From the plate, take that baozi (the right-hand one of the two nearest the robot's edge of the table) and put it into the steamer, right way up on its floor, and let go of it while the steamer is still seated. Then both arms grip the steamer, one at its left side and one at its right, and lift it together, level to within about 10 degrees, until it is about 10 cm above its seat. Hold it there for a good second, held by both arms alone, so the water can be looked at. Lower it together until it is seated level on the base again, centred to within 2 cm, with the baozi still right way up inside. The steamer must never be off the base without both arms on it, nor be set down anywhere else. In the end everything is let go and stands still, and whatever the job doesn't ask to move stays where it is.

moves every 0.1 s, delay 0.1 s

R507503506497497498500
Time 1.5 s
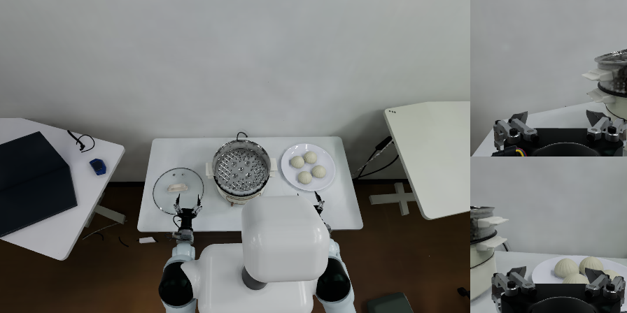C559 R589820393483515597598500518090e598781235 L440815388499510599597525498090e454785226

R514505511495493497500
R524504519493490495500
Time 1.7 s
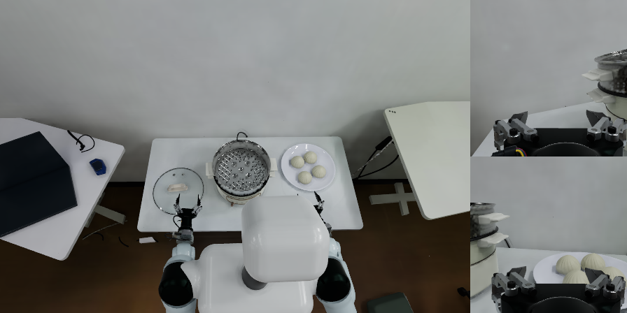C559 R589822394480518596598500521090e601781236 L440815388499510599597525498090e454785226

R529507523491488493500
R522501517495492494500
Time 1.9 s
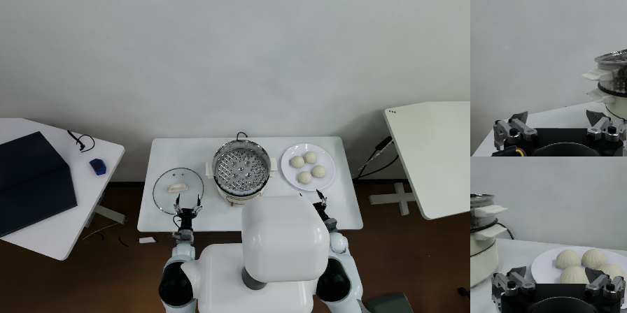C559 R593824398473525593596499528090e608780241 L440815388499510599597525498090e454785226

R523501518495492494500
R523508519491488494500
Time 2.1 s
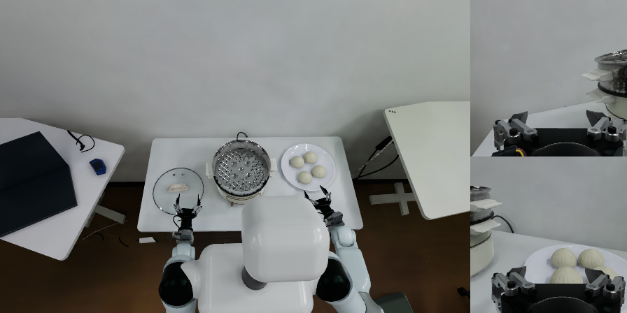C559 R597823401470528591595496532090e613778245 L440815388499510599597525498090e454785226

R522502517495492495500
R522501518495492495500
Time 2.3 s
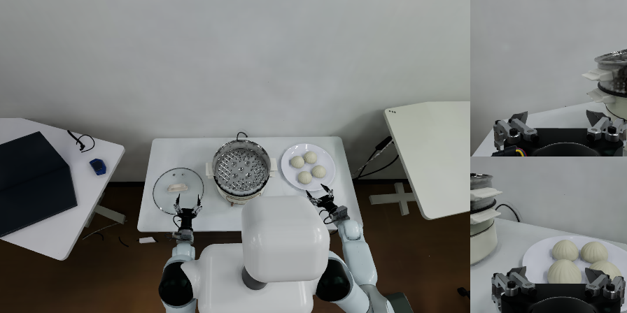C559 R601826405463536586591495541090e621776253 L440815388499510599597525498090e454785226

R523509519491488495500
R523501518494492495500
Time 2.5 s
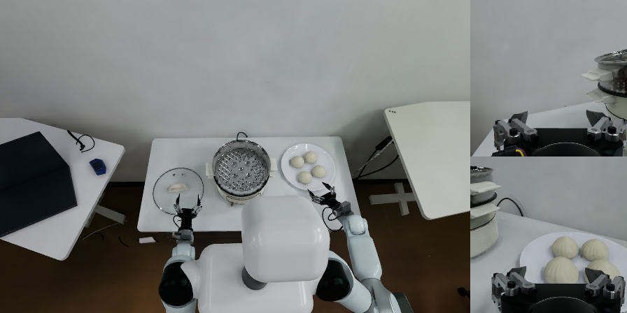C559 R604829407458542580588496548090e625774259 L440815388499510599597525498090e454785226

R524500520495493494500
R522508519491489494500
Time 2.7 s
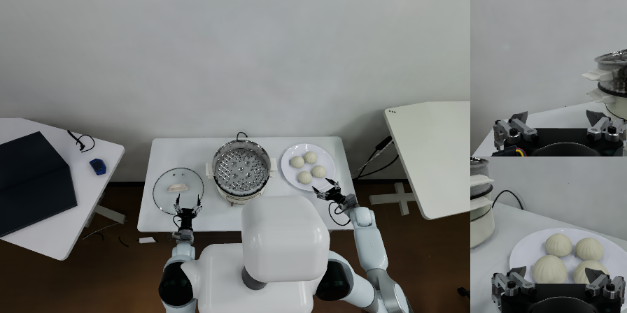C559 R608829411455546576584495553090e630772266 L440815388499510599597525498090e454785226

R523503518494493495500
R525499521495492495500
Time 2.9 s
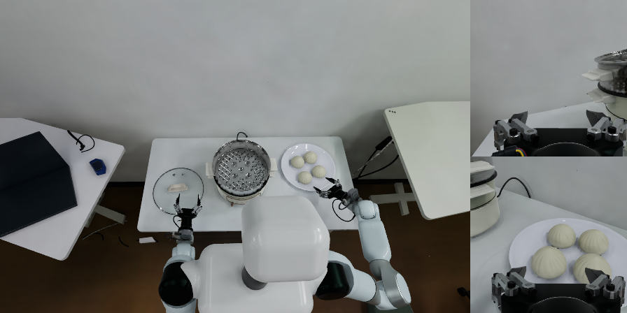C559 R612831415451552570580495559090e633770274 L440815388499510599597525498090e454785226

R523508518492489495500
R524500520495494495500
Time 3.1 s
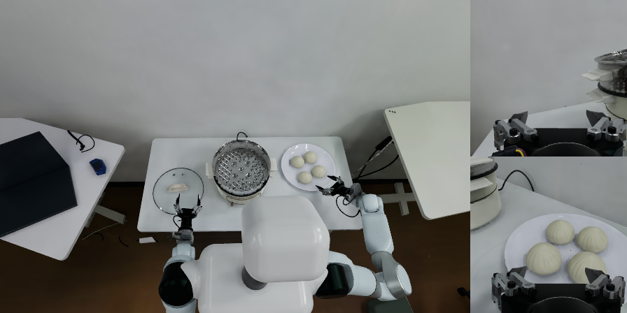C559 R613833416448556565577497564090e634768279 L440815388499510599597525498090e454785226

R521497519496495496500
R516503514495493496500
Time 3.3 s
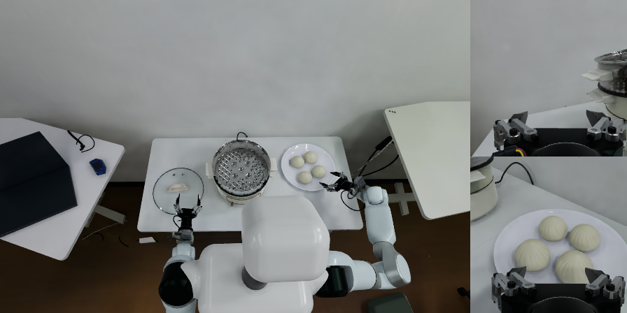C559 R619834421447562558572497569090e635766290 L440815388499510599597525498090e454785226

R517501516496494497500
R513499515497495498500
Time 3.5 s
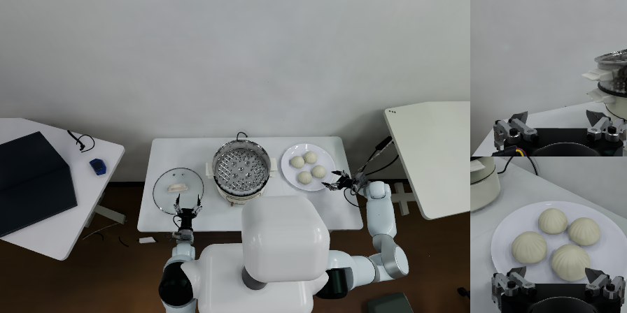C559 R622835423446566553568497573090e635765297 L440815388499510599597525498090e454785226

R507499511498497499500
R505499509498498499500
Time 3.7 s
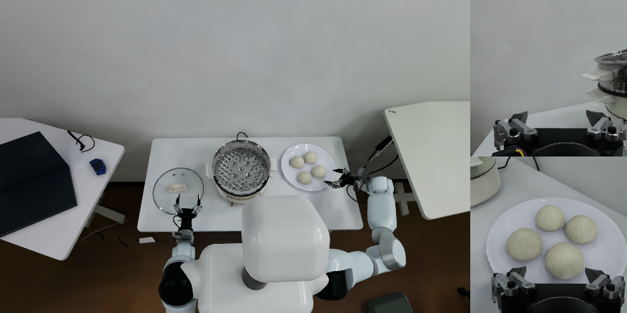C559 R625835425445567550566498575090e634764303 L440815388499510599597525498090e454785226

R505501506498497499500
R505501507498497499500
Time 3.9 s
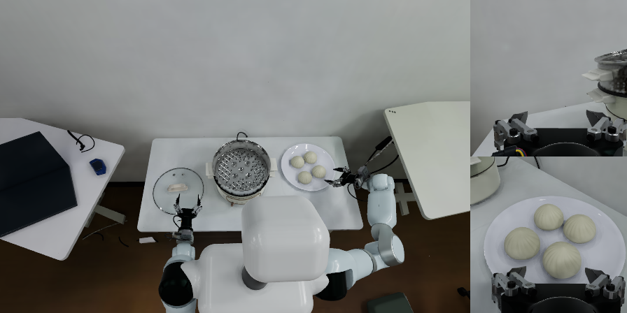C559 R626836426445569547564499577090e633764306 L440815388499510599597525498090e454785226

R505501507498498499500
R504500507499498499500
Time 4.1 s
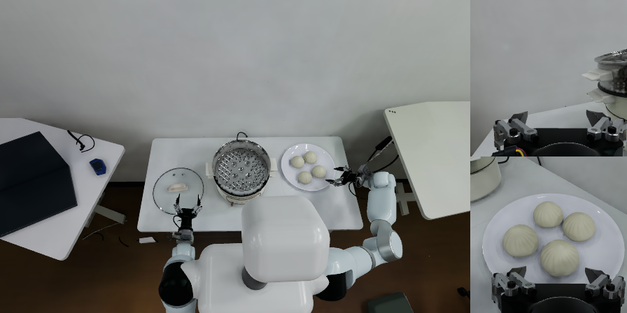C559 R627836427445570545563499578090e633763310 L440815388499510599597525498090e454785226

R504501506498497499500
R502501505
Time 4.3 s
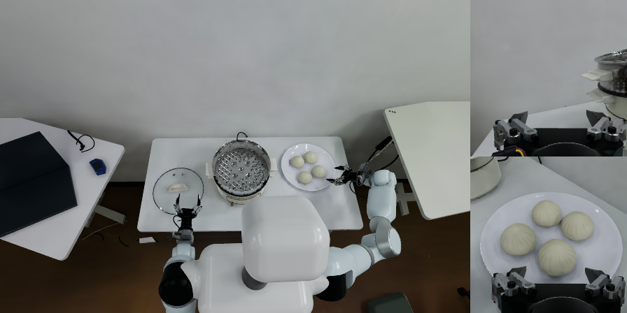C559 R628836428445571543561499579090e632762313 L440815388499510599597525498090e454785226

R500498505
hold
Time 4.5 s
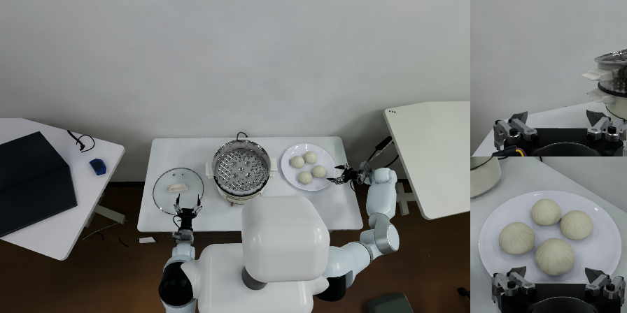C559 R628836429445572542561500579090e631761316 L440815388499510599597525498090e454785226

hold
hold
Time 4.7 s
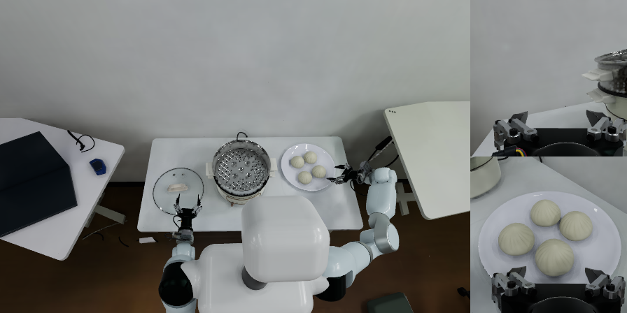C559 R628836429445572542561500579090e631761316 L440815388499510599597525498090e454785226

R492509505
R486516512
R481520516
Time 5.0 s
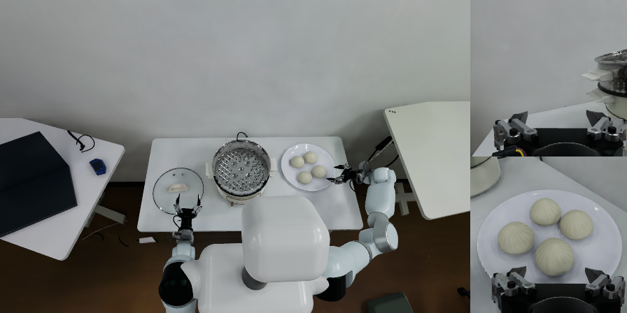C559 R628837429445572542561500580090e630762317 L440815388499510599597525498090e454785226

R482518515
R484515512
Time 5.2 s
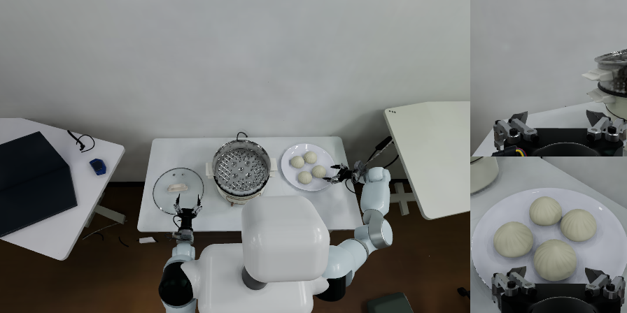C559 R624842433445572542560500580090e626763321 L440815388499510599597525498090e454785226

R488512510
R493506507
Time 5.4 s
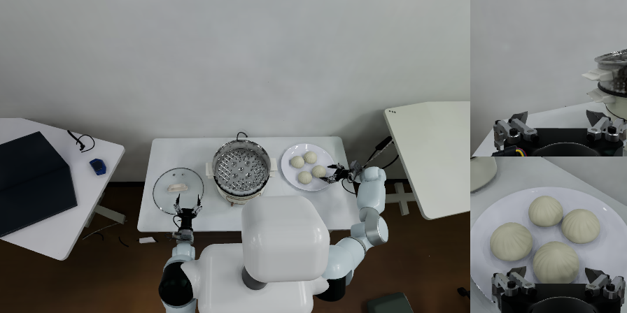C559 R621845435444572542560500580090e624764324 L440815388499510599597525498090e454785226

R494505506
R495506505
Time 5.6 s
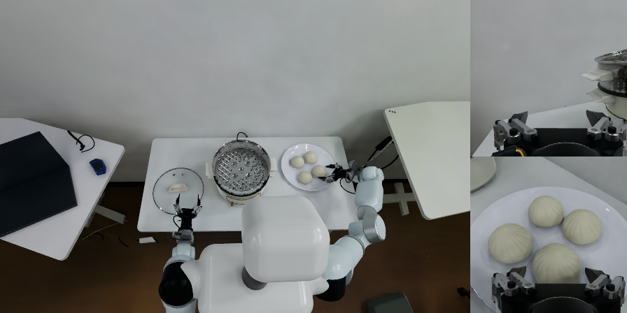C559 R620847436444572542560500580090e622764326 L440815388499510599597525498090e454785226

R494506504
R495505505
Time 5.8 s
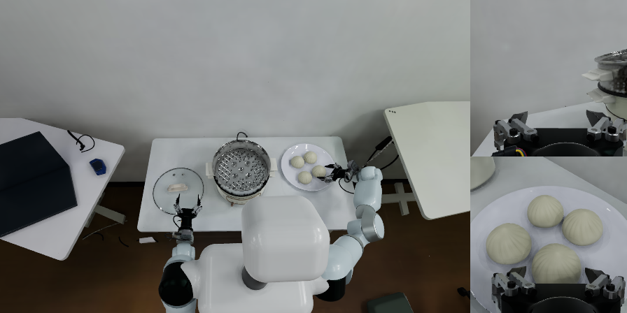C559 R619848436444572542560500580090e621764327 L440815388499510599597525498090e454785226

R496505505
R495505505
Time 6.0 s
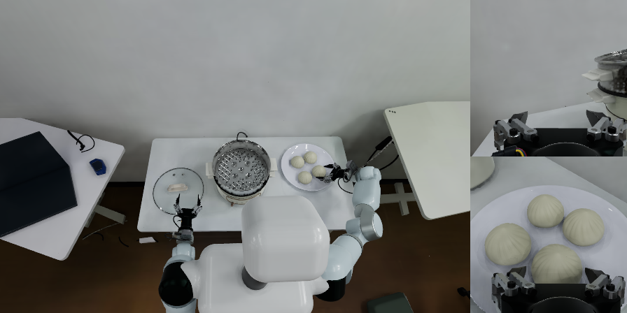C559 R618849437444572542560500580090e620764328 L440815388499510599597525498090e454785226

R496504504
R497503502500500500494
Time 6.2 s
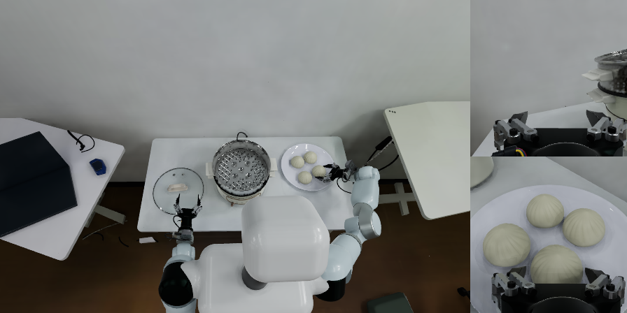C559 R617850438444572542560500580090e619764330 L440815388499510599597525498090e454785226

R499501502500500500494
R500501501500500500488
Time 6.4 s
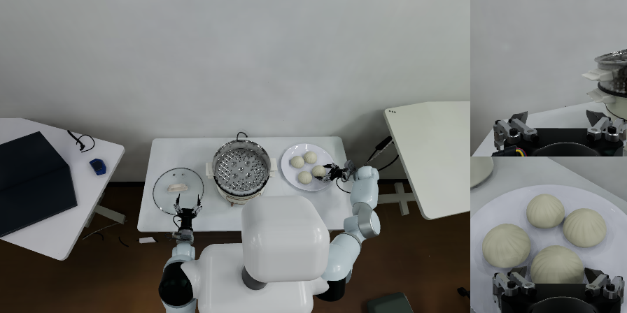C559 R617850438444572542560500580087e619764330 L440815388499510599597525498090e454785226

R500500501500500500488
R499500501500500500488
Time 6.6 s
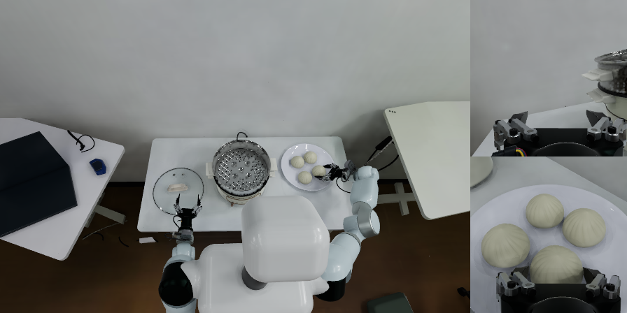C559 R617850438444572542560500580079e618764331 L440815388499510599597525498090e454785226

R499500500500500500488
R499500500500500500488
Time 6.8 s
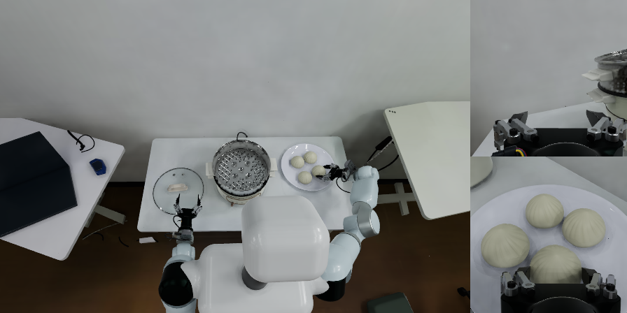C559 R617850438444572542560500580072e618763331 L440815388499510599597525498090e454785226

R500500500500500500488
R501500500500500500488
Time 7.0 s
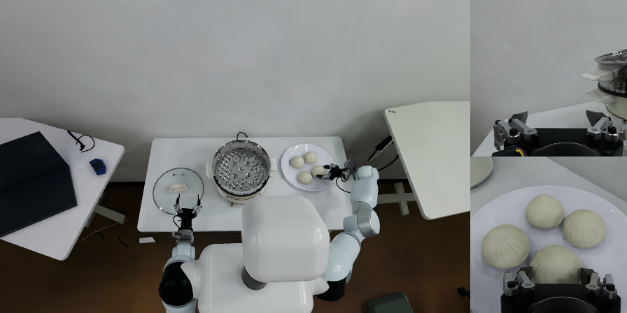C559 R617850439444572542560500580069e618764331 L440815388499510599597525498090e454785226

R500500500500500500494
R500501500500500500494
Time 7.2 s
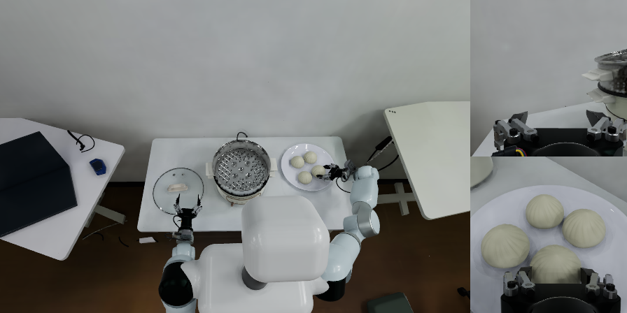C559 R617850439444572542560500580069e618763331 L440815388499510599597525498090e454785226

R500501500500500500494
R500487500500500500504
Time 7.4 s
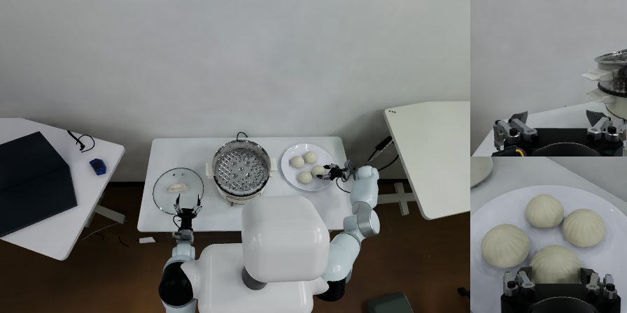C559 R617850439444572542560500580069e618764331 L440815388499510599597525498090e454785226

R499472500
R499455499
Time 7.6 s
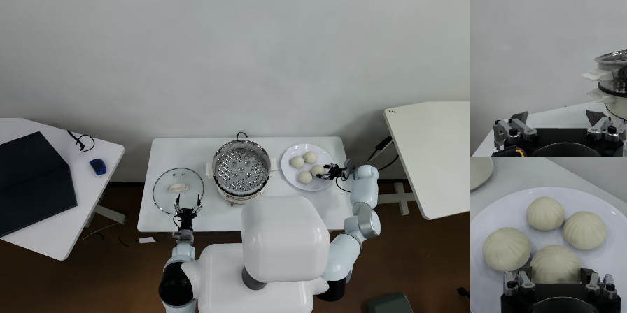C559 R616847439444572541560501580069e620764329 L440815388499510599597525498090e454785226

R499447497
R482451496
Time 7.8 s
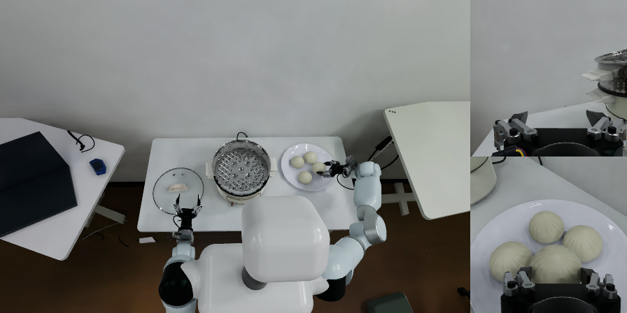C559 R615838439444572541561501579069e624764323 L440815388499510599597525498090e454785226

R467460495
R455467493
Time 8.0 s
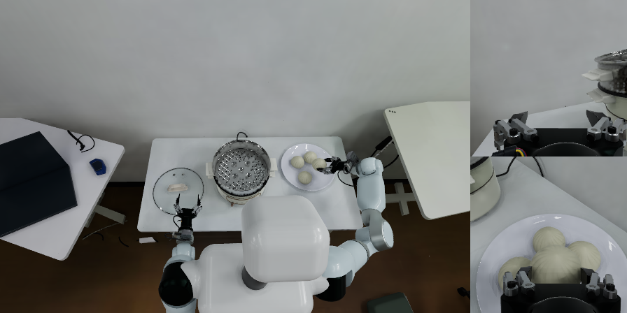C559 R610828438444572542561501579069e628763318 L440815388499510599597525498090e454785226

R453469493
R453469494
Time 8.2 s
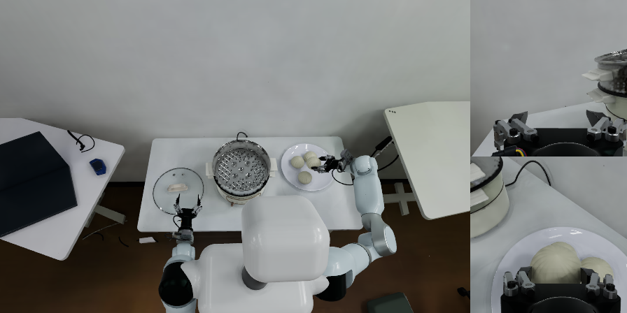C559 R601822437444572542561501579069e630764313 L440815388499510599597525498090e454785226

R452469494
R452468494
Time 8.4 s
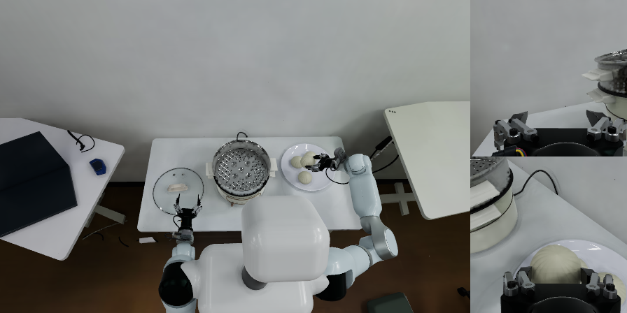C559 R594818436444572542561501579069e630765311 L440815388499510599597525498090e454785226

R451467495
R450468495e500498503
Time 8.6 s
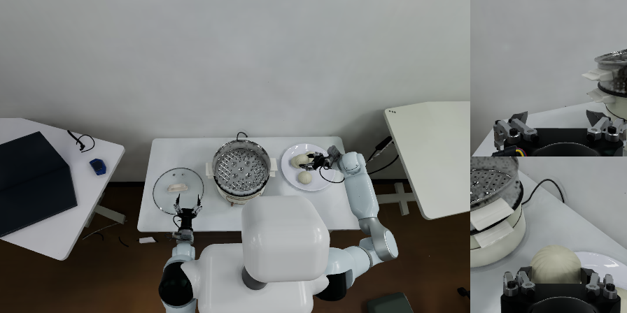C559 R582810434445572542561501579069e630766310 L440815388499510599597525498090e454785226

R448468495e512481506
R456475495
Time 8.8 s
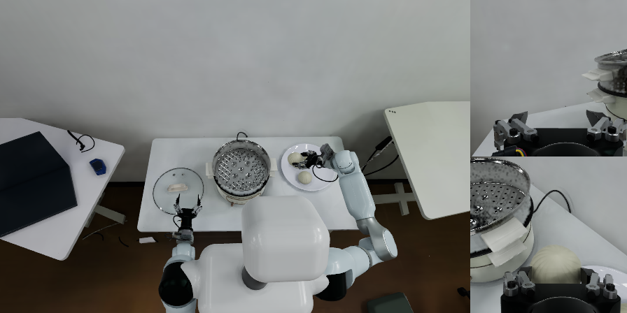C559 R571804433444571542561502579069e631764311 L440815388499510599597525498090e454785226

R468481496
R474485496500499497500
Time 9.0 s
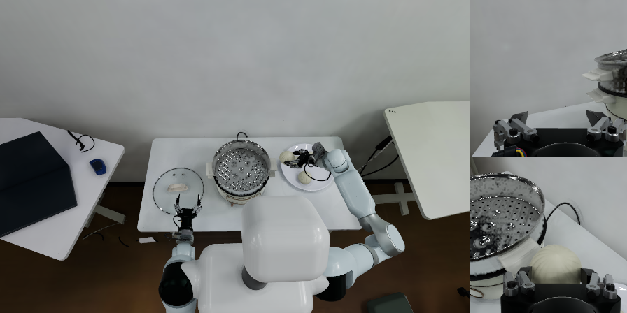C559 R561800432443570542561502580069e635757313 L440815388499510599597525498090e454785226

R485489497
R483490498
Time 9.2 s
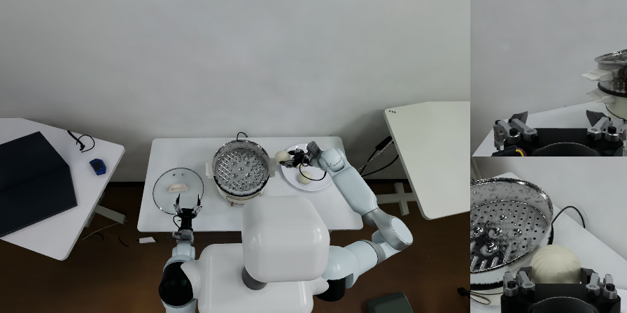C559 R556797431443571541560501580069e638749316 L440815388499510599597525498090e454785226

R474491498e505472514
R465489496
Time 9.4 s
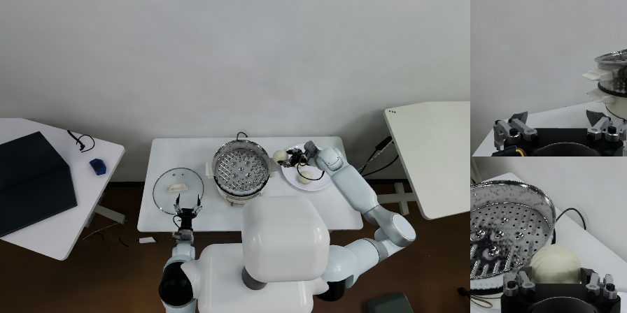C559 R552796430444572541561501580069e639745318 L440815388499510599597525498090e454785226

R480490498
R477493498
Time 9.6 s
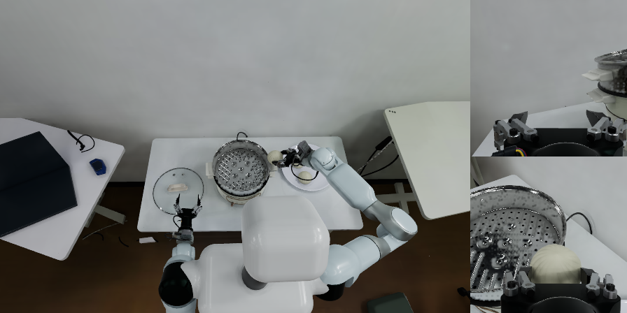C559 R546794429444572541560501580069e639740321 L440815388499510599597525498090e454785226

R469496497e496485517
R460496495
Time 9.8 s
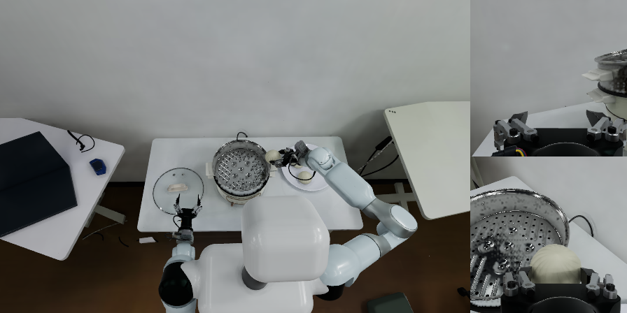C559 R544794429445572542561501579069e639739322 L440815388499510599597525498090e454785226

R474495497
R473497496
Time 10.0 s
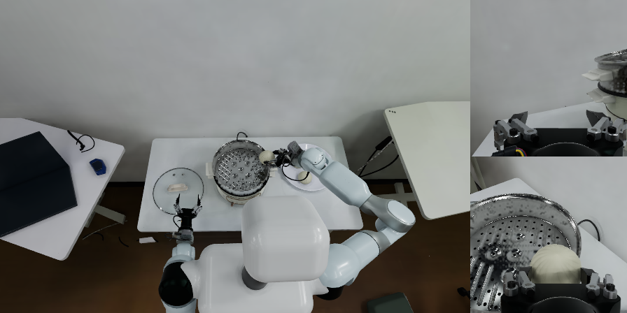C559 R535793428444572542560501580069e637736327 L440815388499510599597525498090e454785226

R468500497e490492518
R459500494
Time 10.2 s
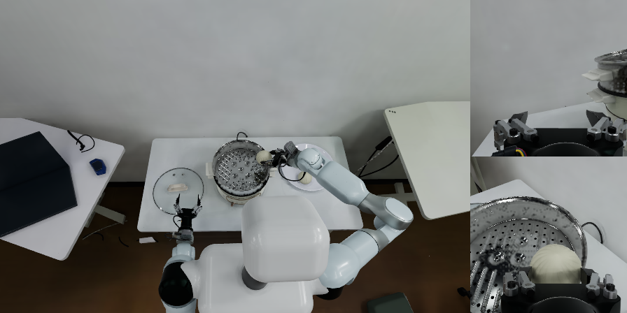C559 R531793428445572542561501579069e636736329 L440815388499510599597525498090e454785226

R472498496
R473504496
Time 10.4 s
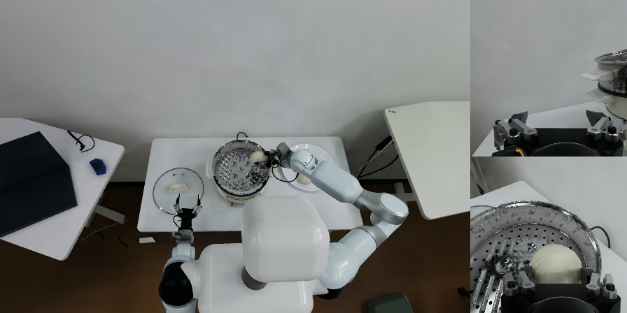C559 R524793427444572542560500580069e633735333 L440815388499510599597525498090e454785226

R471512497e487496519
R463517493e483495522
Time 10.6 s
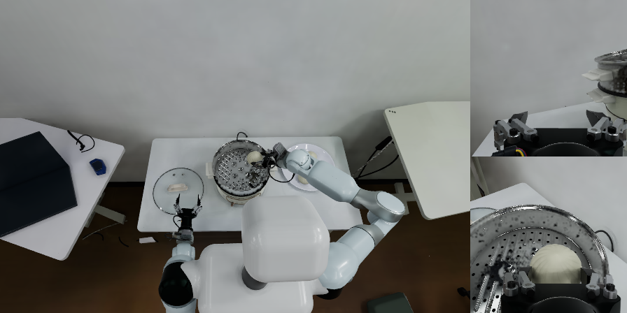C559 R521793427445572543561500579069e632736334 L440815388499510599597525498090e454785226

R478510496
R483514498
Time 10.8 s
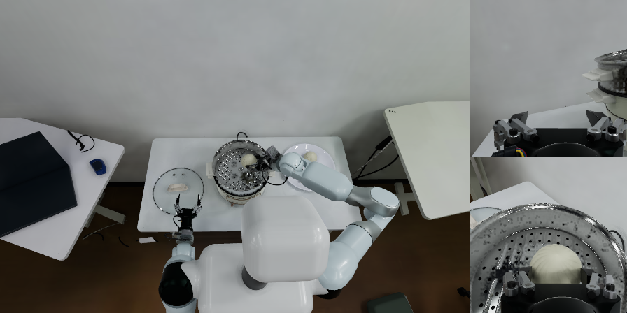C559 R513798425444572541560501580069e628735339 L440815388499510599597525498090e454785226

R486523500
R485528497e489497513
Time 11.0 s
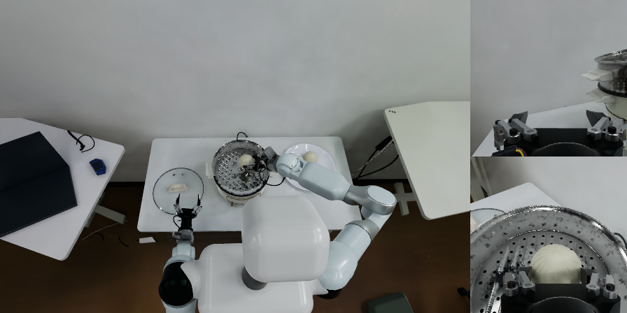C559 R510800425444571542560500580069e626736341 L440815388499510599597525498090e454785226

R487524496e490492513
R494512500
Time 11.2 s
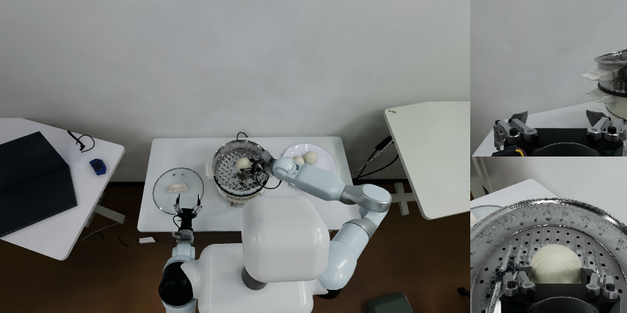C559 R507806424444572541560501580069e624736343 L440815388499510599597525498090e454785226

R497509501
R498510501
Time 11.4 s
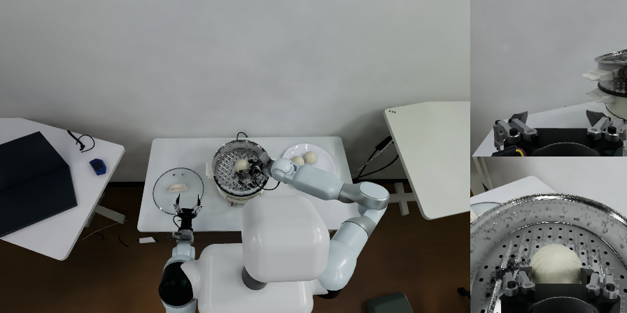C559 R506808424444572541560500580069e623735344 L440815388499510599597525498090e454785226

R498512499e496492506
R498511498e496490507
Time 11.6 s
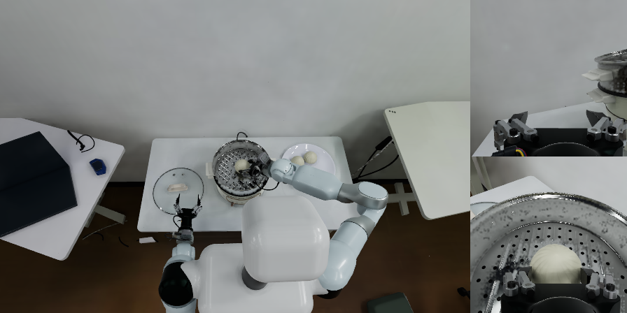C559 R506810424444571542560501580069e622735345 L440815388499510599597525498090e454785226

R500508501
R499506502
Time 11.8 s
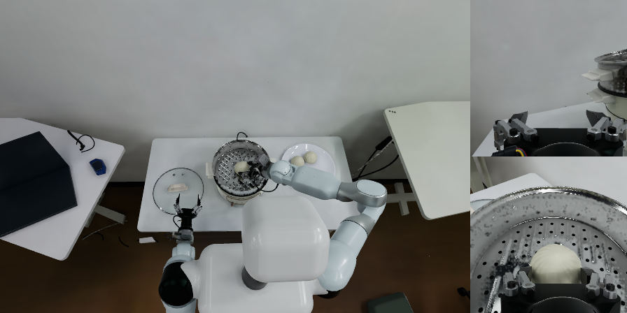C559 R506812423444572541560501580069e622734346 L440815388499510599597525498090e454785226

R499507500
R499508500e496495505
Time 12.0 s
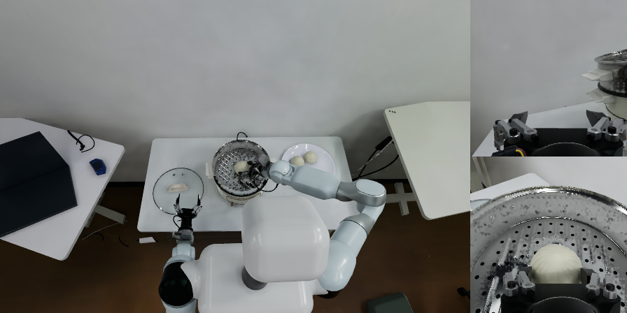C559 R505813424444572542560500580069e621733346 L440815388499510599597525498090e454785226

R500506500e497493505
R500502501
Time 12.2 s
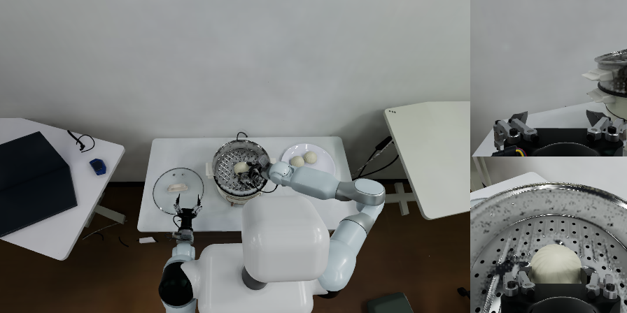C559 R505815424444572541560501580069e620733347 L440815388499510599597525498090e454785226

hold
hold
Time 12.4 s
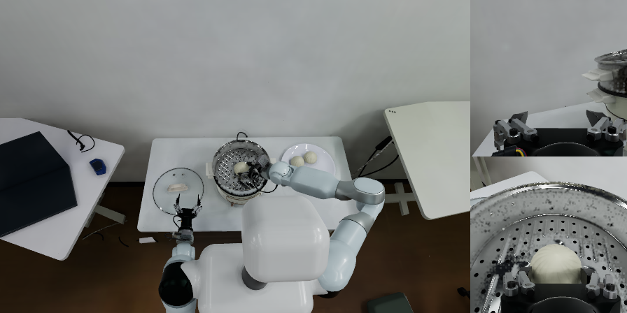C559 R505815424444572541560500580069e620732347 L440815388499510599597525498090e454785226

hold
hold
R501500500500501500522 L502500502501501503500
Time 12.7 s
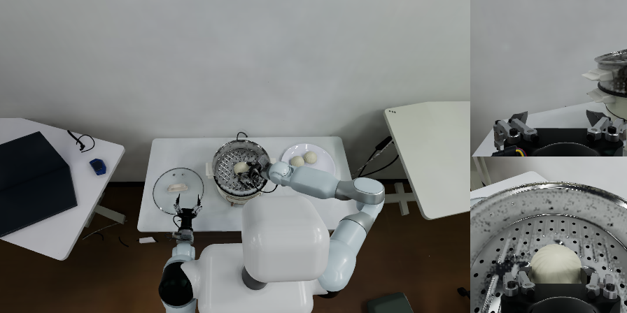C559 R505815424444572541560500580069e620732347 L440815388499510599597525498090e454785226

R501499499500501500522 L503499503503503506500
R505491495500500500516 L504499506504505509494e464499506
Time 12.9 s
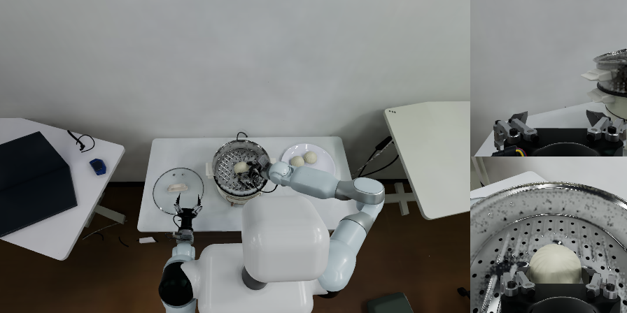C559 R505815424444572542560500580080e620732347 L440814389501509600596528497090e452785227

R509483491 L505500507504505512494e454498509
R514476491507498498500e516481489 L509500507505507513492
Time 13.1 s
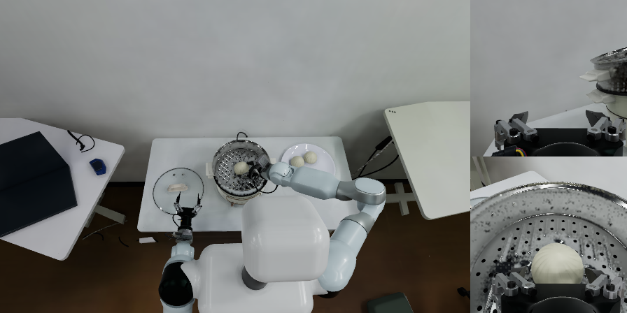C559 R506814423444572541560500580089e621731347 L440814390503506600594535495087e446785228

R514472492513496495500e518479487 L510501507505507512495
R517472489515494494500 L506501507504505512493
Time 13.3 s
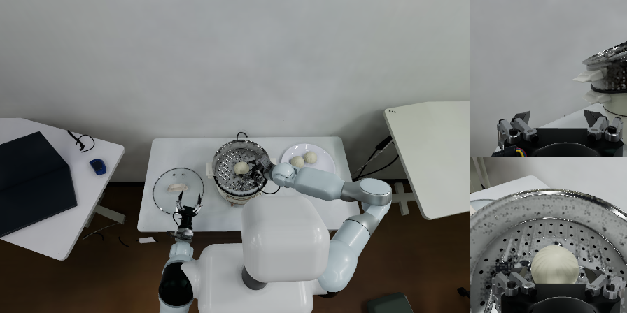C559 R508810422444571544560497580089e624729345 L442813391507503600591542493084e440785229

R519471489516494494500 L506500507505505512495e474499513
R524478491516495494494 L506499507505506512493e472499514
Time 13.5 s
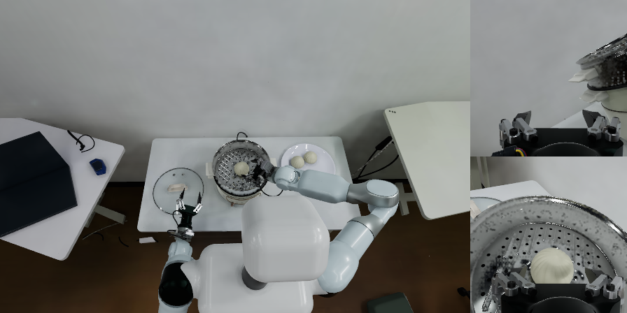C559 R510804420445568549555485582089e627725342 L443813393510501599586550490080e438786231

R524483493516494495494 L507501507504507512495
R529488494515494494488 L507499508505506512493
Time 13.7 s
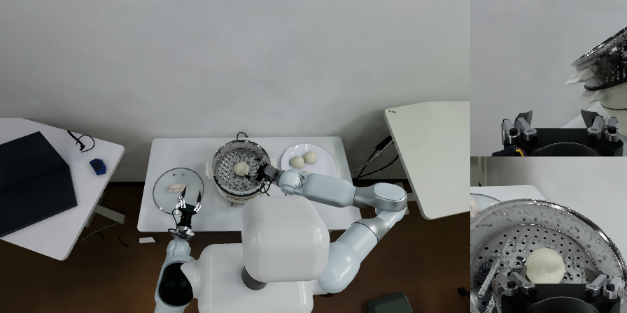C559 R515798418445562556549469581087e632722337 L445812395516498599579560488075e431786234

R532490494515495494488 L506499508505505512495
R533489495515495494488 L505499508505505512493
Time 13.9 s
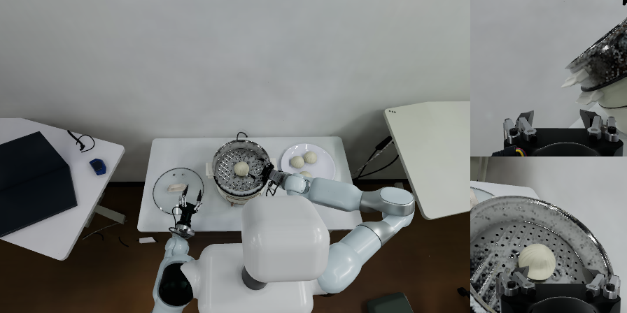C559 R520795417445557561544458579079e636721332 L446812396520497598572568487071e429786237

R534491495515495494488 L505499507505506512495
R534492496515495494488 L505499507505506512493
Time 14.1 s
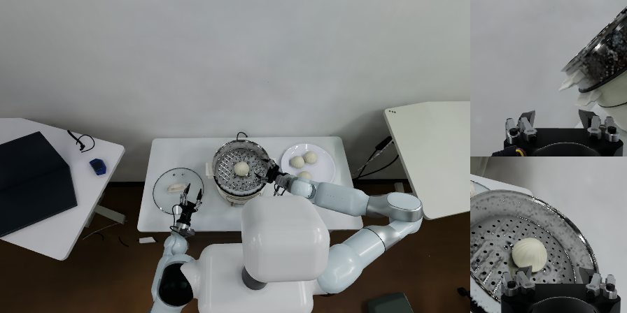C559 R526793417444552565538447575071e640720326 L448811398525495597565574487068e426787239

R534495495515496494488 L506499508505505512495
R535496496515496494488e514503467 L506499508505505512494
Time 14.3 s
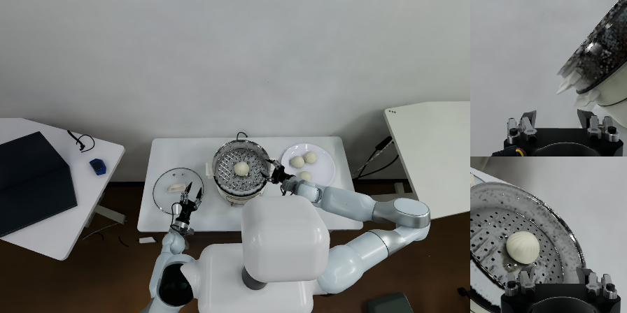C559 R532790416443546568533436570063e644719321 L449811399529495596558581487064e424787242

R535499496515495494488e512504467 L506499507506506512500
R538503497515496494488 L505499507505506512493e482497516
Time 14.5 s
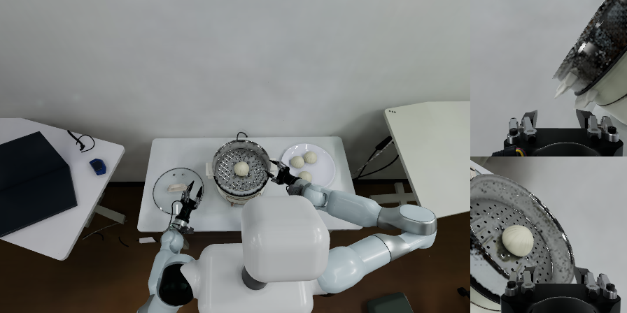C559 R536789415442541570529429565057e646719316 L450810400532494594552585488061e423787243

R540504499515497494488 L505500508505505512495e480496516
R538507498514496494490 L506499508505506512493
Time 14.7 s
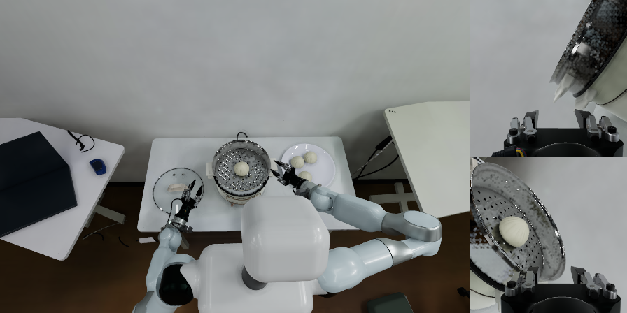C559 R544788414439532573522419554047e648720310 L451810402538494592541591489057e418787247

R537508498515496494494 L506500508505506512495
R531513499515496494500 L505498508505506512493
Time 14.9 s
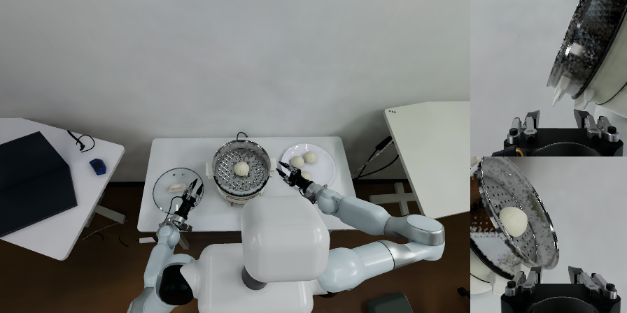C559 R550788414438526574517412545040e649720307 L453809404543494590532594491053e415786250

R524518499514495493500 L506498507505506512495
R513526499514495493500 L506498507505505512493
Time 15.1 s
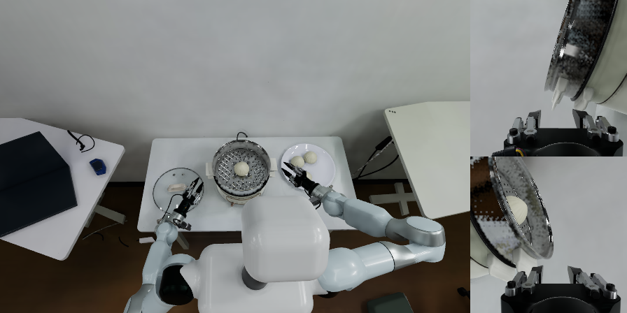C559 R556790414436519574512407534039e649721307 L454809405547495588523597493050e413786253

R506530500514495494500 L505499507505505511495e481492517
R499525498508496496500 L503499505503503507500e482491514
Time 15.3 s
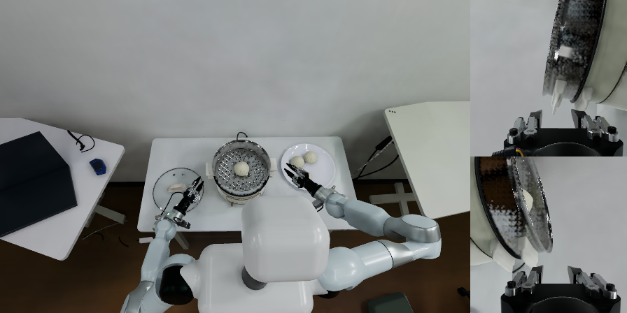C559 R558792414435514574509404526039e648722309 L455808406550497587516599495047e411785255

R497521500507497496500e493517513 L503500504503503507495
R495516501509496496500e492518513 L506500503503504508500
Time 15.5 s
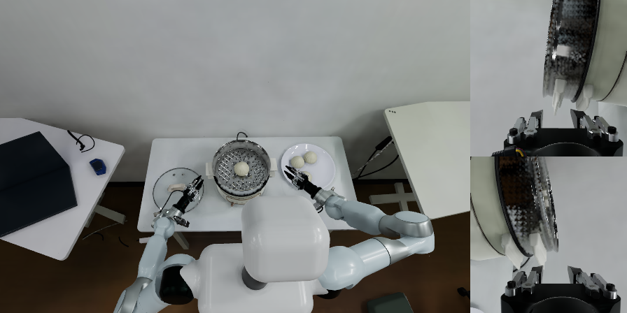C559 R558798414432510573504402517039e646726313 L456808408552498585509600497044e407783258

R496518501508496497500 L503499505503504507500
R497512500505498498500 L502499504502502504500
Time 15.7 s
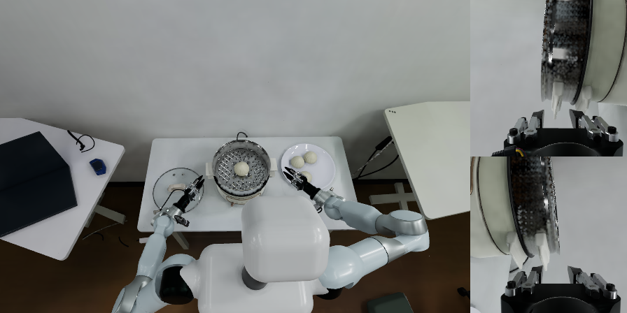C559 R558801414431507572502401511039e645729316 L457808408555499584503600499041e405783260

R495509502503499498500 L501500502501501503500
R494506503504498499500 L502500501501501503500e490493506
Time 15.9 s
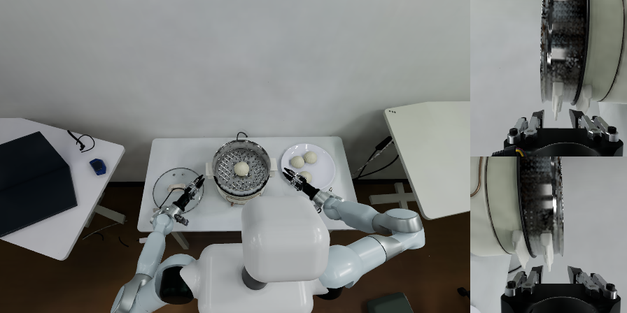C559 R557803414430505571500400508039e643731318 L458808409556499583500600500041e404782261

R494505503504498499500 L501499502501501503500e489492508
R494506503503499498500 L503500501501502503500
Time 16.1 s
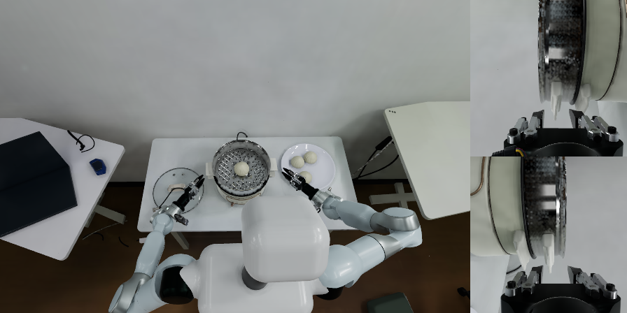C559 R556804415429504570499400505039e642732319 L457808409556500583498600501041e403781262

R494505503503499499500 L503499501501502502500
R494504504504498499500 L502499502501502502500
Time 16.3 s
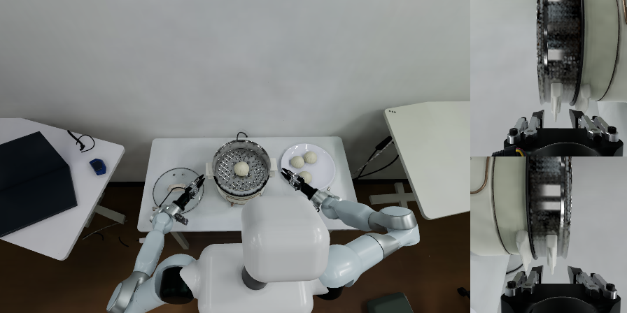C559 R555805415429503570498400502039e641733321 L458808410557501582496600502041e402780263

R495503502
R497501501
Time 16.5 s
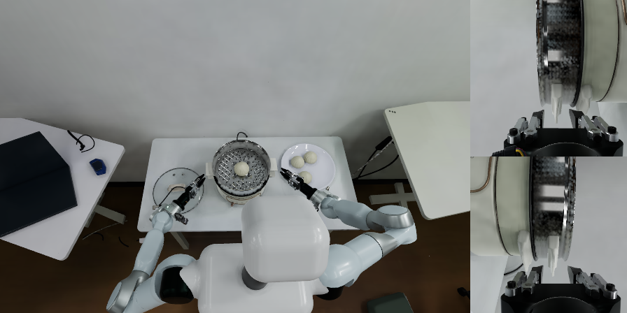C559 R554806416428502569498400500039e640735322 L459807410558501581495600502041e401780264

hold
hold
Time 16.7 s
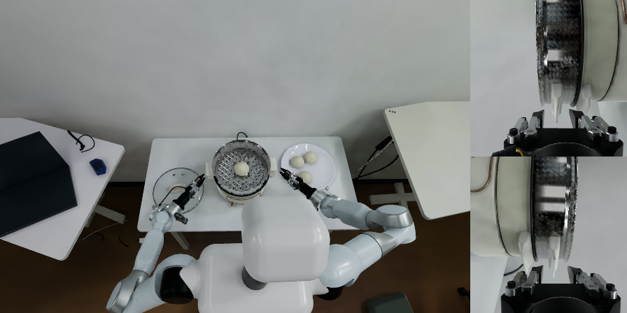C559 R554806416428502569497400500039e640735323 L459807410558501581495600502041e401780264

hold
R492499504500501500500 L505500507
R485500508499502500500 L511501513501501500500
R481499509 L513500516
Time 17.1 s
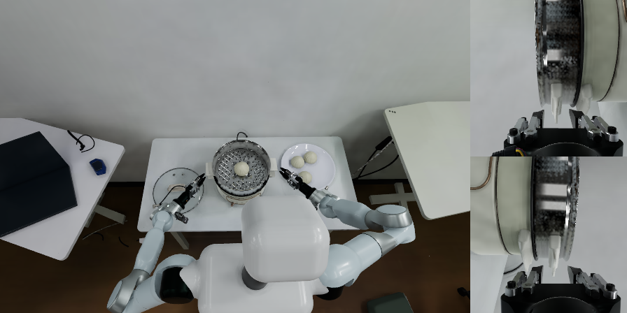C559 R553807417429502570497400500039e639735323 L460807412559501581494600503041e402781266

R483498509 L511501514
R487499509 L509500511e500502513
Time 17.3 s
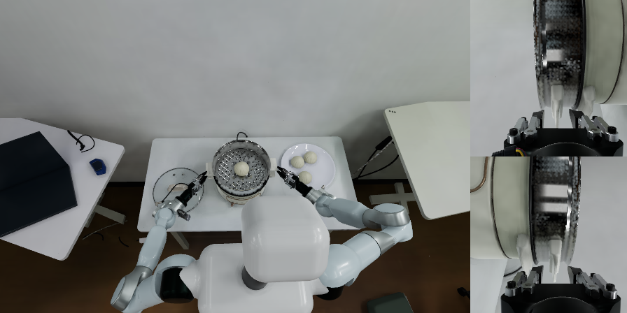C559 R549807419429502570497400501039e638736325 L462807415559500580495600503041e403783269

R490499509 L507501509e499500511
R495499506 L504501505
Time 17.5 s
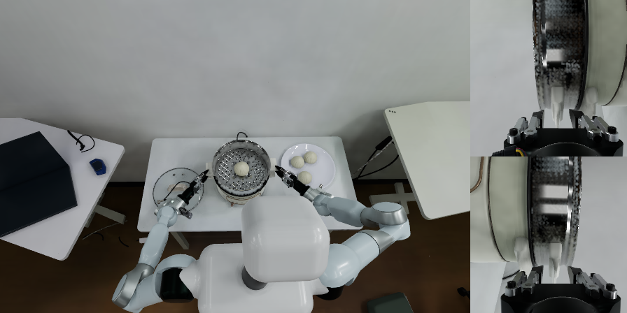C559 R547807420429502570497400501039e637737326 L464807417559500580495600503041e404783271

R496499505 L503500504
R496499506 L504501505
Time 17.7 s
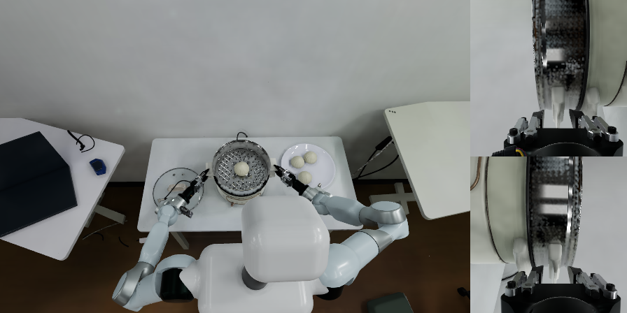C559 R546807421429502570498400501039e637737327 L464807418560500580494600504041e403783272

R495499507 L505500506
R495499507 L504501507
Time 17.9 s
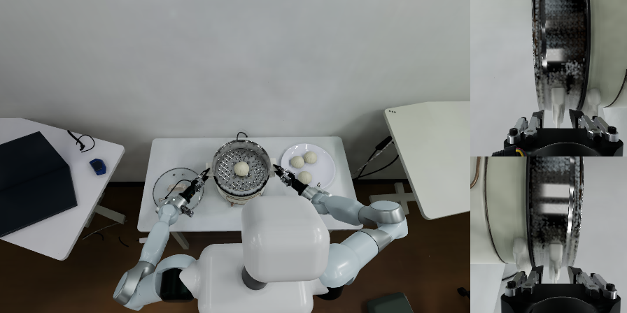C559 R545807422429502570497400501039e636737327 L465807418560500580495600504041e404784273

R496499506 L504501506
R497499503500501500468 L502501503500500501466
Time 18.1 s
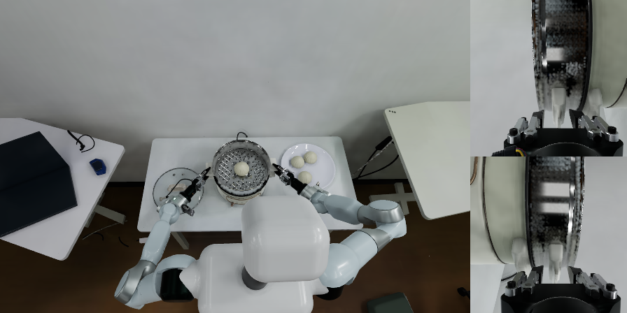C559 R544807423429502570497400501039e636738328 L466807420560500580495600504041e405784274

R499500502501501500468 L501502501500500501466e496497503
R499500500500500500479 L500502500500500500478
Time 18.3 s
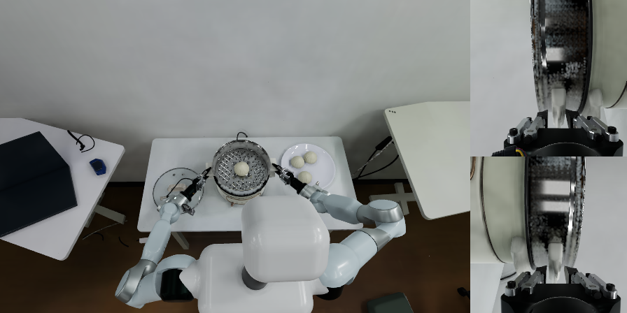C559 R544807424429502571497400500023e635738329 L467808420560501580494600504024e405784275

R499499500500500501490 L500500500500500500488
R499499500500500500490 L500500500500500500488
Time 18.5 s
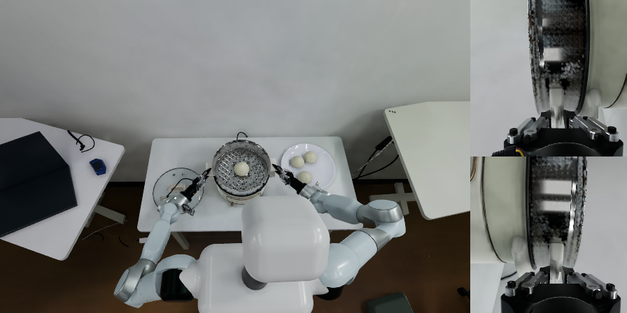C559 R544807424429502571497400500019e635738329 L467808420560501580494600504020e404784275

R499499500500500500490 L500499500500500500488
hold
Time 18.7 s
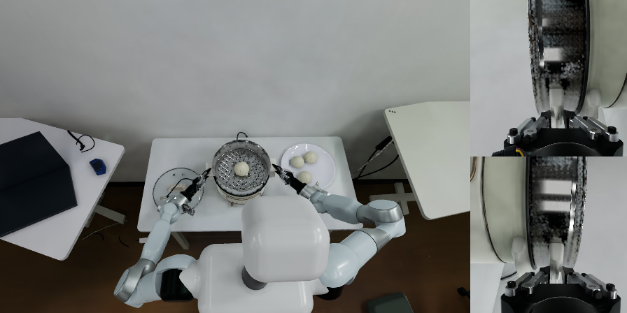C559 R544807424429502571497400500019e635738329 L467808420560501580494600504020e404784275

R499491500 L500492500
R499484500 L499485500
R500470500 L500471501
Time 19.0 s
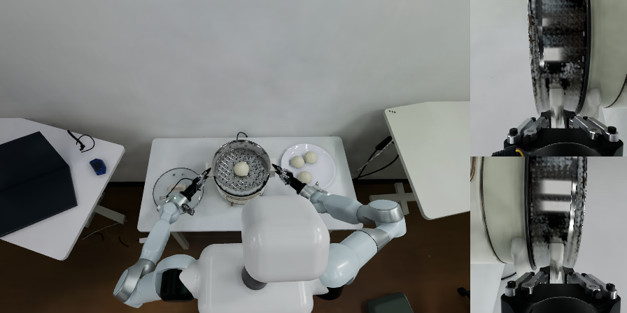C559 R544806423429503571497400501019e636737328 L466807420560502580494600503020e403783275

R500460501 L501460501
R501453502 L501453501
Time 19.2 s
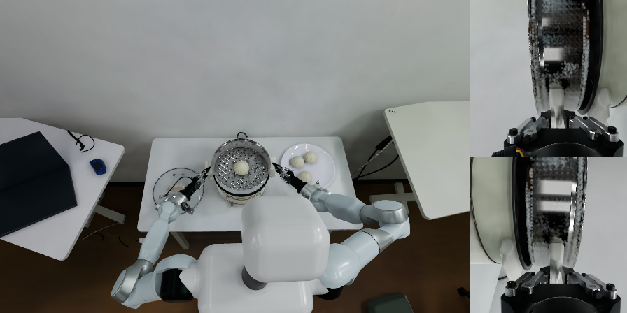C559 R544801423429504571496400502019e638734326 L466802420560503580493600502020e401782274

R501452501 L501453500
R501457501 L502458500
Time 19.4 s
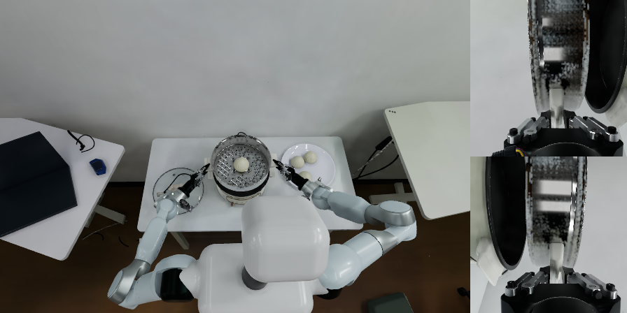C559 R543793423429504571496400501019e640730324 L466794421560503580493600502020e399780274

R501462501e510491482 L502463500
R501477500e506497487 L501477499
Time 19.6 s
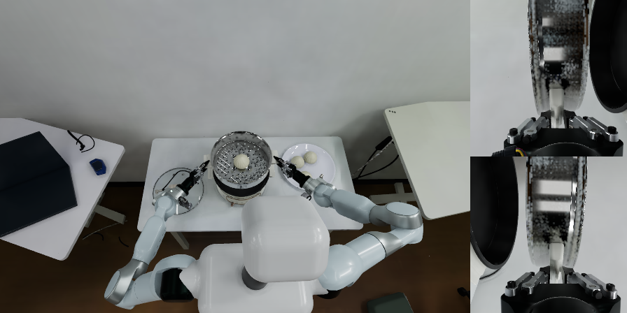C559 R544786424429503571496400501019e643727321 L466787421559502580493600502020e398778273

R501489500 L501489499
R501498499 L501497499
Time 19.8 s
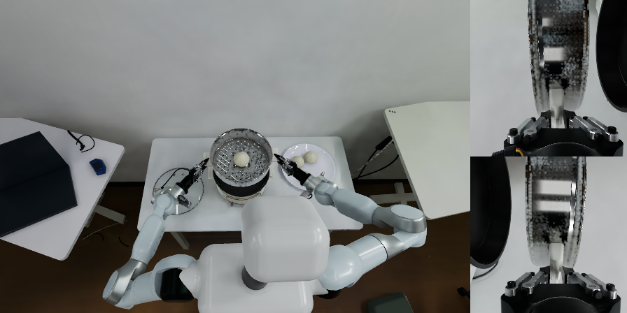C559 R543782424429503571497400500019e644727319 L466783421559501580493600503020e397777273

R501497500 L501497500
R500497500 L501497500
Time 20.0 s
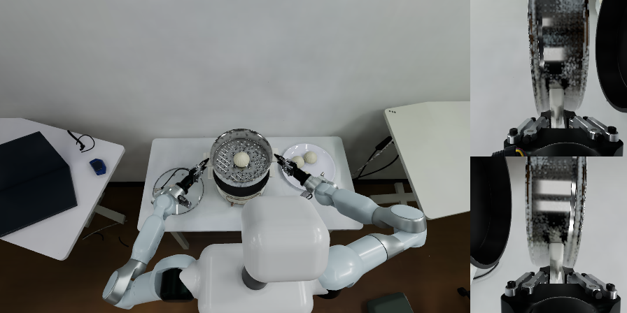C559 R544782424429503571497400500019e644727318 L466783421559502580493600503020e397777273

R500497500 L501497500
R500497500 L501497500
R500497500 L501497500
R500497500 L501497500
R500497500 L501497500
R500497500 L501498500
hold
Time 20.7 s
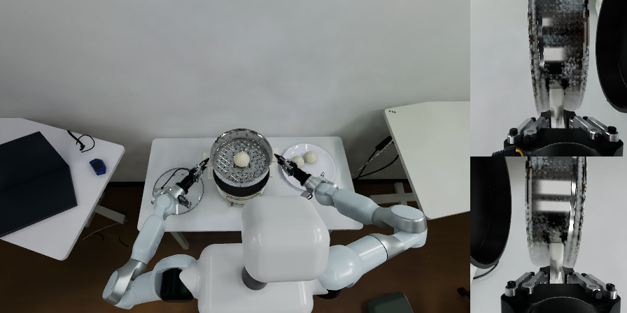C559 R544782424429503571497400500019e644727318 L466783421560501580493600503020e397777273

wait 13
R500512500 L500512500
R500524500 L500523499
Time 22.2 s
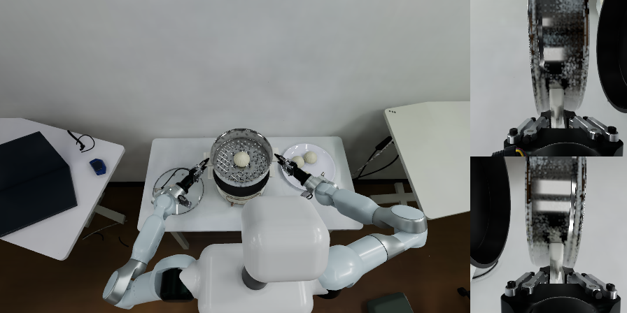C559 R544781424429502571497400500019e644727318 L466783421559501580494600504020e397778273

R500537499 L500536498
R500541498 L499539498
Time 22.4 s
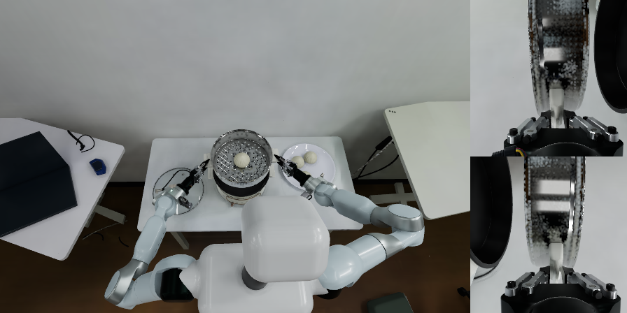C559 R544786424429501571498400499019e643729320 L467787421559500580494600505020e398779273

R499534498 L499533499
R499529498 L499528500
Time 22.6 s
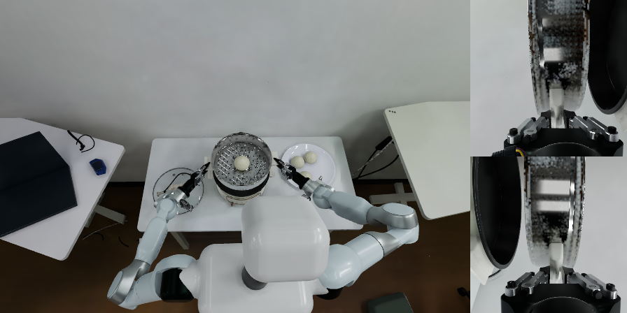C559 R544791424429501571498400500019e641731322 L467793420560500580494600504020e400780273

R500525499 L499523500
R500524499 L499522500
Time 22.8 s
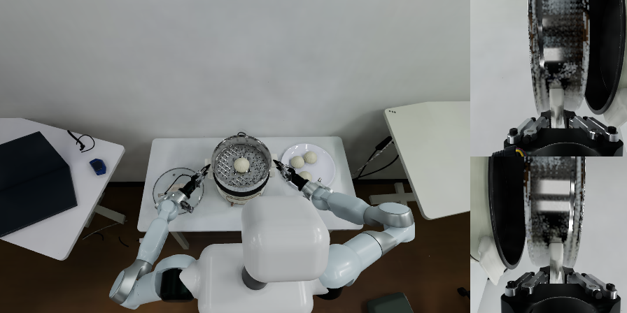C559 R544796424429501571498400500019e640734324 L467797420560500580494600504020e401781274

R499519499e495514502 L499518500
R499516499e496512500 L499515500
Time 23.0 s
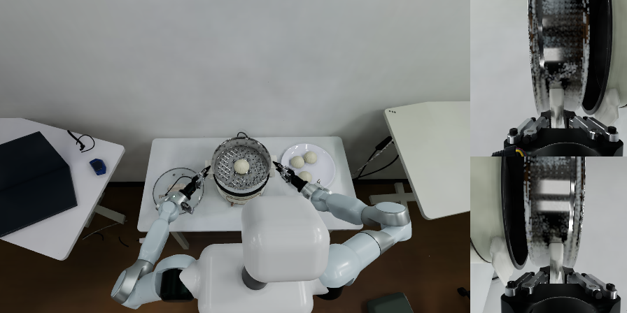C559 R544800424429502571498400500019e638736325 L467802420560500580494600504020e402782274

R500514499 L499513500
R500513499 L500511500
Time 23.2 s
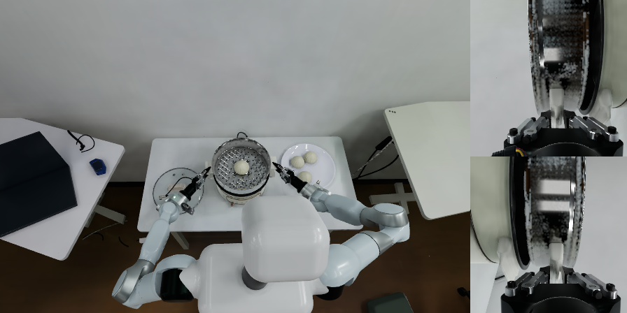C559 R544803423430502571498400500019e638738325 L467804420560501580494600504020e403783274

R500512499 L500510500
R500509499 L499507500
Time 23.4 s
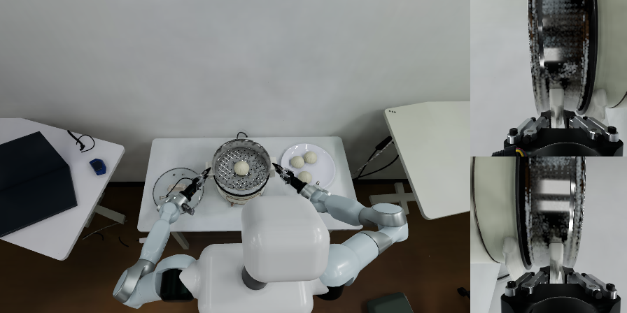C559 R544804424430502571498400500019e637739325 L467806420560501580494600504020e403783274

R500509499 L499508500
R500510499 L499509500
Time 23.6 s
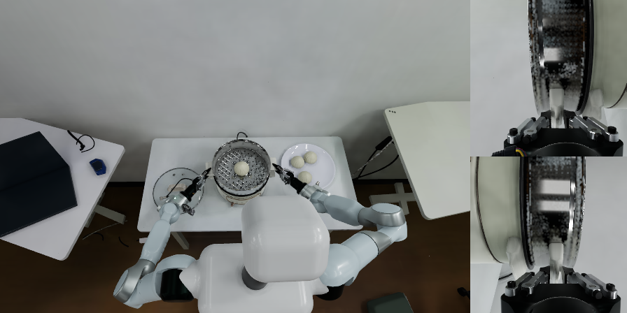C559 R544805424430502571498400500019e637740326 L467807420559501580494600504020e404784275

R500509499 L499508500
R500506499 L499505500
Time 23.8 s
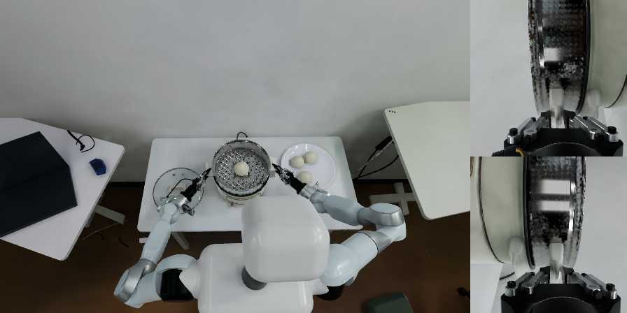C559 R544806424430502571498400500019e636740326 L467808420559500580494600504020e404784275

R500505499 L500504500
R500505499 L500504499
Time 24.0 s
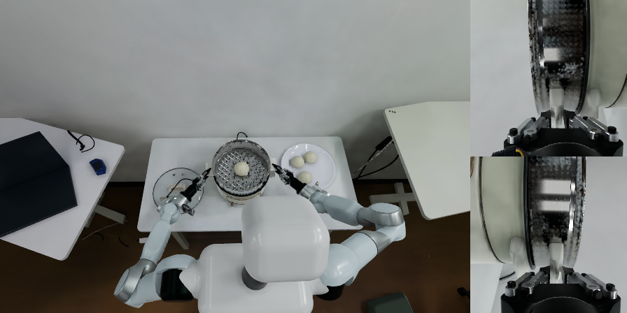C559 R544806424430501571498400500019e636741326 L467808420559500580494600504020e404784275

R500505499 L500504499
R500504499 L500504499
R500503498 L500504499
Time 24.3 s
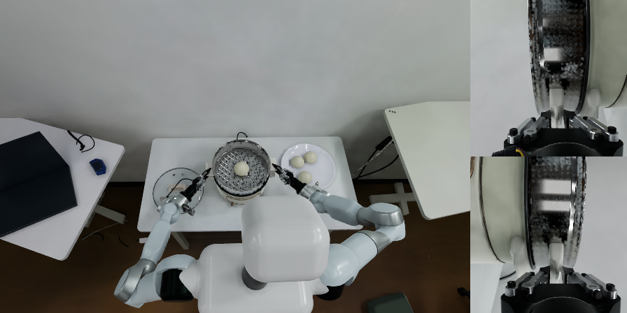C559 R544807424430501571498400500019e636741326 L467808420559500580494600504020e404784275

R500503498 L500504499
R500503499 L500504499
R500502499 L500504499
R500502499 L500504499
R500502499 L500504500
R500502499 L500503500
R500502499 L500503499
L500503499
L500502500
L500502500
L500502499
L500503499
L500502500
L500502500
L500502499
L500503499
L500502500
L500502500
L500502499
R500500499500500500522 L500502499499500500521
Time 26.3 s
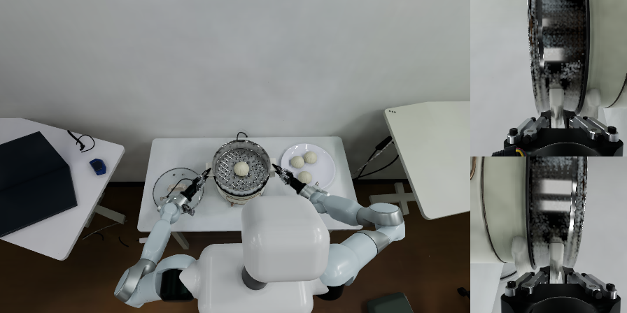C559 R544807424430502571498400500019e636741326 L467808420559500580494600504020e404784275

R500499499500500500522 L500501500499500500521
R509499492500500501518 L492501490500500500516
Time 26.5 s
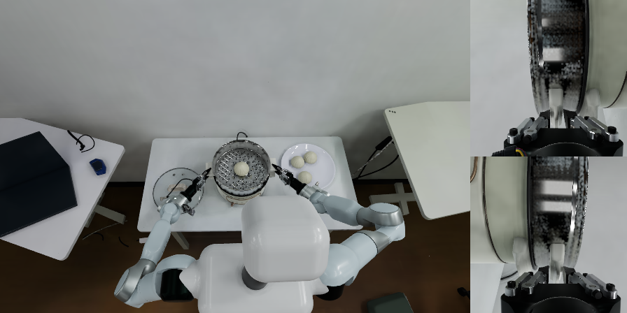C559 R544808423429502571497400500029e636741326 L467808420559501580494600504029e404784275

R516495487500500501505 L485500483
R519497488 L485502485
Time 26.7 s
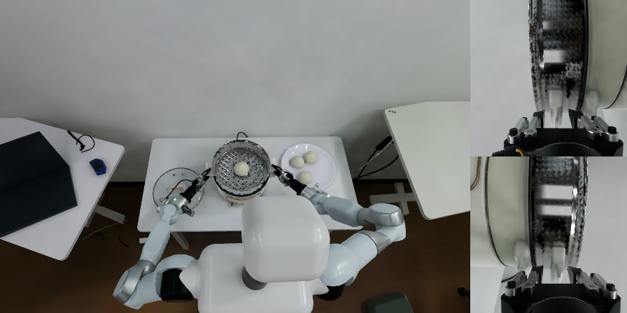C559 R544808421429502570497400500039e637740325 L465808418560500580494600504039e403783273

R517496492 L489500488
R514495493 L490499489
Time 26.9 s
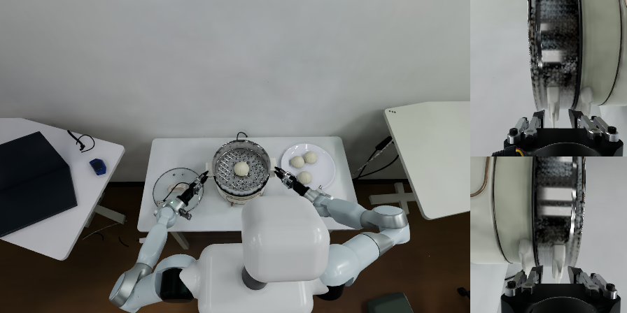C559 R548808418429503570497400501040e638739323 L463809415560501580494600504039e401781271

R513496493 L490499491
R512496494 L491499493
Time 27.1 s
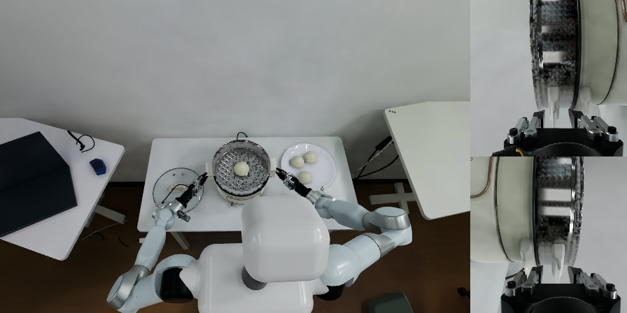C559 R549808417429503570497400501040e639739322 L462809413560501580494600504039e400780269

R510496496 L493499494
R509495497 L493500494
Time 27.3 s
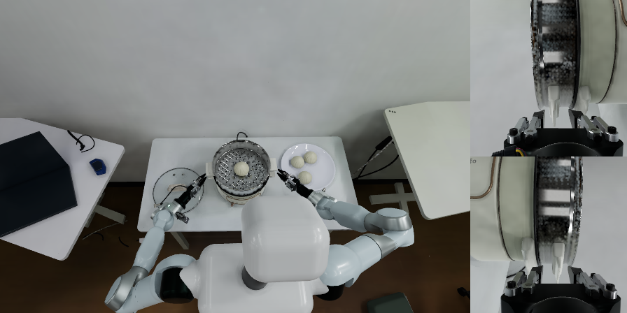C559 R551808415429503570497400501040e640738321 L460809411560501580494600504039e399779268

R508495497 L494499494e492492497
R509495497 L494499495e492491498
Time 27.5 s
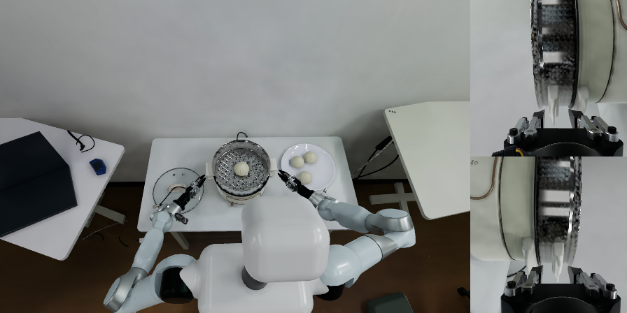C559 R552808414429503570497400501040e641737320 L459809410560501580494600504039e398778267

R508496497 L495500495
R506496500 L497501497
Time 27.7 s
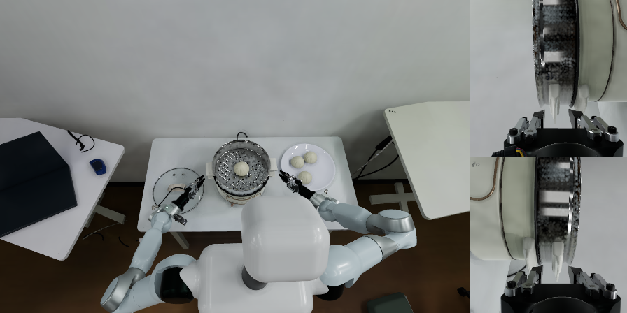C559 R553808413429503570497400501040e641737319 L458808409560500580494600504039e397777266

R504495502 L498500499
R503495502 L498499501
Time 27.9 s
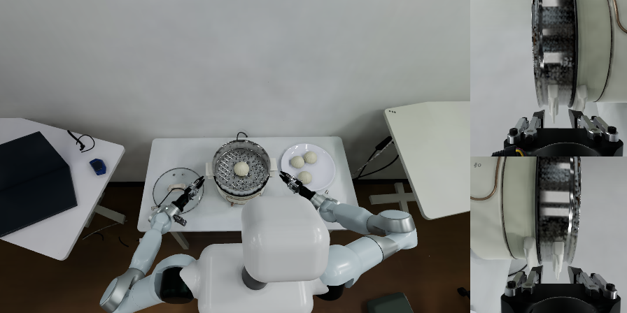C559 R554808413429503570497400501040e641737319 L458809408560501580494600503039e396776266

R503495502 L498499501
R503495503 L498499501
R503495503 L498499501
R503495503 L498499501
R503495503
R503495503
R503495502
R502497502
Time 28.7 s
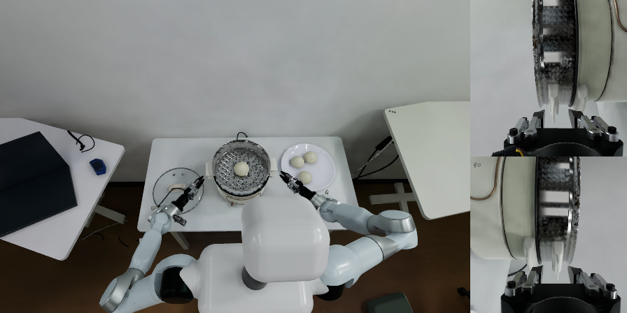C559 R554808412429503570497400501040e642737318 L458809408560501580494600503039e396776266

R501497502
R500497502
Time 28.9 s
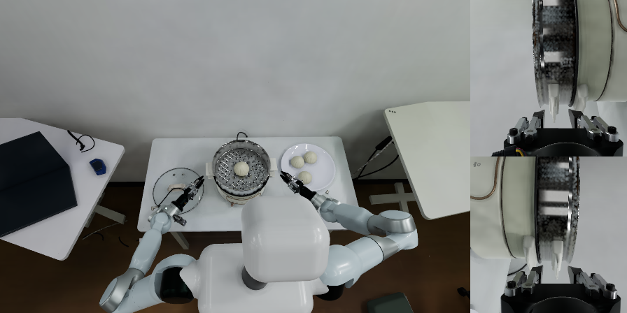C559 R554808412429503570497400501040e642737318 L457809408560501580494600504039e396776266

R500497502
R500498502
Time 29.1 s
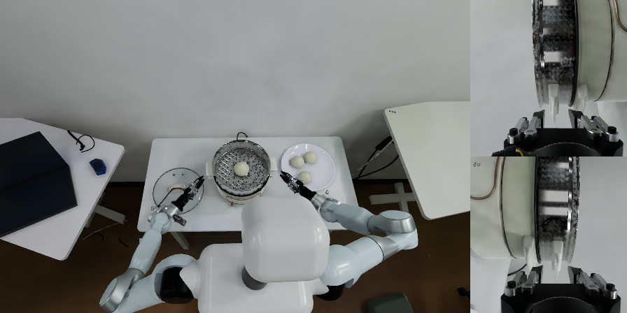C559 R554808412429503570497400501040e642737318 L457809408560501580494600504039e396776266

R500498502
R500498501
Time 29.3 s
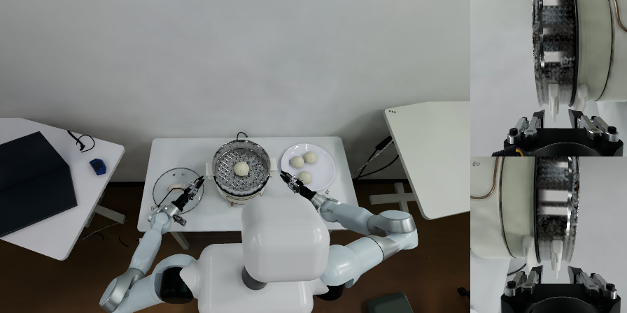C559 R554808413429502570497400501040e642737318 L457809408560501580494600504039e396776266

hold
hold
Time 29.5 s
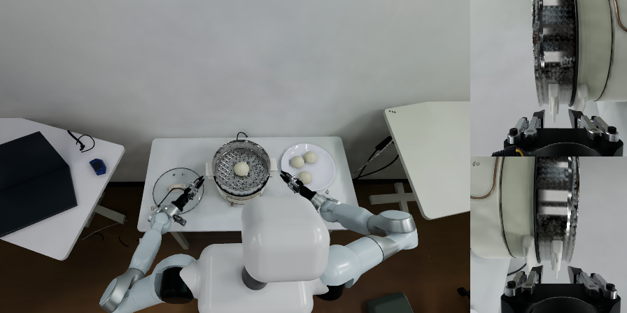C559 R554808413429502570497400501040e642737318 L457809408560501580494600504039e396776266

hold
hold
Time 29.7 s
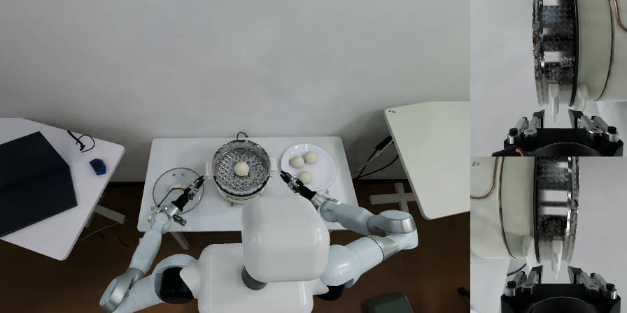C559 R554808413429502570498400501040e642737318 L457809408560501580494600504039e396776266

hold
hold
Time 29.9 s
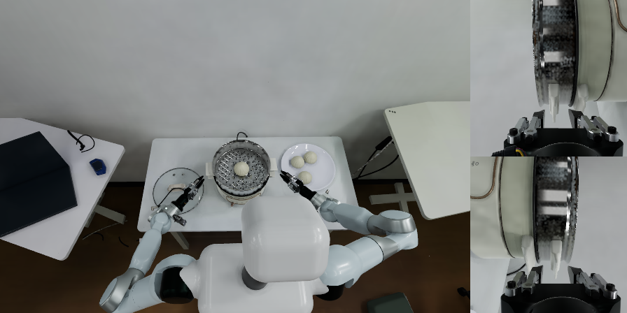C559 R554807413429502570498400501040e642737318 L457809408560501580494600504039e396776266

hold
hold
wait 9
done
